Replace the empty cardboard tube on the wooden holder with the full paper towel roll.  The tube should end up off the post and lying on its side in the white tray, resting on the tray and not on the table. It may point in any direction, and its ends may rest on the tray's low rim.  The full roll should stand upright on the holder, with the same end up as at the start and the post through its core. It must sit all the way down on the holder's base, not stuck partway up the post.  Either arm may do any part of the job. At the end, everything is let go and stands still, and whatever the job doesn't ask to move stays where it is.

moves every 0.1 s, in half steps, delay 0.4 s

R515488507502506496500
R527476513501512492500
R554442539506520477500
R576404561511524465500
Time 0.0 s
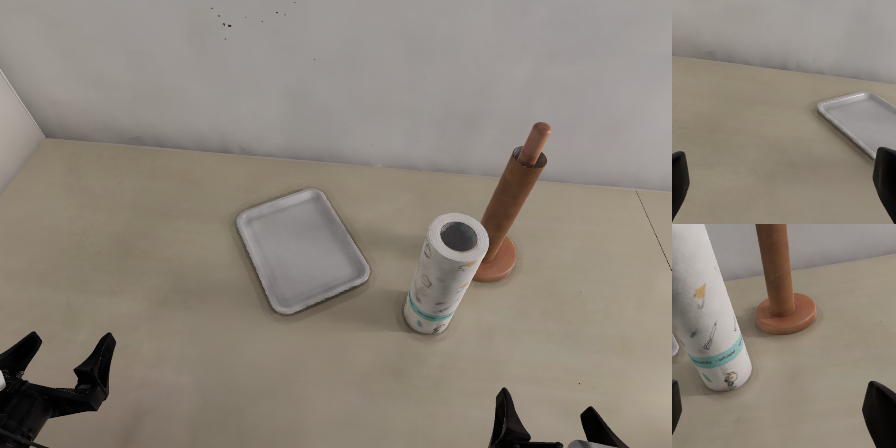C552 R560638286508532594597518485100 L415638305507525597599489496100

R574382595516514456500
R562378618516502454500
R537404633512490461500
R520438601508484475500
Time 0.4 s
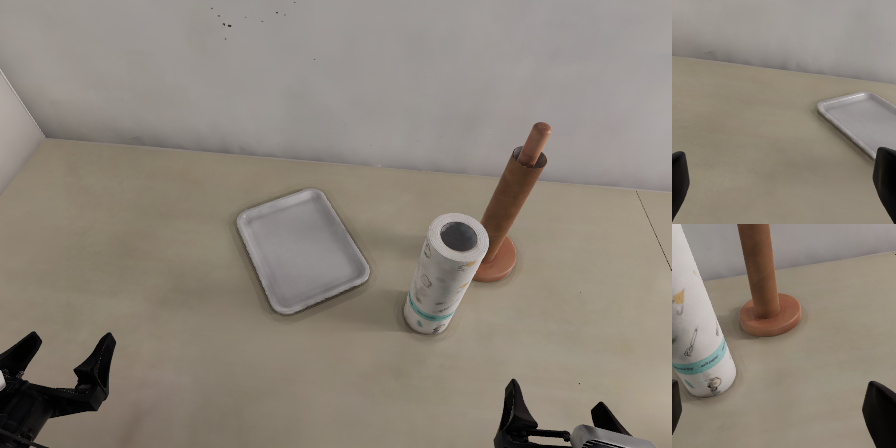C552 R565636289516534593597513478100 L415638305507525597599489496100

R509456612504474481500
R499488633495460488500
R489510656489446491500
R483548650482440502500
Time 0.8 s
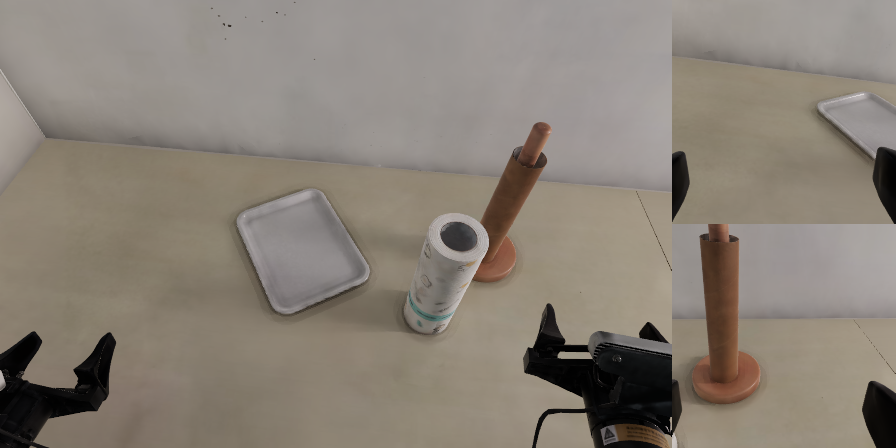C552 R574621307525525593597493476100 L415638305507525597599489496100

R483578636477438508500
R488592606475444513500
R492598579475452514500
R495576549481466510500
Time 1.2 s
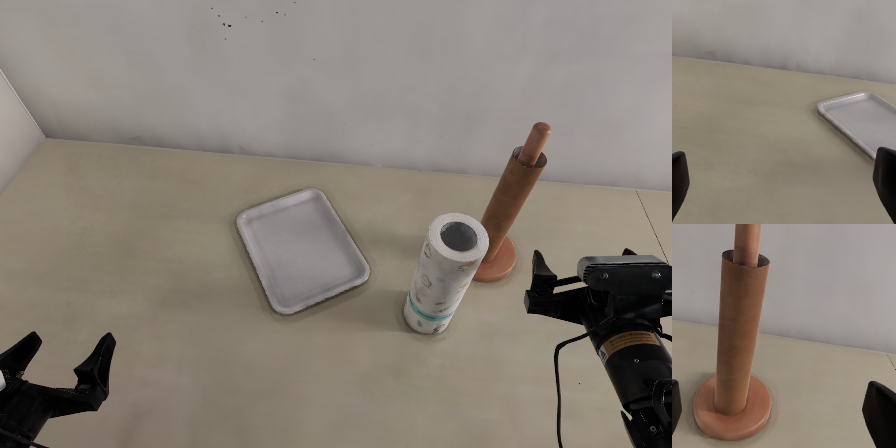C552 R576620326511528595599487493100 L415638305507525597599489496100

R497554528487476507500
R499524514494486503500
R503506508498494502500
R504496504
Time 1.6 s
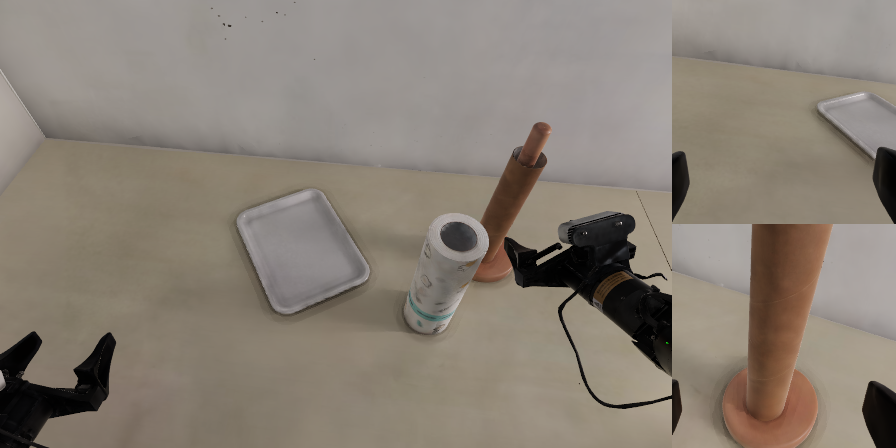C552 R574638347477543587596496528100 L415638305507525597599489496100

R504494504
R504494504
R504494504
R504494504
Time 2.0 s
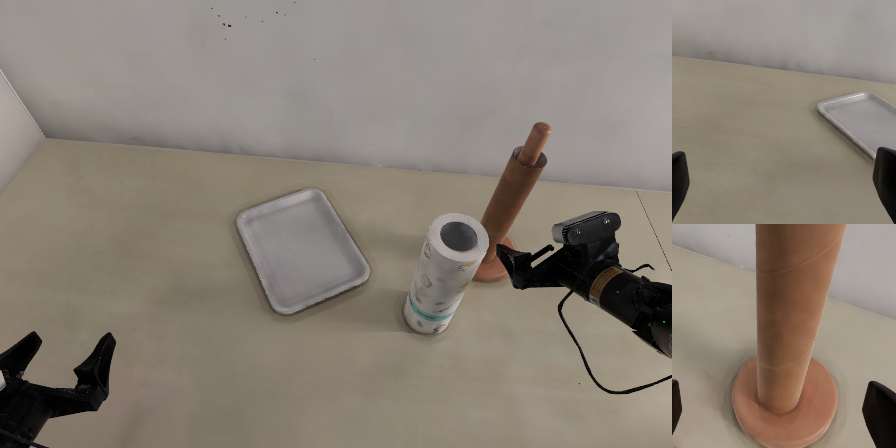C552 R573643349469546583594500535100 L415638305507525597599489496100

R504494504
R504494504
R504496502
hold
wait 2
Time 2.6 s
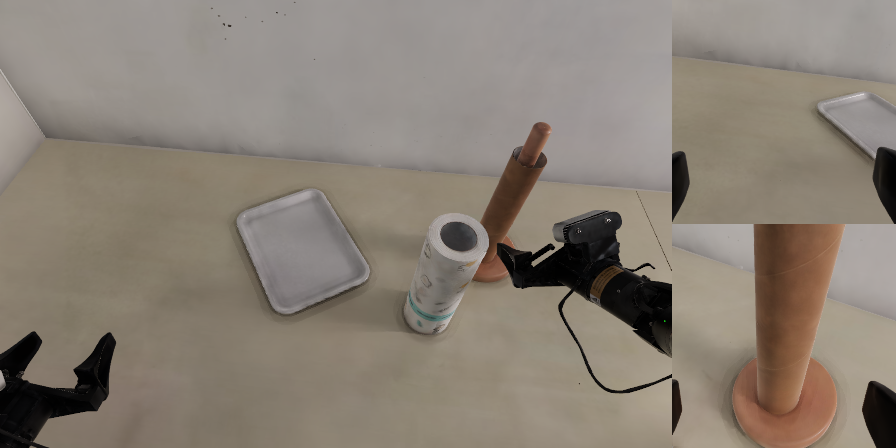C552 R573643349469546583594500535100 L415638305507525597599489496100

hold
R494508525
R489516549
R481526568
R477532577500504500500
R483530568500506498500
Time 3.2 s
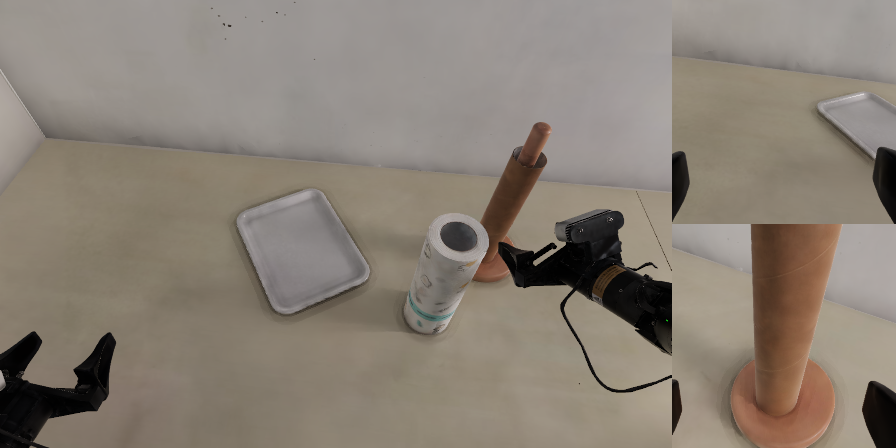C552 R573642350469546583594500535100 L415638305507525597599489496100

R482530564502506498479
R482530564502504498479
R487526552502504498489
R492520537
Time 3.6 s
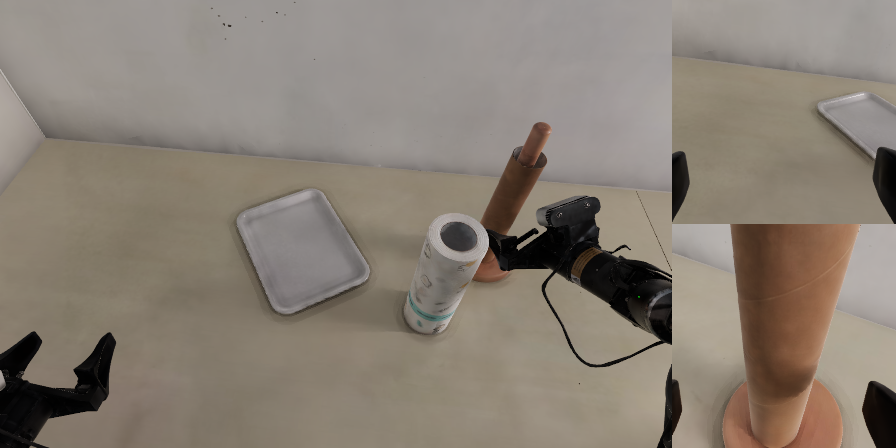C552 R570647360467545583593501536100 L415638305507525597599489496100

R496510519500504498462
R499504510500504498463
R500500504500502498478
R500500504500502498492
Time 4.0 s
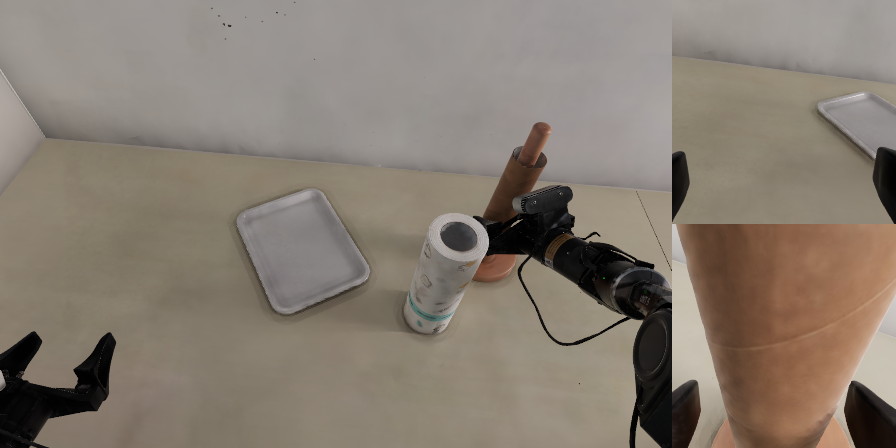C552 R567652369468545584593501536079 L415638305507525597599489496100

R500500504500502498492
R500500502498502498492
R502492504500508498490
R504484504500514498490
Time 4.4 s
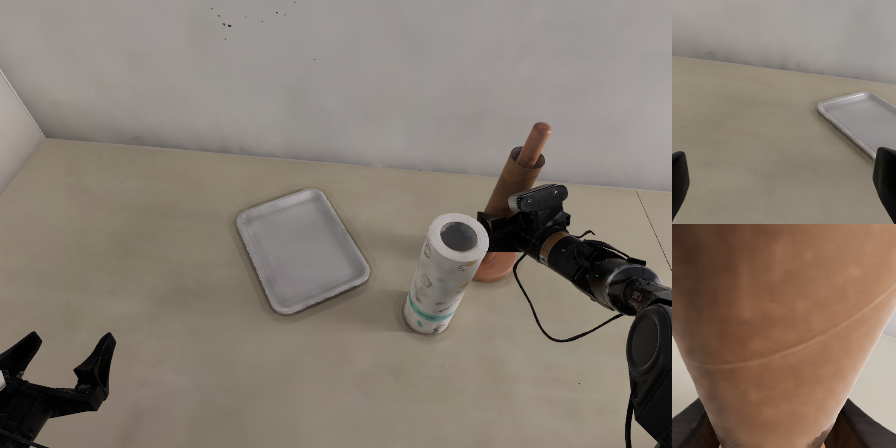C552 R566652371468544584594501535050 L415638305507525597599489496100

R507460505500530500490
R509440505500540500490
R508422501500548502490
R512414499500550502490
R511398493498548502490
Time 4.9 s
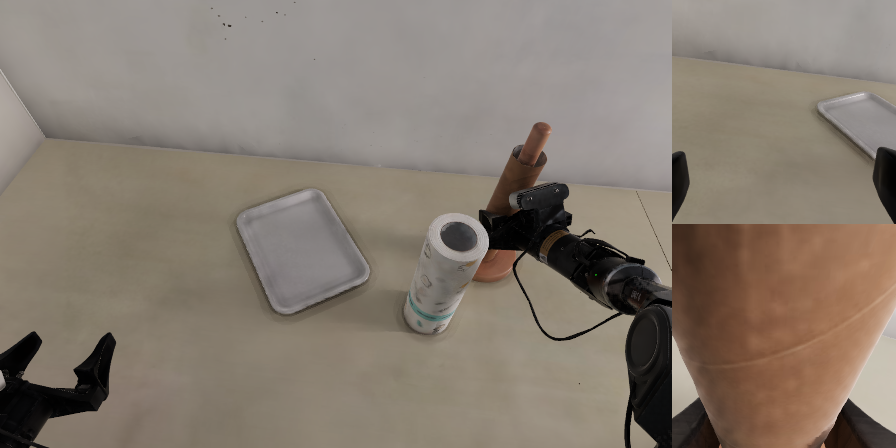C552 R567651371472545585595501531050 L415638305507525597599489496100

R509382491498544500490
R505364491498532500490
R501354490500520500490
R499354488498510500490
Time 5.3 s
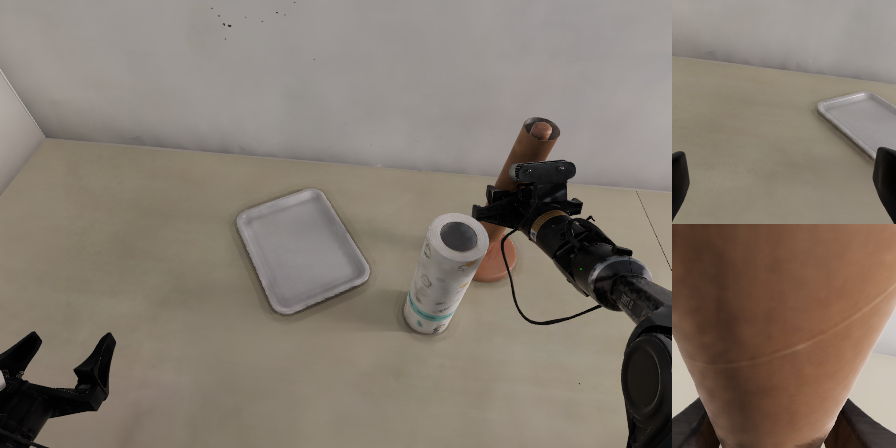C552 R568639373494543590600501506050 L415638305507525597599489496100

R497356488
R491358487
R493358487
R496358484
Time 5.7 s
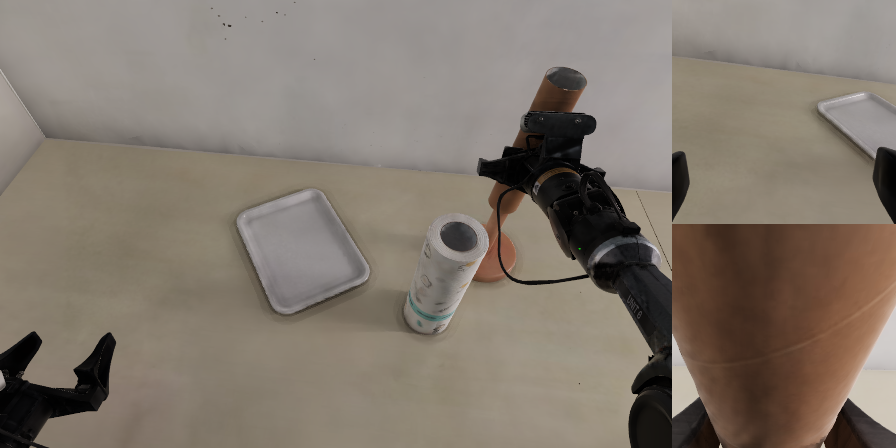C552 R570617374512543590599500487050 L415638305507525597599489496100

R498358484498500502490
R499382486
R497408488494500501490
R497456492492500501490
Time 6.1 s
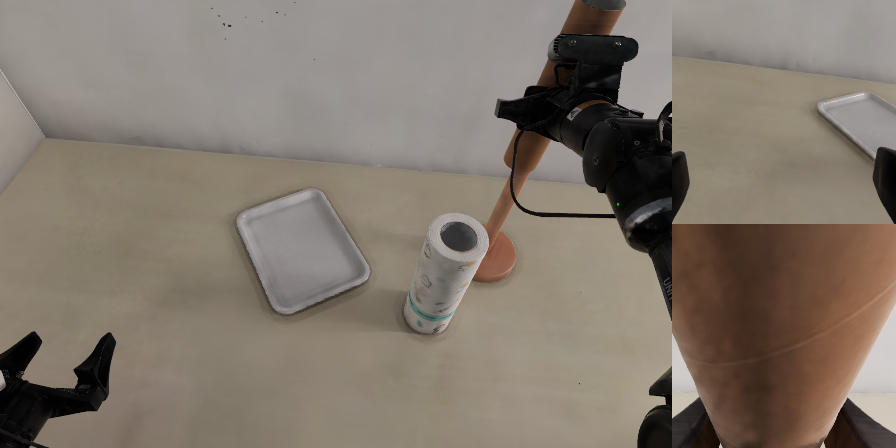C552 R569592374511543590599500488050 L415638305507525597599489496100

R497488494492500501490
R496506496494500501490
R496510498
R496504496
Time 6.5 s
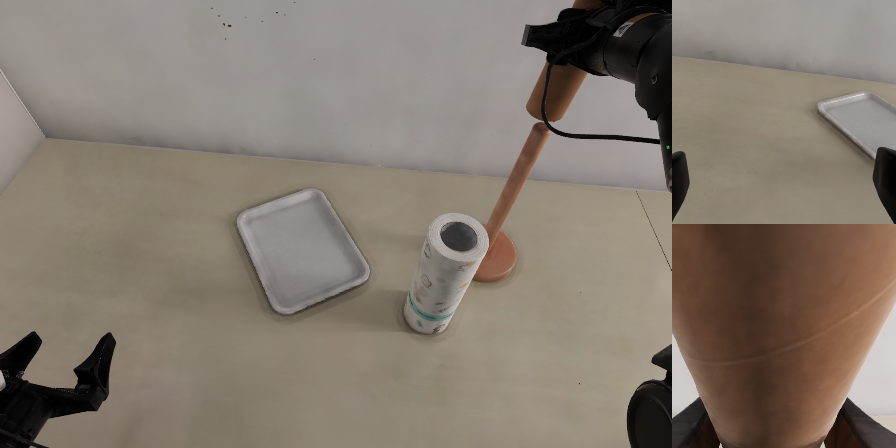C552 R569571373512541590599501487050 L415638305507525597599489496100

R496504496
R496504496
R496504496
R496504496
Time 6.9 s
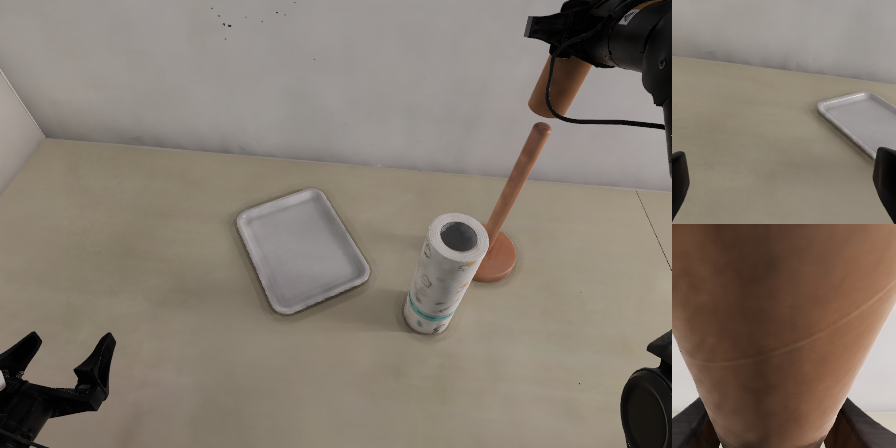C552 R569570373512543589599501487050 L415638305507525597599489496100

R496504496
R496504496
R498504496
R498502498
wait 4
R480498500500498502490
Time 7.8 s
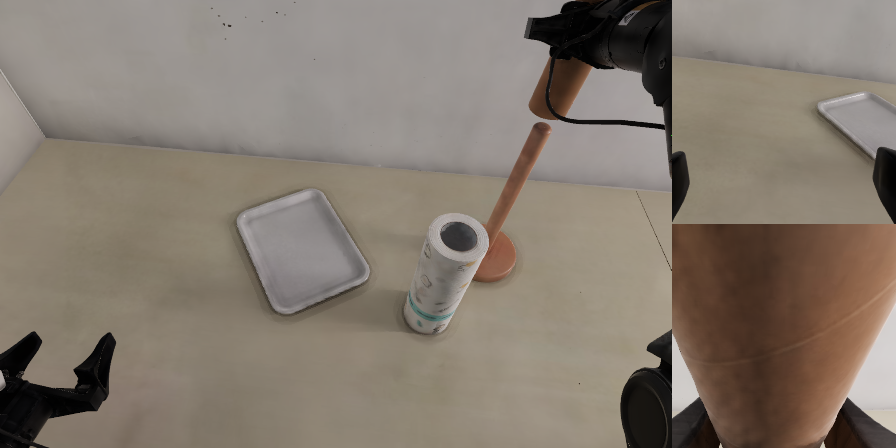C552 R570570373512544589599500487050 L415638305507525597599489496100

R462498502500498504490
R416510508498498516490
R381518516497498526490
R360540524492500543490
R356560530489502553490
R362578530482508558490
R370588529478510560490
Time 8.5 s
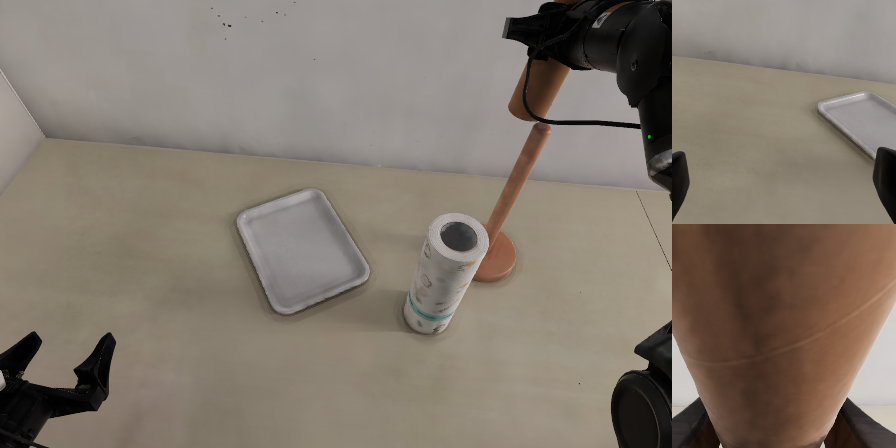C552 R561571373508545589599505488050 L415638305507525597599489496100

R378592524476512561490
R384596522474514561490
R387598517472516561490
R387600513470518559490
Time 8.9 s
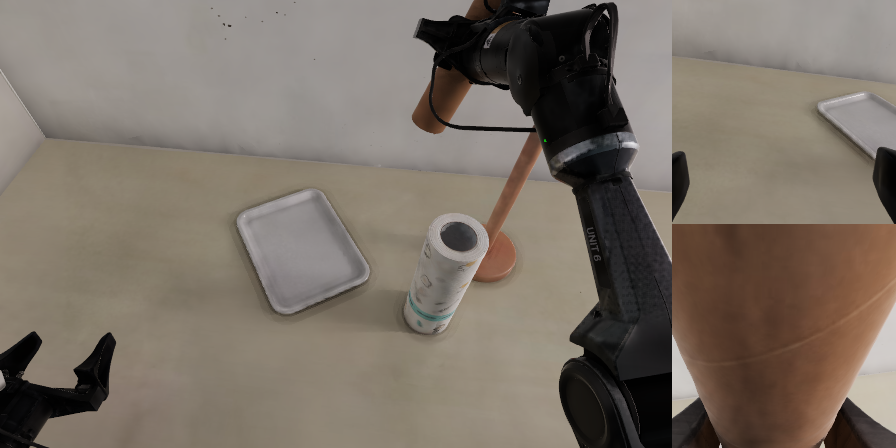C552 R535582377496553585594532485050 L415638305507525597599489496100

R390602509467518557490
R394602504467520557490
R398606500465522556490
R399606498465524554490
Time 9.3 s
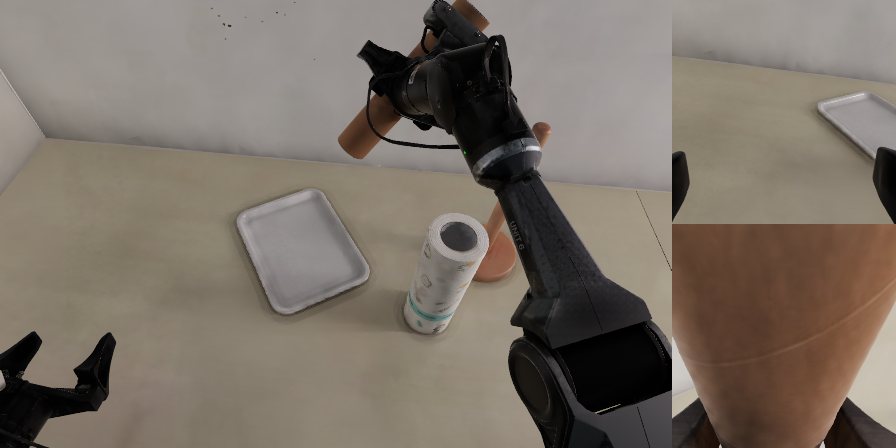C552 R516600380485564575577555469050 L415638305507525597599489496100

R405616495463526550490
R409620493461528548490
R414626488458530546490
R418630486456530545490
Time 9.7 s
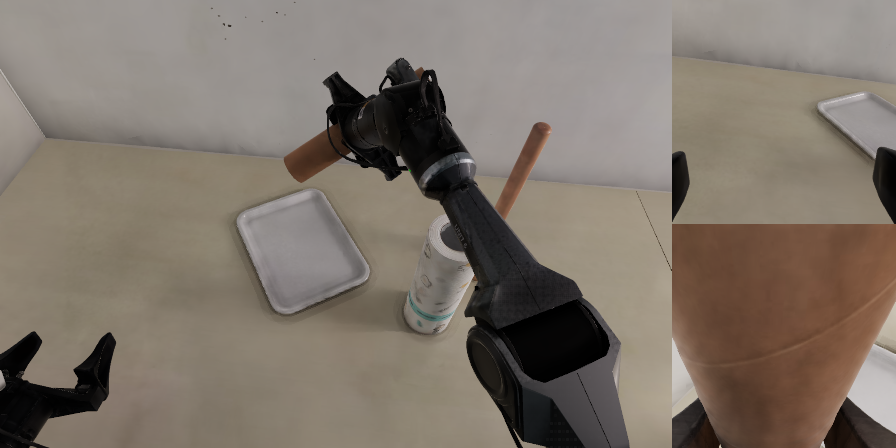C552 R500618380474572564554566448050 L415638305507525597599489496100

R426632483458530540490
R434632482462530538490
R446618485469528529490
R459608488474524525490
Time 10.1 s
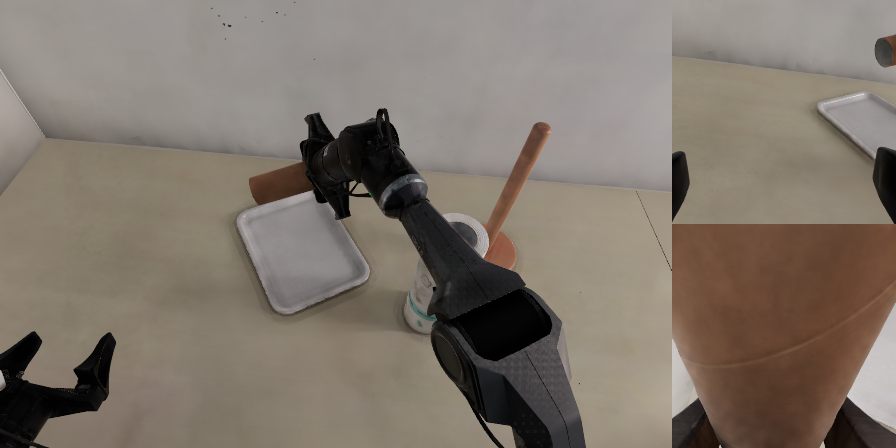C552 R486639378465578551527561426050 L415638305507525597599489496100

R473588493481518516490
R483572496487512511490
R490548499495508509490
R492532501499504506490
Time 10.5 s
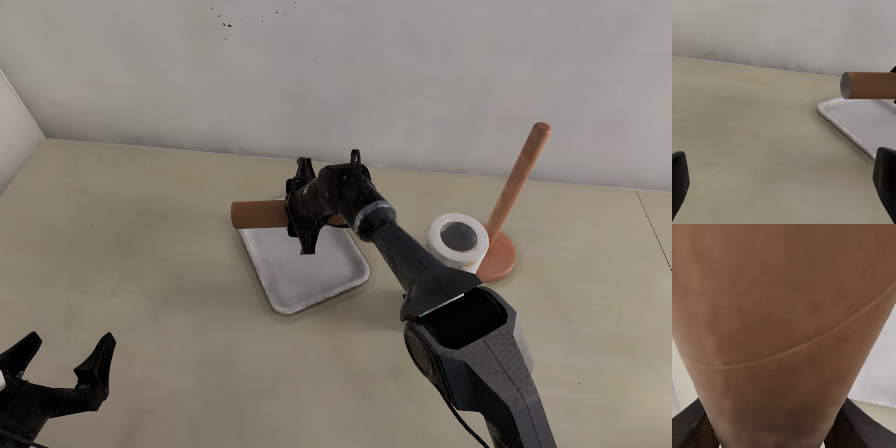C552 R476661374459582540505546411050 L415638305507525597599489496100

R494516503
R496508502
R498504500
R498504500
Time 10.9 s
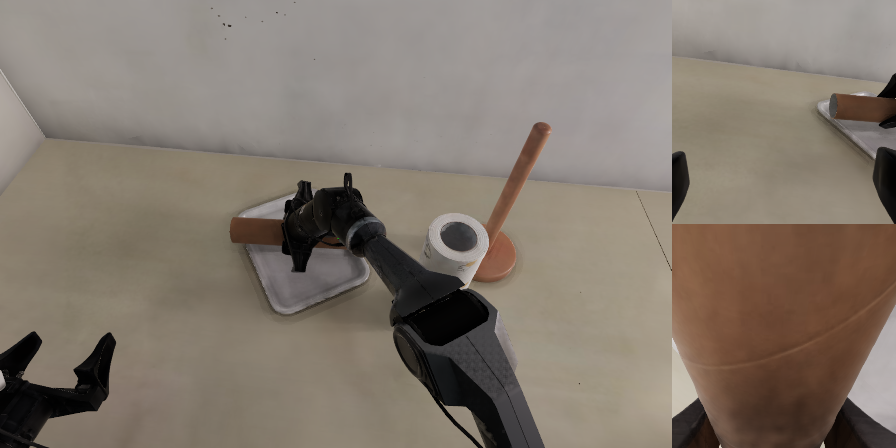C552 R474673373457582537497540408050 L415638305507525597599489496100

R498504500
R496504500
R496504500
R496504500
R496502500
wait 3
R498502500500500500523
R500502500500500500523
R500502500500500500515
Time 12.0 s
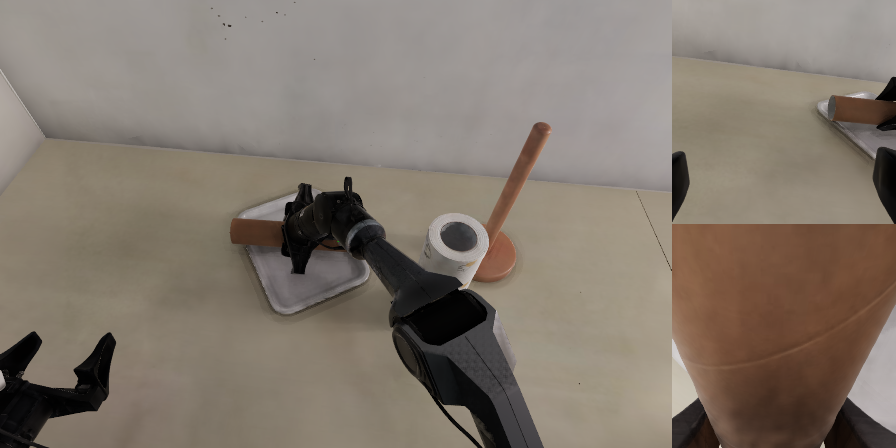C552 R473674373457582538496540408050 L415638305507525597599489496100

hold
hold
hold
hold
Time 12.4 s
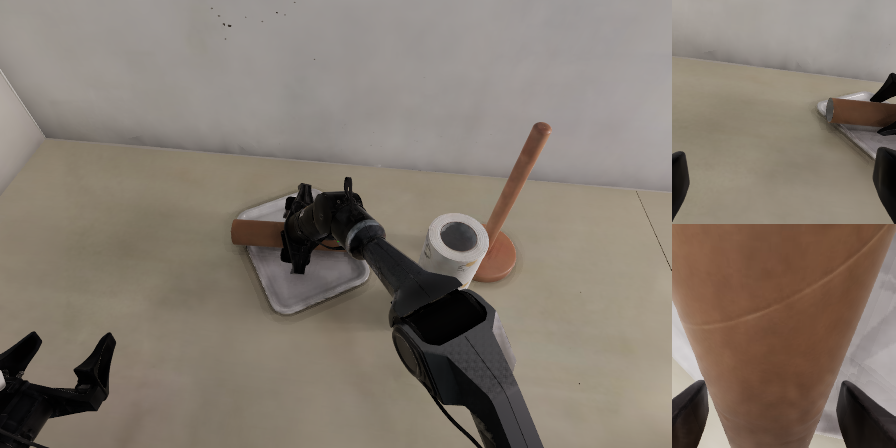C552 R473674373457582538496540408071 L415638305507525597599489496100

R505486491
R508470483
R516426462
R521384450504498504500
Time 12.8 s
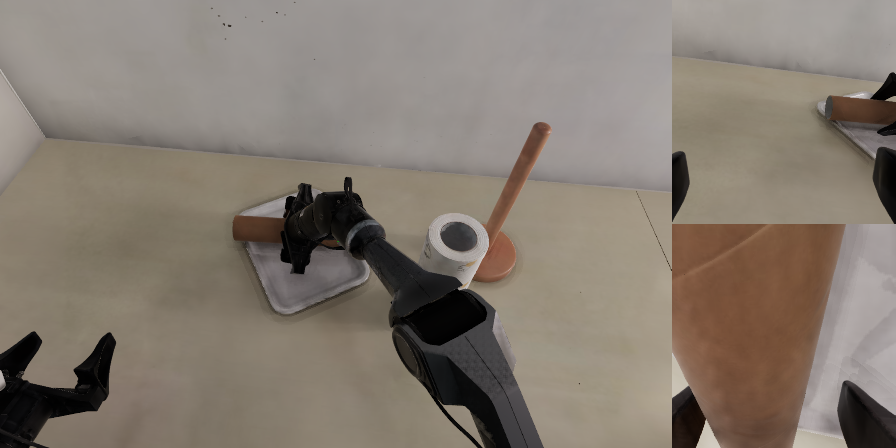C552 R473674374457582538496540408072 L415638305507525597599489496100

R516354434520486502500
R505346425534472501500
R500360422546462497500
R498376420550460495500
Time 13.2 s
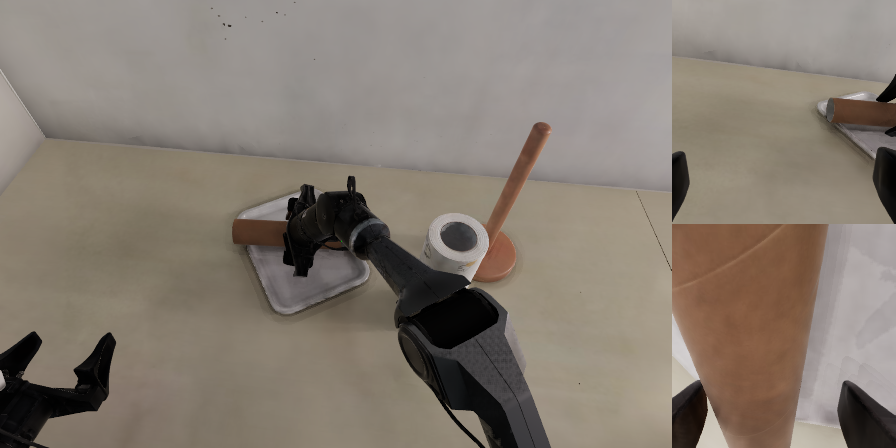C552 R475669370457583537496539408072 L415638305507525597599489496100

R508394423553462491500
R515404424555464489500
R525416427557468484500
R533426428558470480500
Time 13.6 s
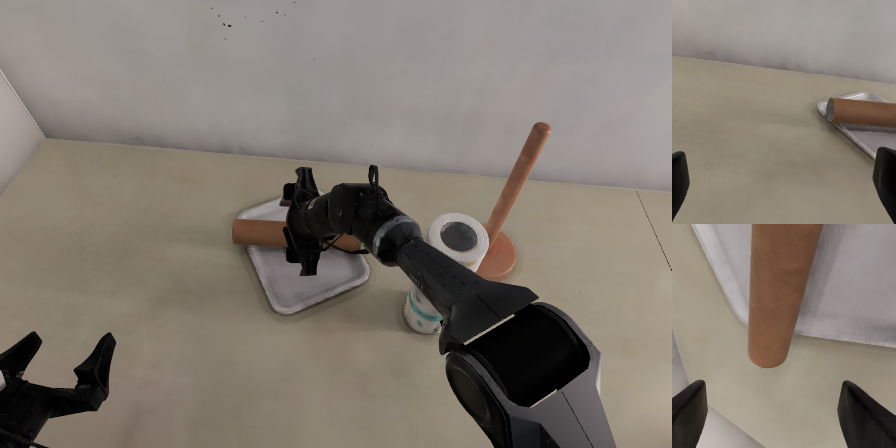C552 R477648359452577543507552415072 L415638305507525597599489496100

R543440429560474476500
R551448431560478472500
R562462436557482468500
R568470439557486464500
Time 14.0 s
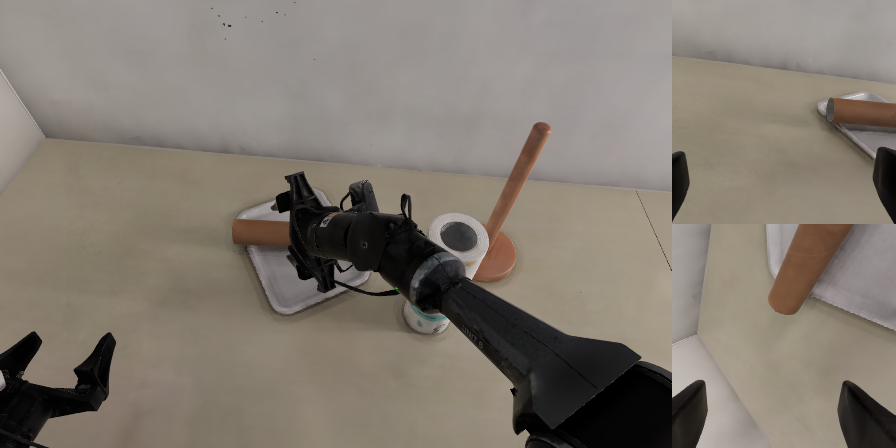C552 R479631344445565553530574440072 L415638305507525597599489496100

R577484442554488460500
R581492444554490456500
R587504449551494451500
R594512453547498449500
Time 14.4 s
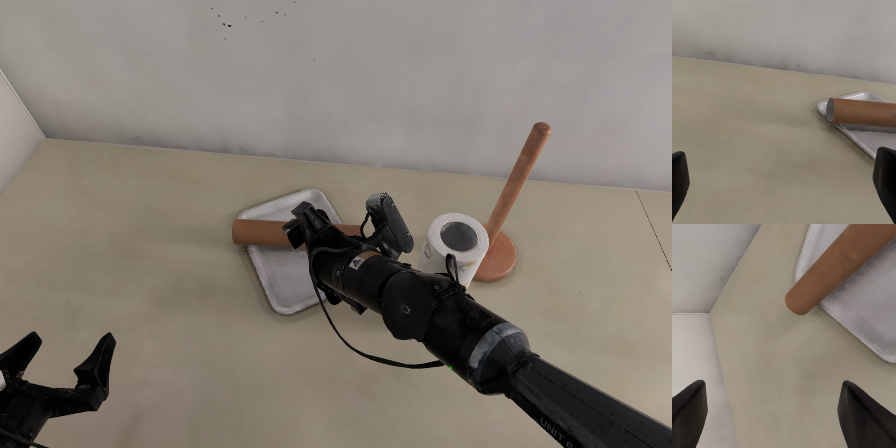C552 R487625333446555564545583466072 L415638305507525597599489496100

R600520458543504446500
R601526462539504444500
R603532466534506440528
R603536468532506441528
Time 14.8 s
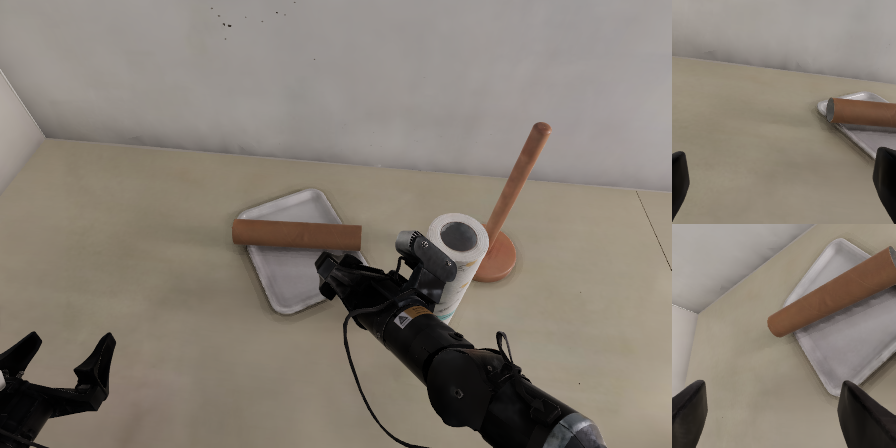C552 R500625322453547575566575494072 L415638305507525597599489496100

R602538472528508439515
R602540476524510439500
R589536487518510442500
R578534496515512448500
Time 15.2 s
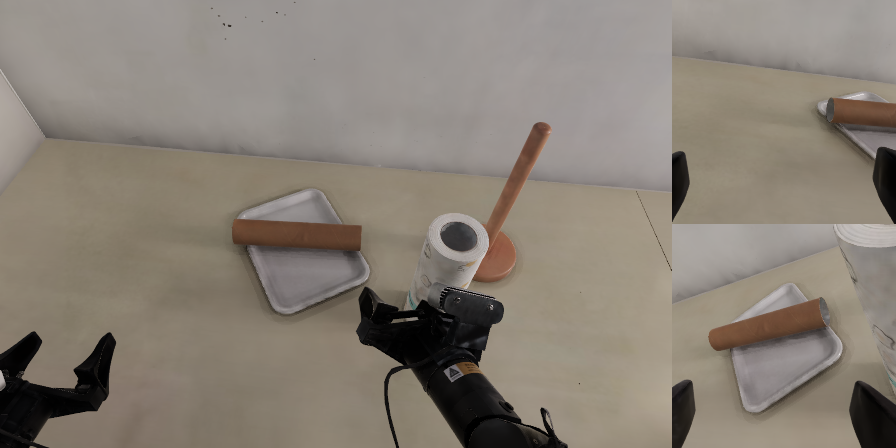C552 R516630315468542585586551507085 L415638305507525597599489496100

R549526507511510465500
R528522515506508477500
R511512513503504490500
R505504508
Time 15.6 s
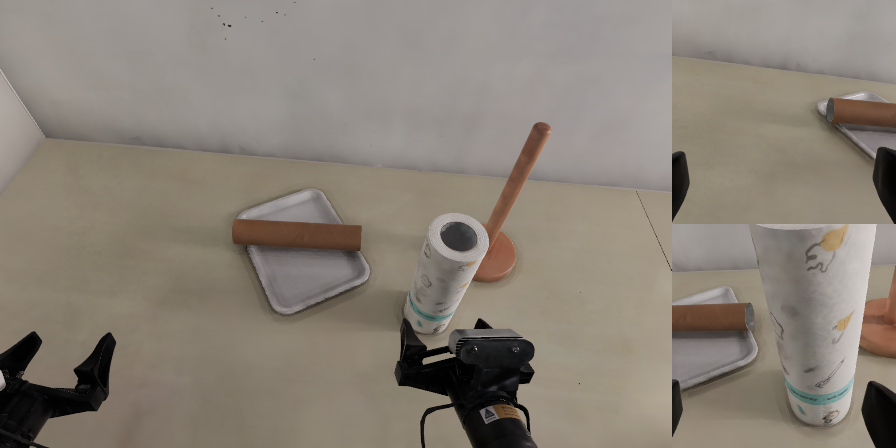C552 R534639311488538592599514507099 L415638305507525597599489496100

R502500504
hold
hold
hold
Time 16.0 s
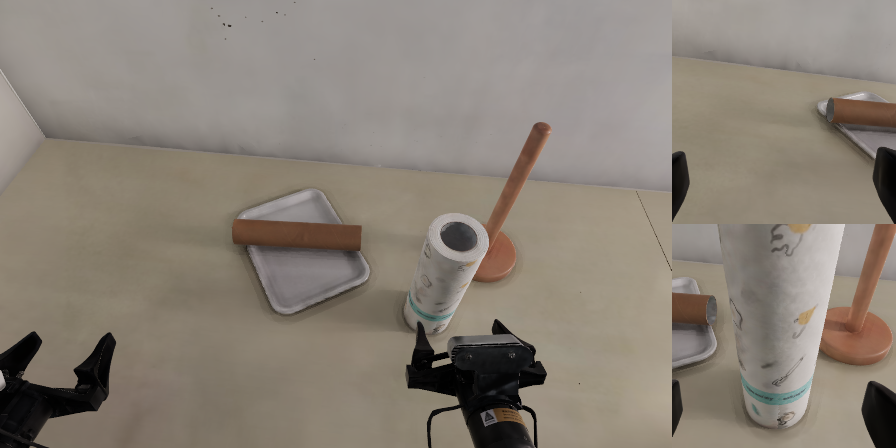C552 R539643312497537593600501503099 L415638305507525597599489496100

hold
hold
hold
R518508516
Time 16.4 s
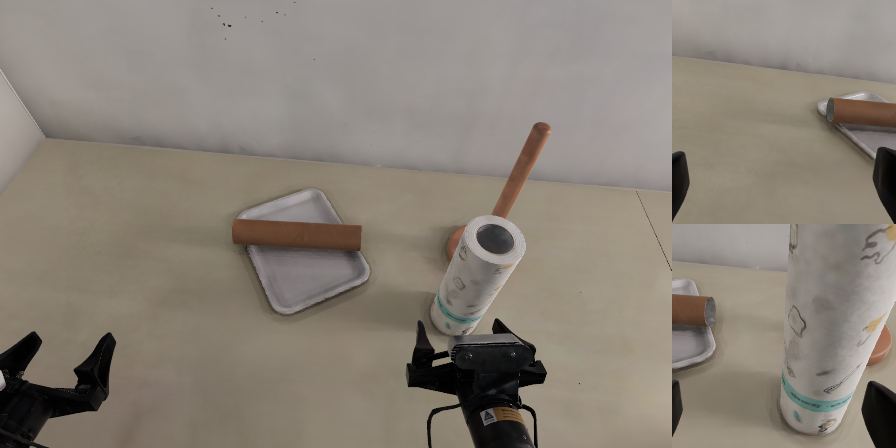C552 R539643312497537593600501503099 L415638305507525597599489496100

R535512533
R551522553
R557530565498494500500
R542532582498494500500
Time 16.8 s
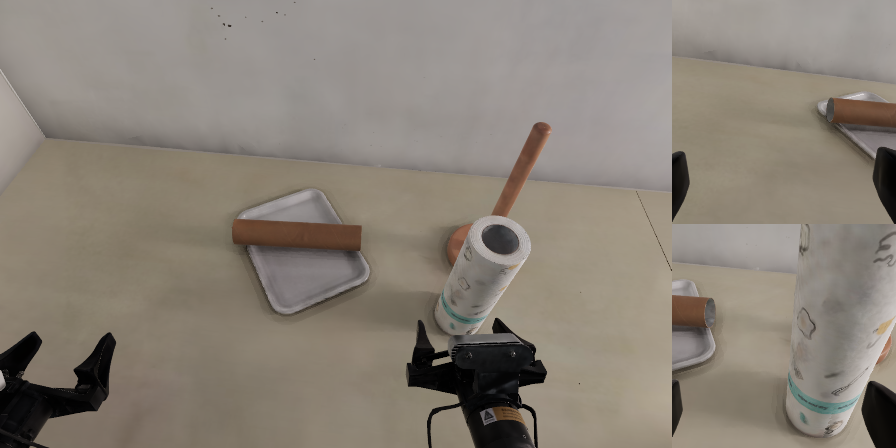C552 R540643313497536593600501502099 L415638305507525597599489496100

R524522596504494502500
R509512596506496501500
R502510586506498501500
R498506562506498501500
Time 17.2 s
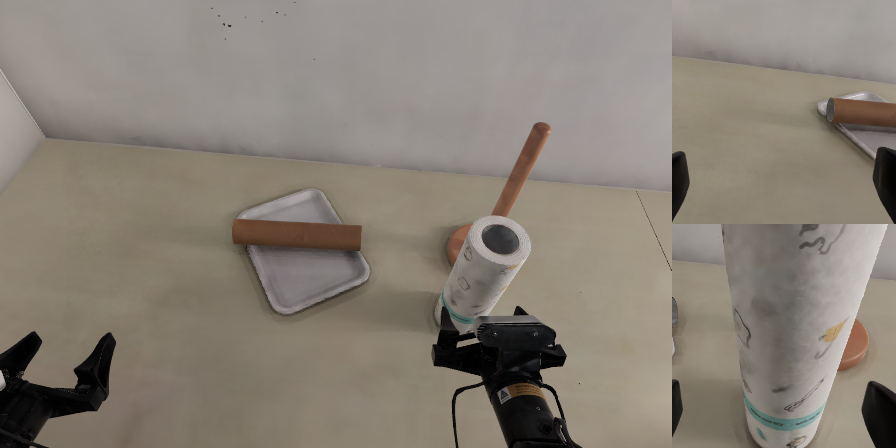C552 R550648321499538592600500501099 L415638305507525597599489496100

R498500544
R501494526506500501471
R500490516504500500471
R499488512504500500484
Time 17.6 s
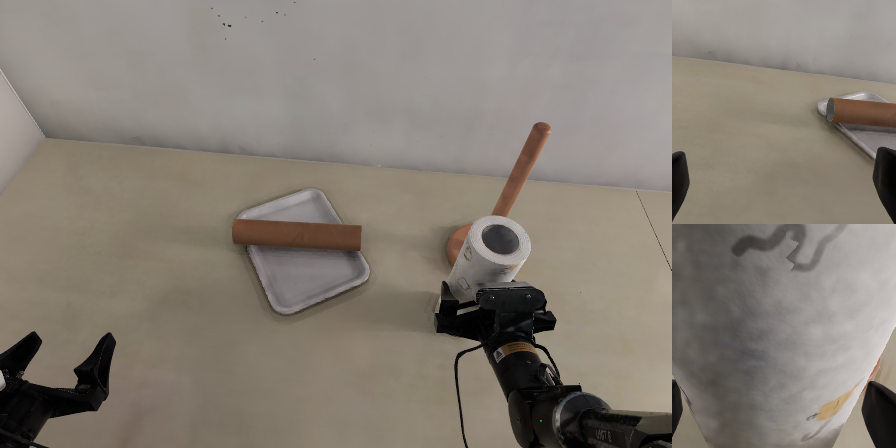C552 R552653335497538592600500503099 L415638305507525597599489496100

R499488510504502500491
R499488510504502500491
R499488510504502500491
R501470510
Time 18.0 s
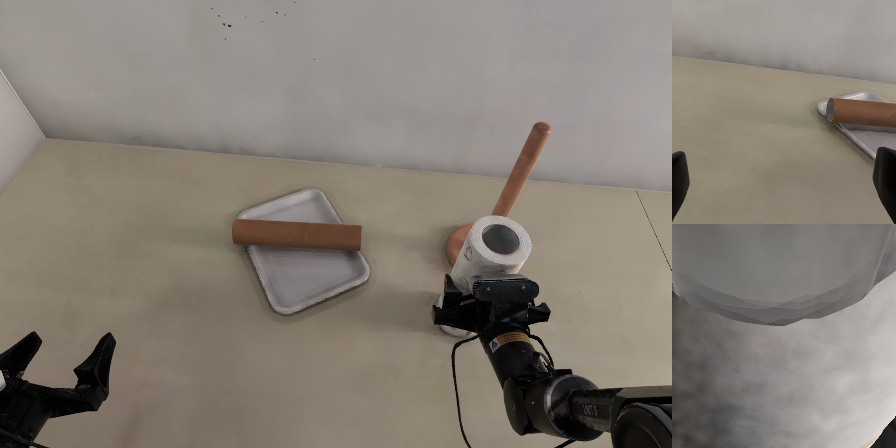C552 R552654338497538593600501503080 L415638305507525597599489496100

R501452510
R501404512
R499362514
R502334516
R505326514
R507324511502504502490
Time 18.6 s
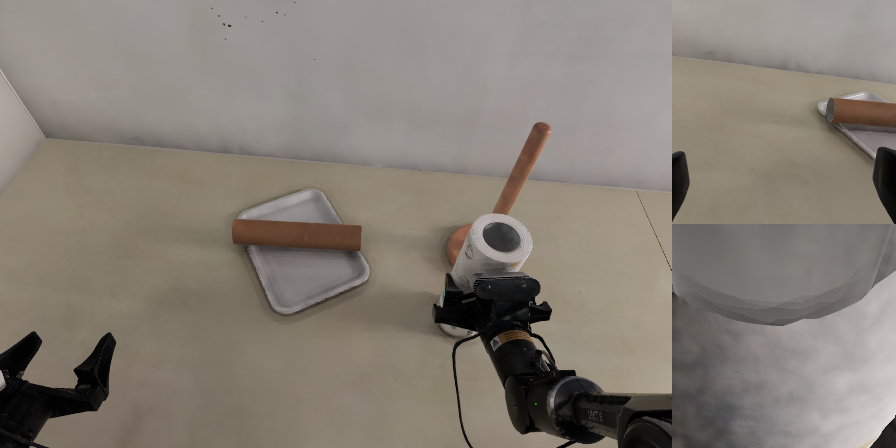C552 R552653338497539592600501503080 L415638305507525597599489496100

R507322509
R507320507502504500490
R507320505
R504318504502504502490
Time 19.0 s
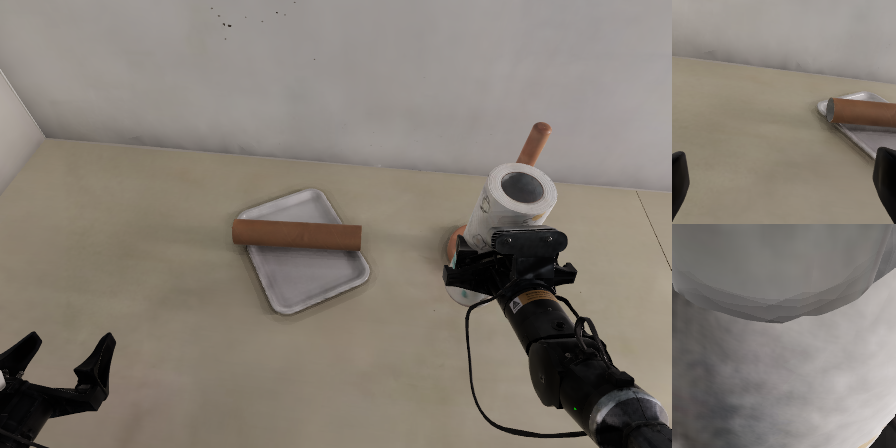C552 R552628341497537593600501503080 L415638305507525597599489496100

R502318502
R506320503
R509328509502504502490
R522354536500506502490
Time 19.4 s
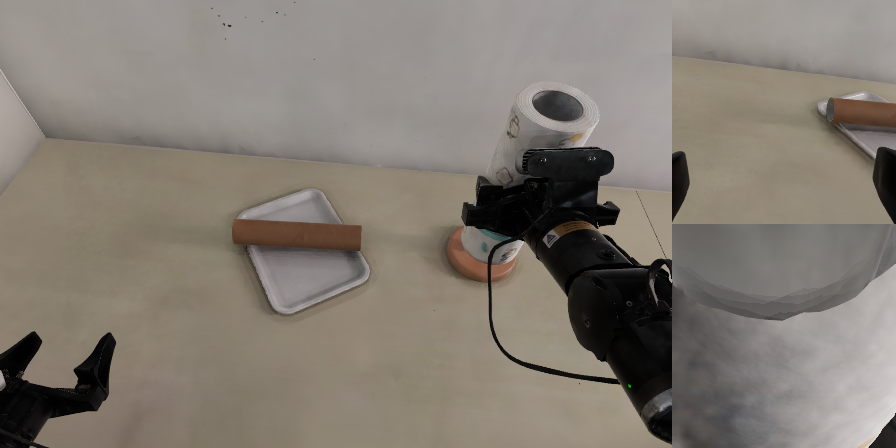C552 R554601344499538593600500501080 L415638305507525597599489496100

R532376559500510502490
R548424584500512502490
R554462597500514502490
R551488589500512502490
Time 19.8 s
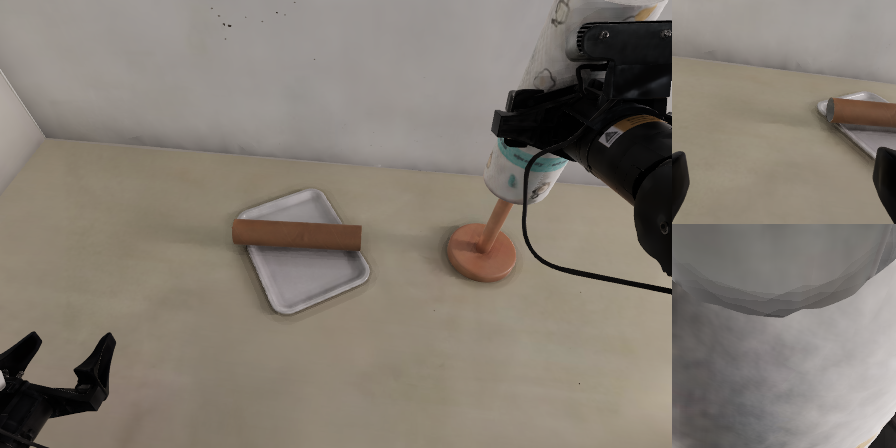C552 R555573347501537593600500498080 L415638305507525597599489496100

R544496578500508502490
R531490551502506500490
R519482528506504499490
R505474508506500501490
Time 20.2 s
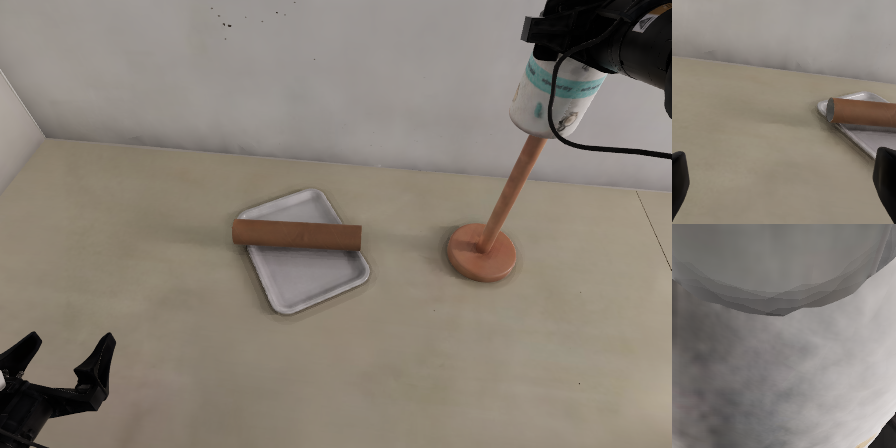C552 R563563363508538592600500491080 L415638305507525597599489496100

R500470496508500499490
R497468490508498499490
R495468488508498501490
R495470488508498501490
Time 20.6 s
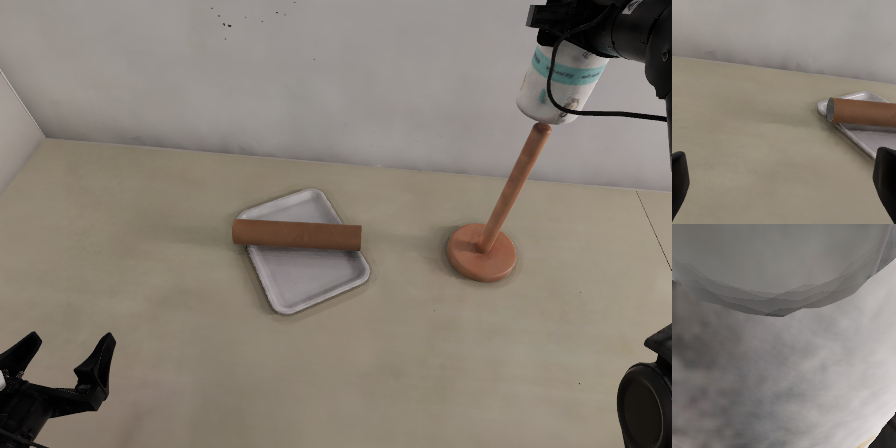C552 R569567374512541591599500487080 L415638305507525597599489496100

R493470489508498501490
R493468489508498501490
R493468489508498501490
R493468489508498501490
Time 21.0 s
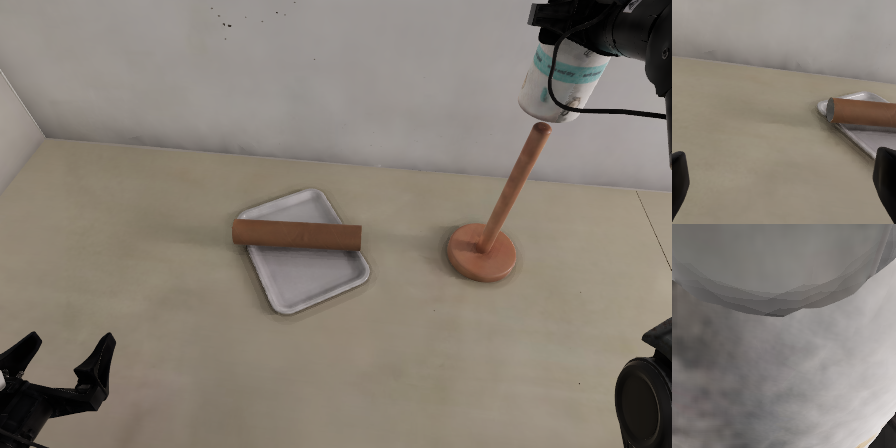C552 R570567374512540591599500486080 L415638305507525597599489496100

R493468489508498501490
R493468489508498501490
R493470491506498499490
R495474490506498499490
R495482492
R495492494
R498494496
R498494496
R498496496
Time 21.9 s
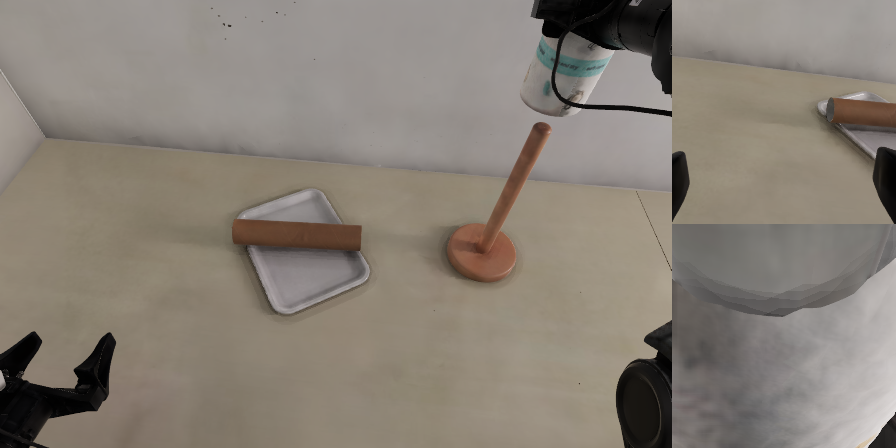C552 R570564373512538592599501487080 L415638305507525597599489496100

R498496496
R498496498
R498496498
R498494496
R498494496
R498496498
R498496496
R497504494
R495516492
R495532494
R496542496500498498490
R494554499
R494560501
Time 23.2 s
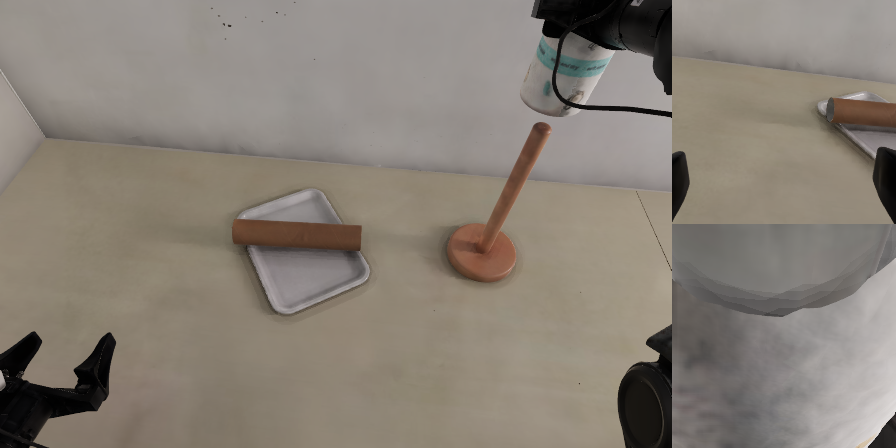C552 R569564373512538592599501487080 L415638305507525597599489496100

R494570503
R492576503
R492574503
R492574503
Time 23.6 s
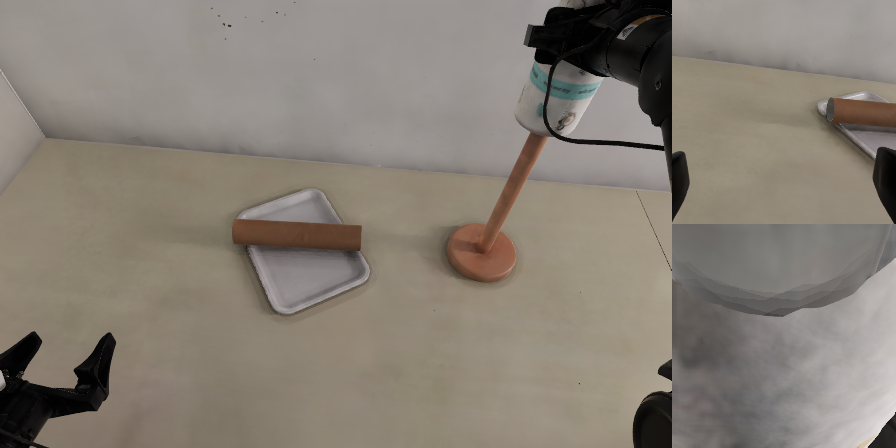C552 R570571372512539591599501487080 L415638305507525597599489496100

R492576501
R492578501
R492580501504496500490
R492580503
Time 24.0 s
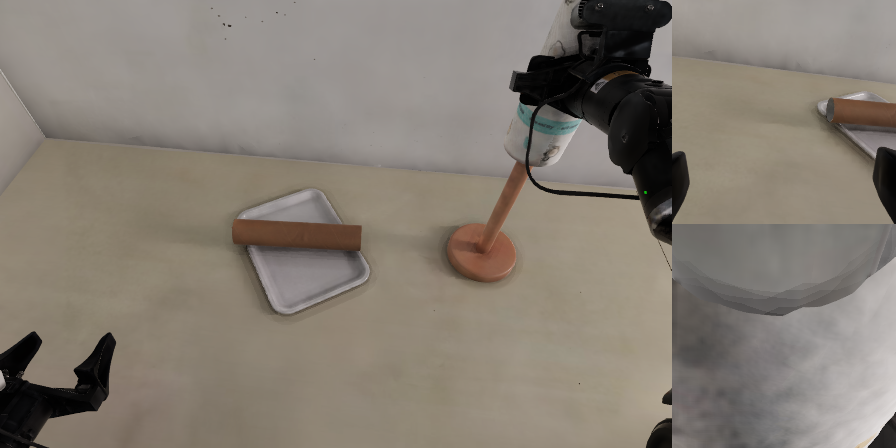C552 R570586372512540591599501487080 L415638305507525597599489496100

R492580503
R492582503
R492590505
R492596505
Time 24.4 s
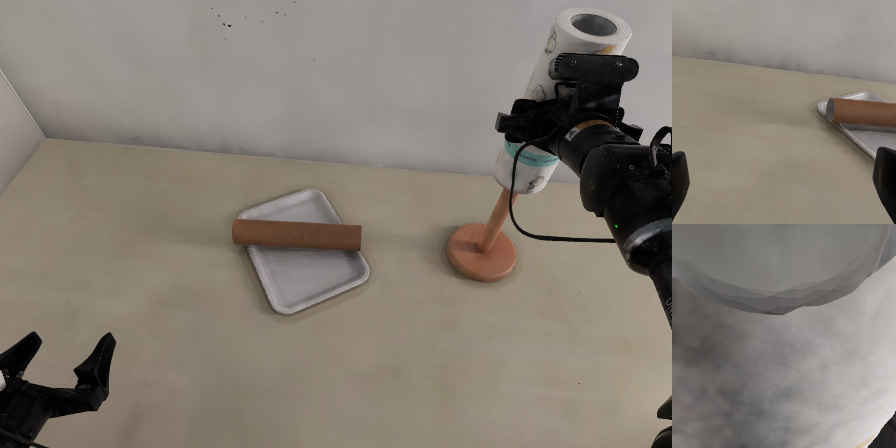C552 R570599372512540591599501487080 L415638305507525597599489496100

R492596505
R492596505
R492592505
R490592503500496500490
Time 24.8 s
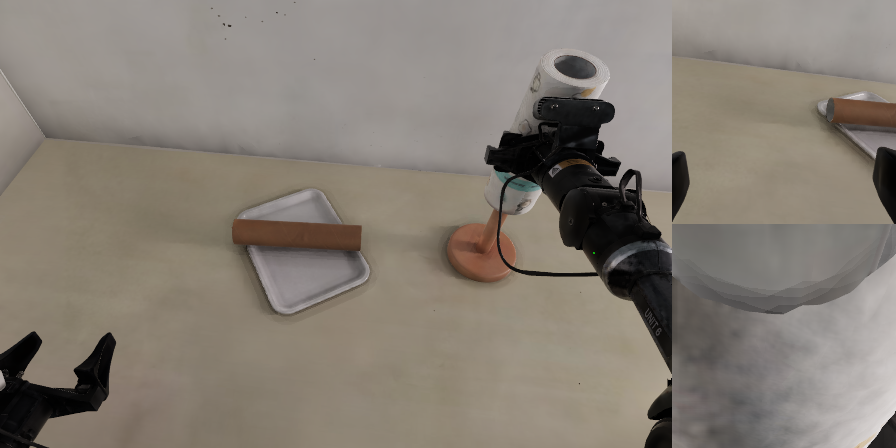C552 R570613371511538592599501487080 L415638305507525597599489496100

R490594503
R490574501
R490566501
R490562501
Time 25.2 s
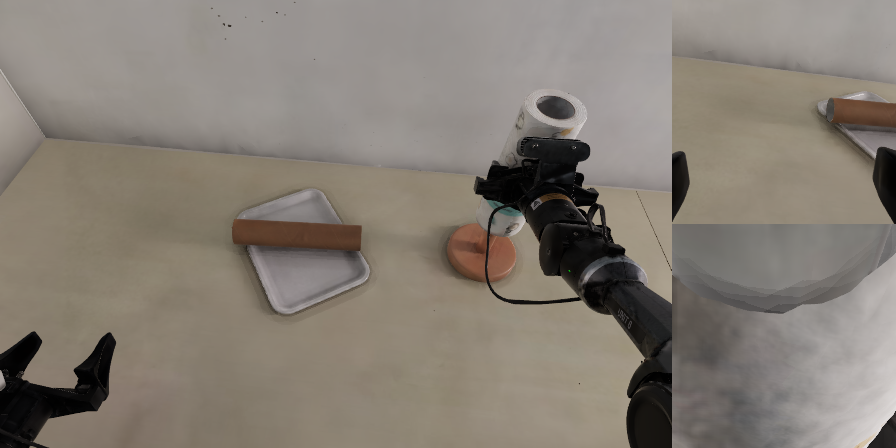C552 R570628372511538592599501487080 L415638305507525597599489496100

R490558501
R490554499
R490542497
R490530497
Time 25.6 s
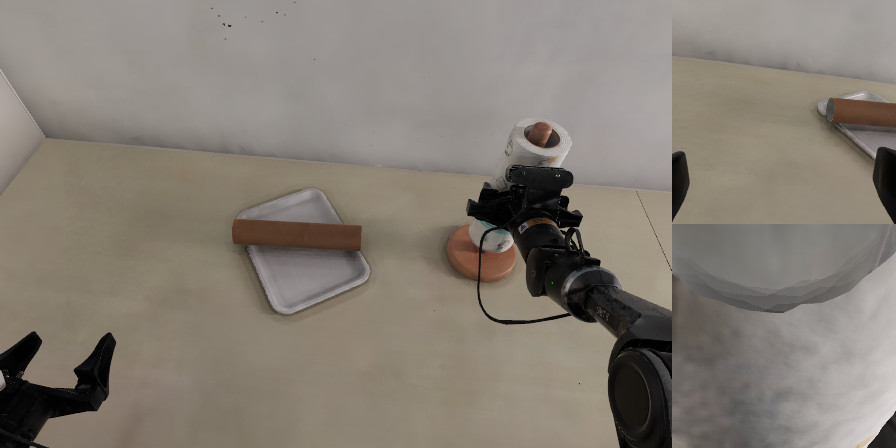C552 R570639372511538592599501488080 L415638305507525597599489496100

R490520497
R492516497
R492514497500498498521
R492514497500498498521
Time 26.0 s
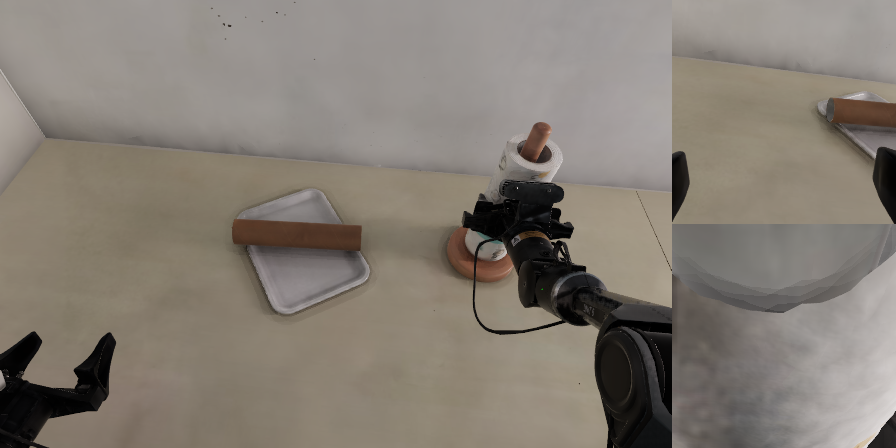C552 R570646372511537592599501488080 L415638305507525597599489496100

R492516497498498498513
R491522495494498501500
R491524493492498501500
R491526493492498501500
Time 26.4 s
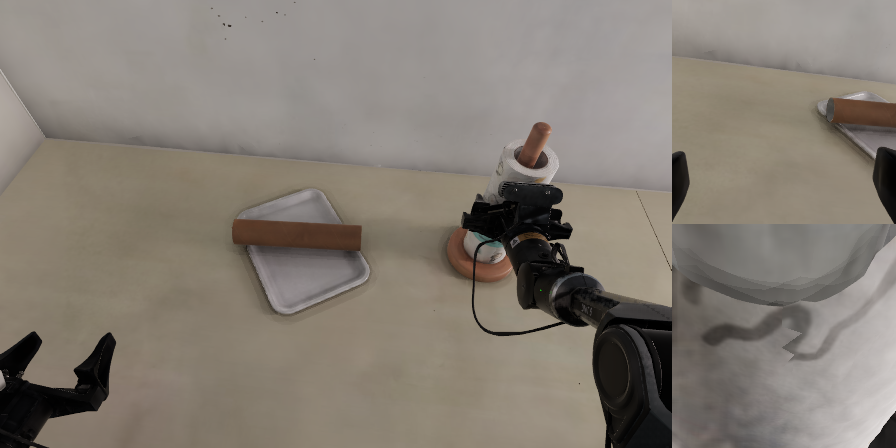C552 R570646372511536593599501488093 L415638305507525597599489496100

R490520479492498501500
R489516467492498501500
R486504443492498501500
R485490425492498501500
R485486427494498501500
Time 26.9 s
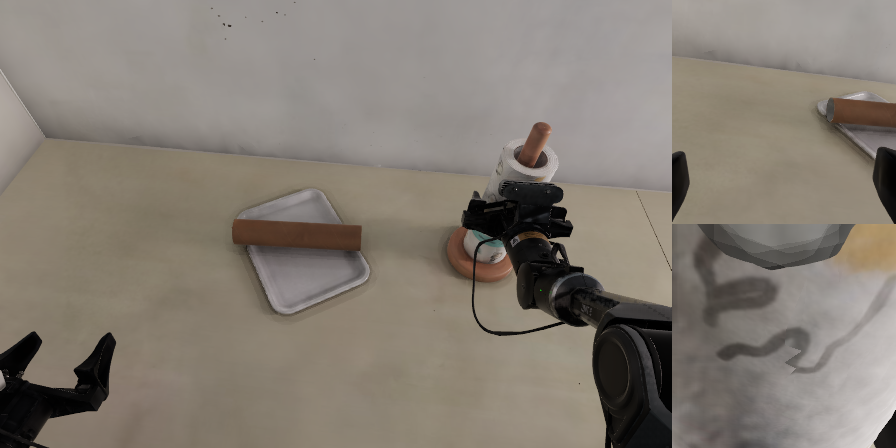C552 R570645373511534593599501488099 L415638305507525597599489496100

R484470421486498499500
R485458413478498500500
R486462419476498502500
R487476431476498502500
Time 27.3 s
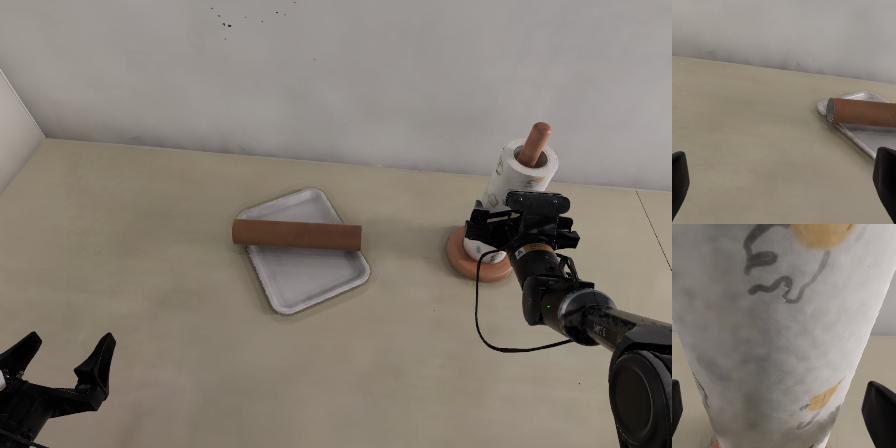C552 R569642364511535593599501488099 L415638305507525597599489496100

R490502455480498502500
R491520473484498500500
R494528484488498499500
R495526488490498499500
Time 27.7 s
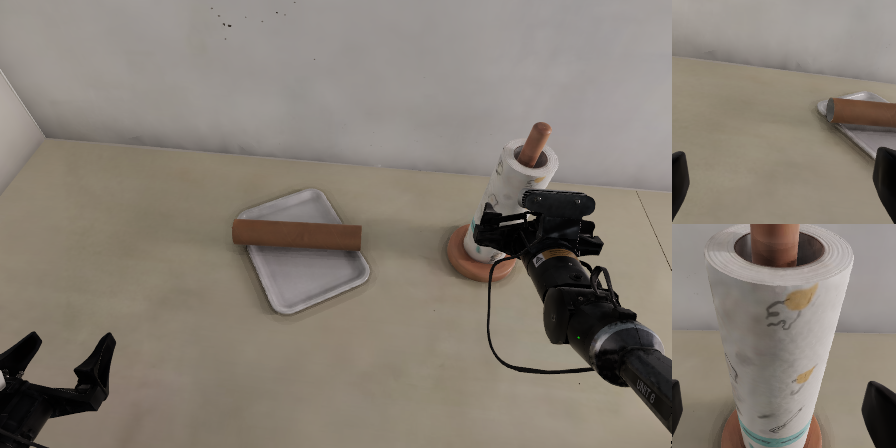C552 R568631353510539592599501488099 L415638305507525597599489496100

R495526488490498499500
R495526488490498501500
R495524488490498501500
R495524488490498501500
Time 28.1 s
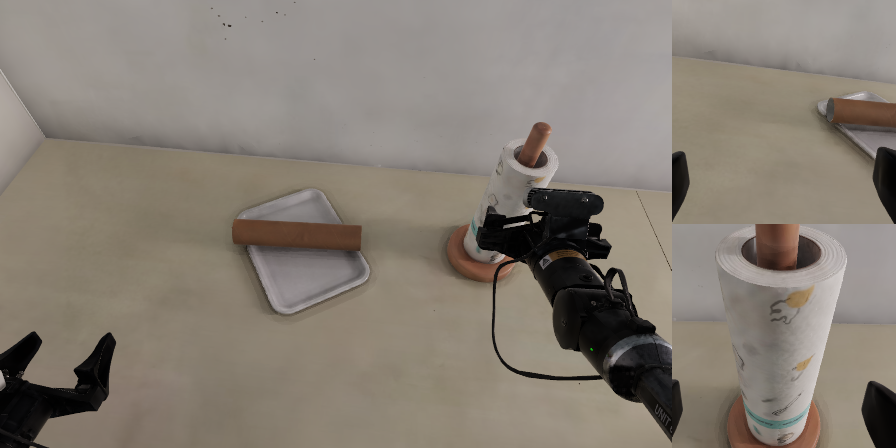C552 R567629350510542590599501488099 L415638305507525597599489496100

R497524488490498499500
R497524490492498499500
R497524490492500499500
R499524490492500499500
R497524490492500499500
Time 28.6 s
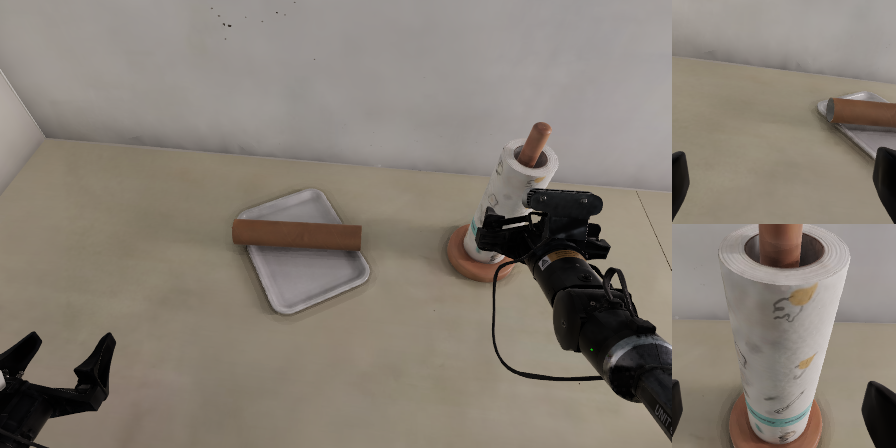C552 R567629350509543590599501489099 L415638305507525597599489496100

R495522490492498501500
R495522490492498501500
R495522490492500501500
R497522490492500499500
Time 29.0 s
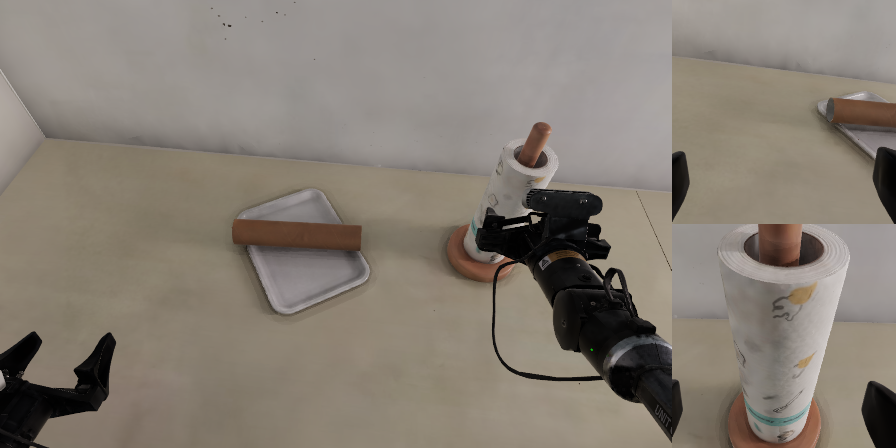C552 R567629350510543590599501489099 L415638305507525597599489496100

R497522490492498499500
R495522490492498501500
R495524490492498501500
R497522490492498499500
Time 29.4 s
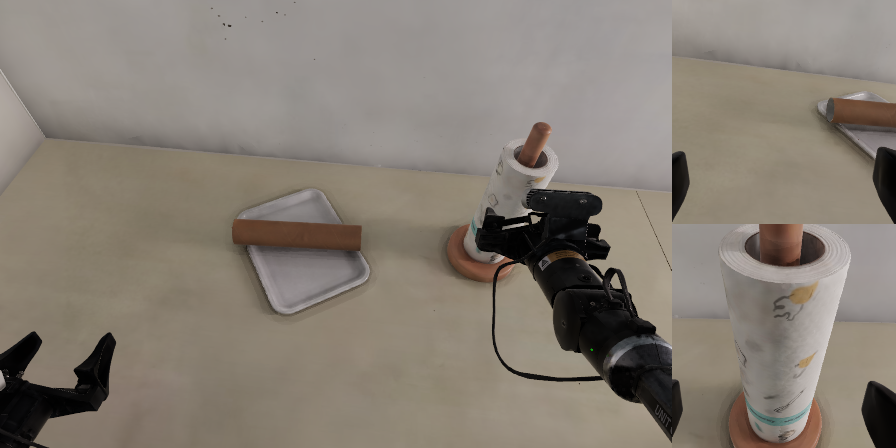C552 R567629350510543590599501489099 L415638305507525597599489496100

R497522490492500499500
R497522490492500499500
R497522490492498499500
R495522490492498501500
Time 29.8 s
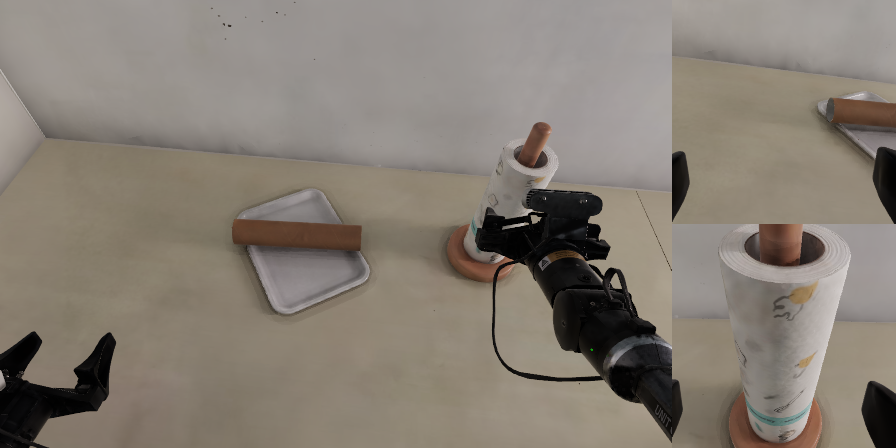C552 R567629350509543590599501489099 L415638305507525597599489496100

R495522490492498501500
R497522490492500501500
R497522490492500501500
R497522490492500501500
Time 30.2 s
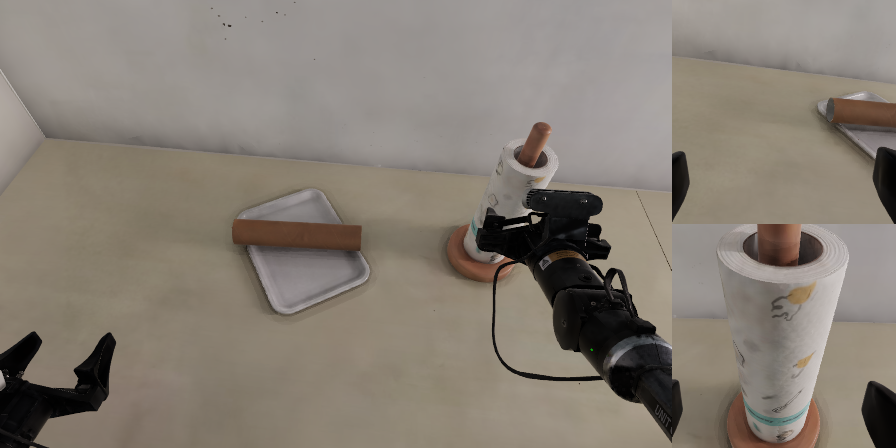C552 R567629350510543590599500489099 L415638305507525597599489496100

R497522490492500499500
R497522490492500499500
R497522490492498499500
R495522490492498501500
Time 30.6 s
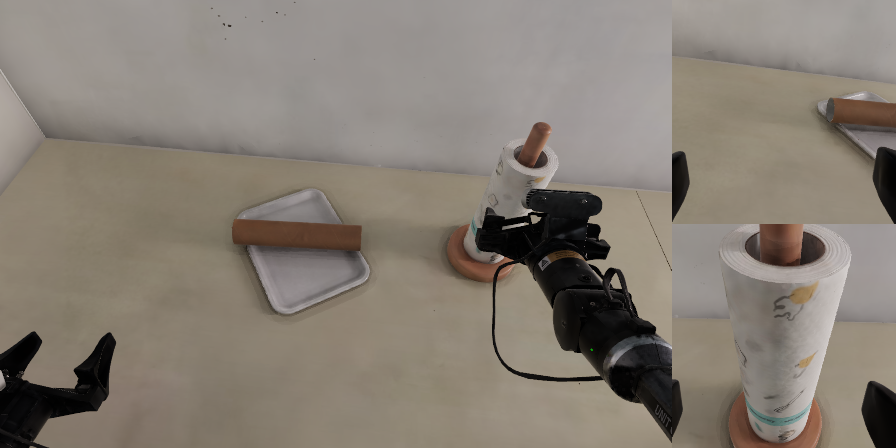C552 R567629350509543590599501489099 L415638305507525597599489496100

R493522491492498501500
R495522490492498501500
R497522490492498499500
R497522490492500499500
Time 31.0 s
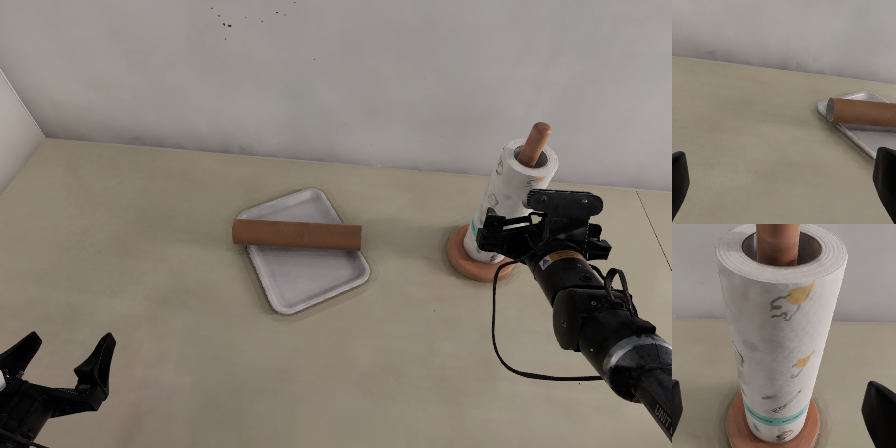C552 R567629350510543590599501489099 L415638305507525597599489496100

R497522490492500499500
R497522490492500499500
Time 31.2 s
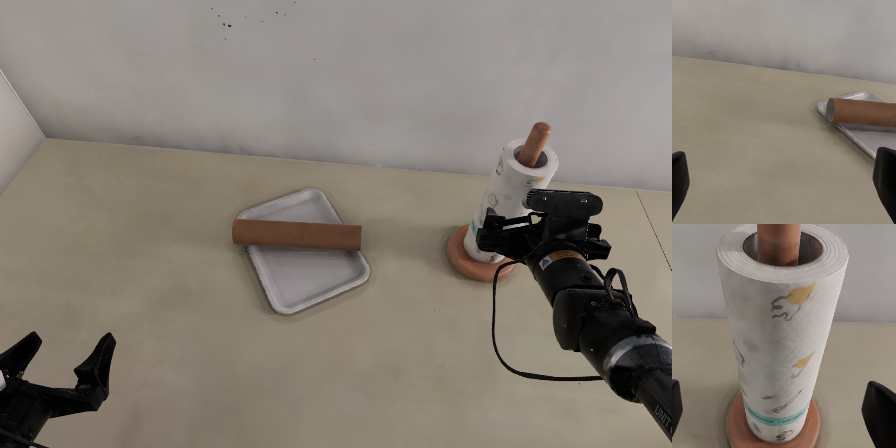C552 R567629350510543590599500489099 L415638305507525597599489496100

done
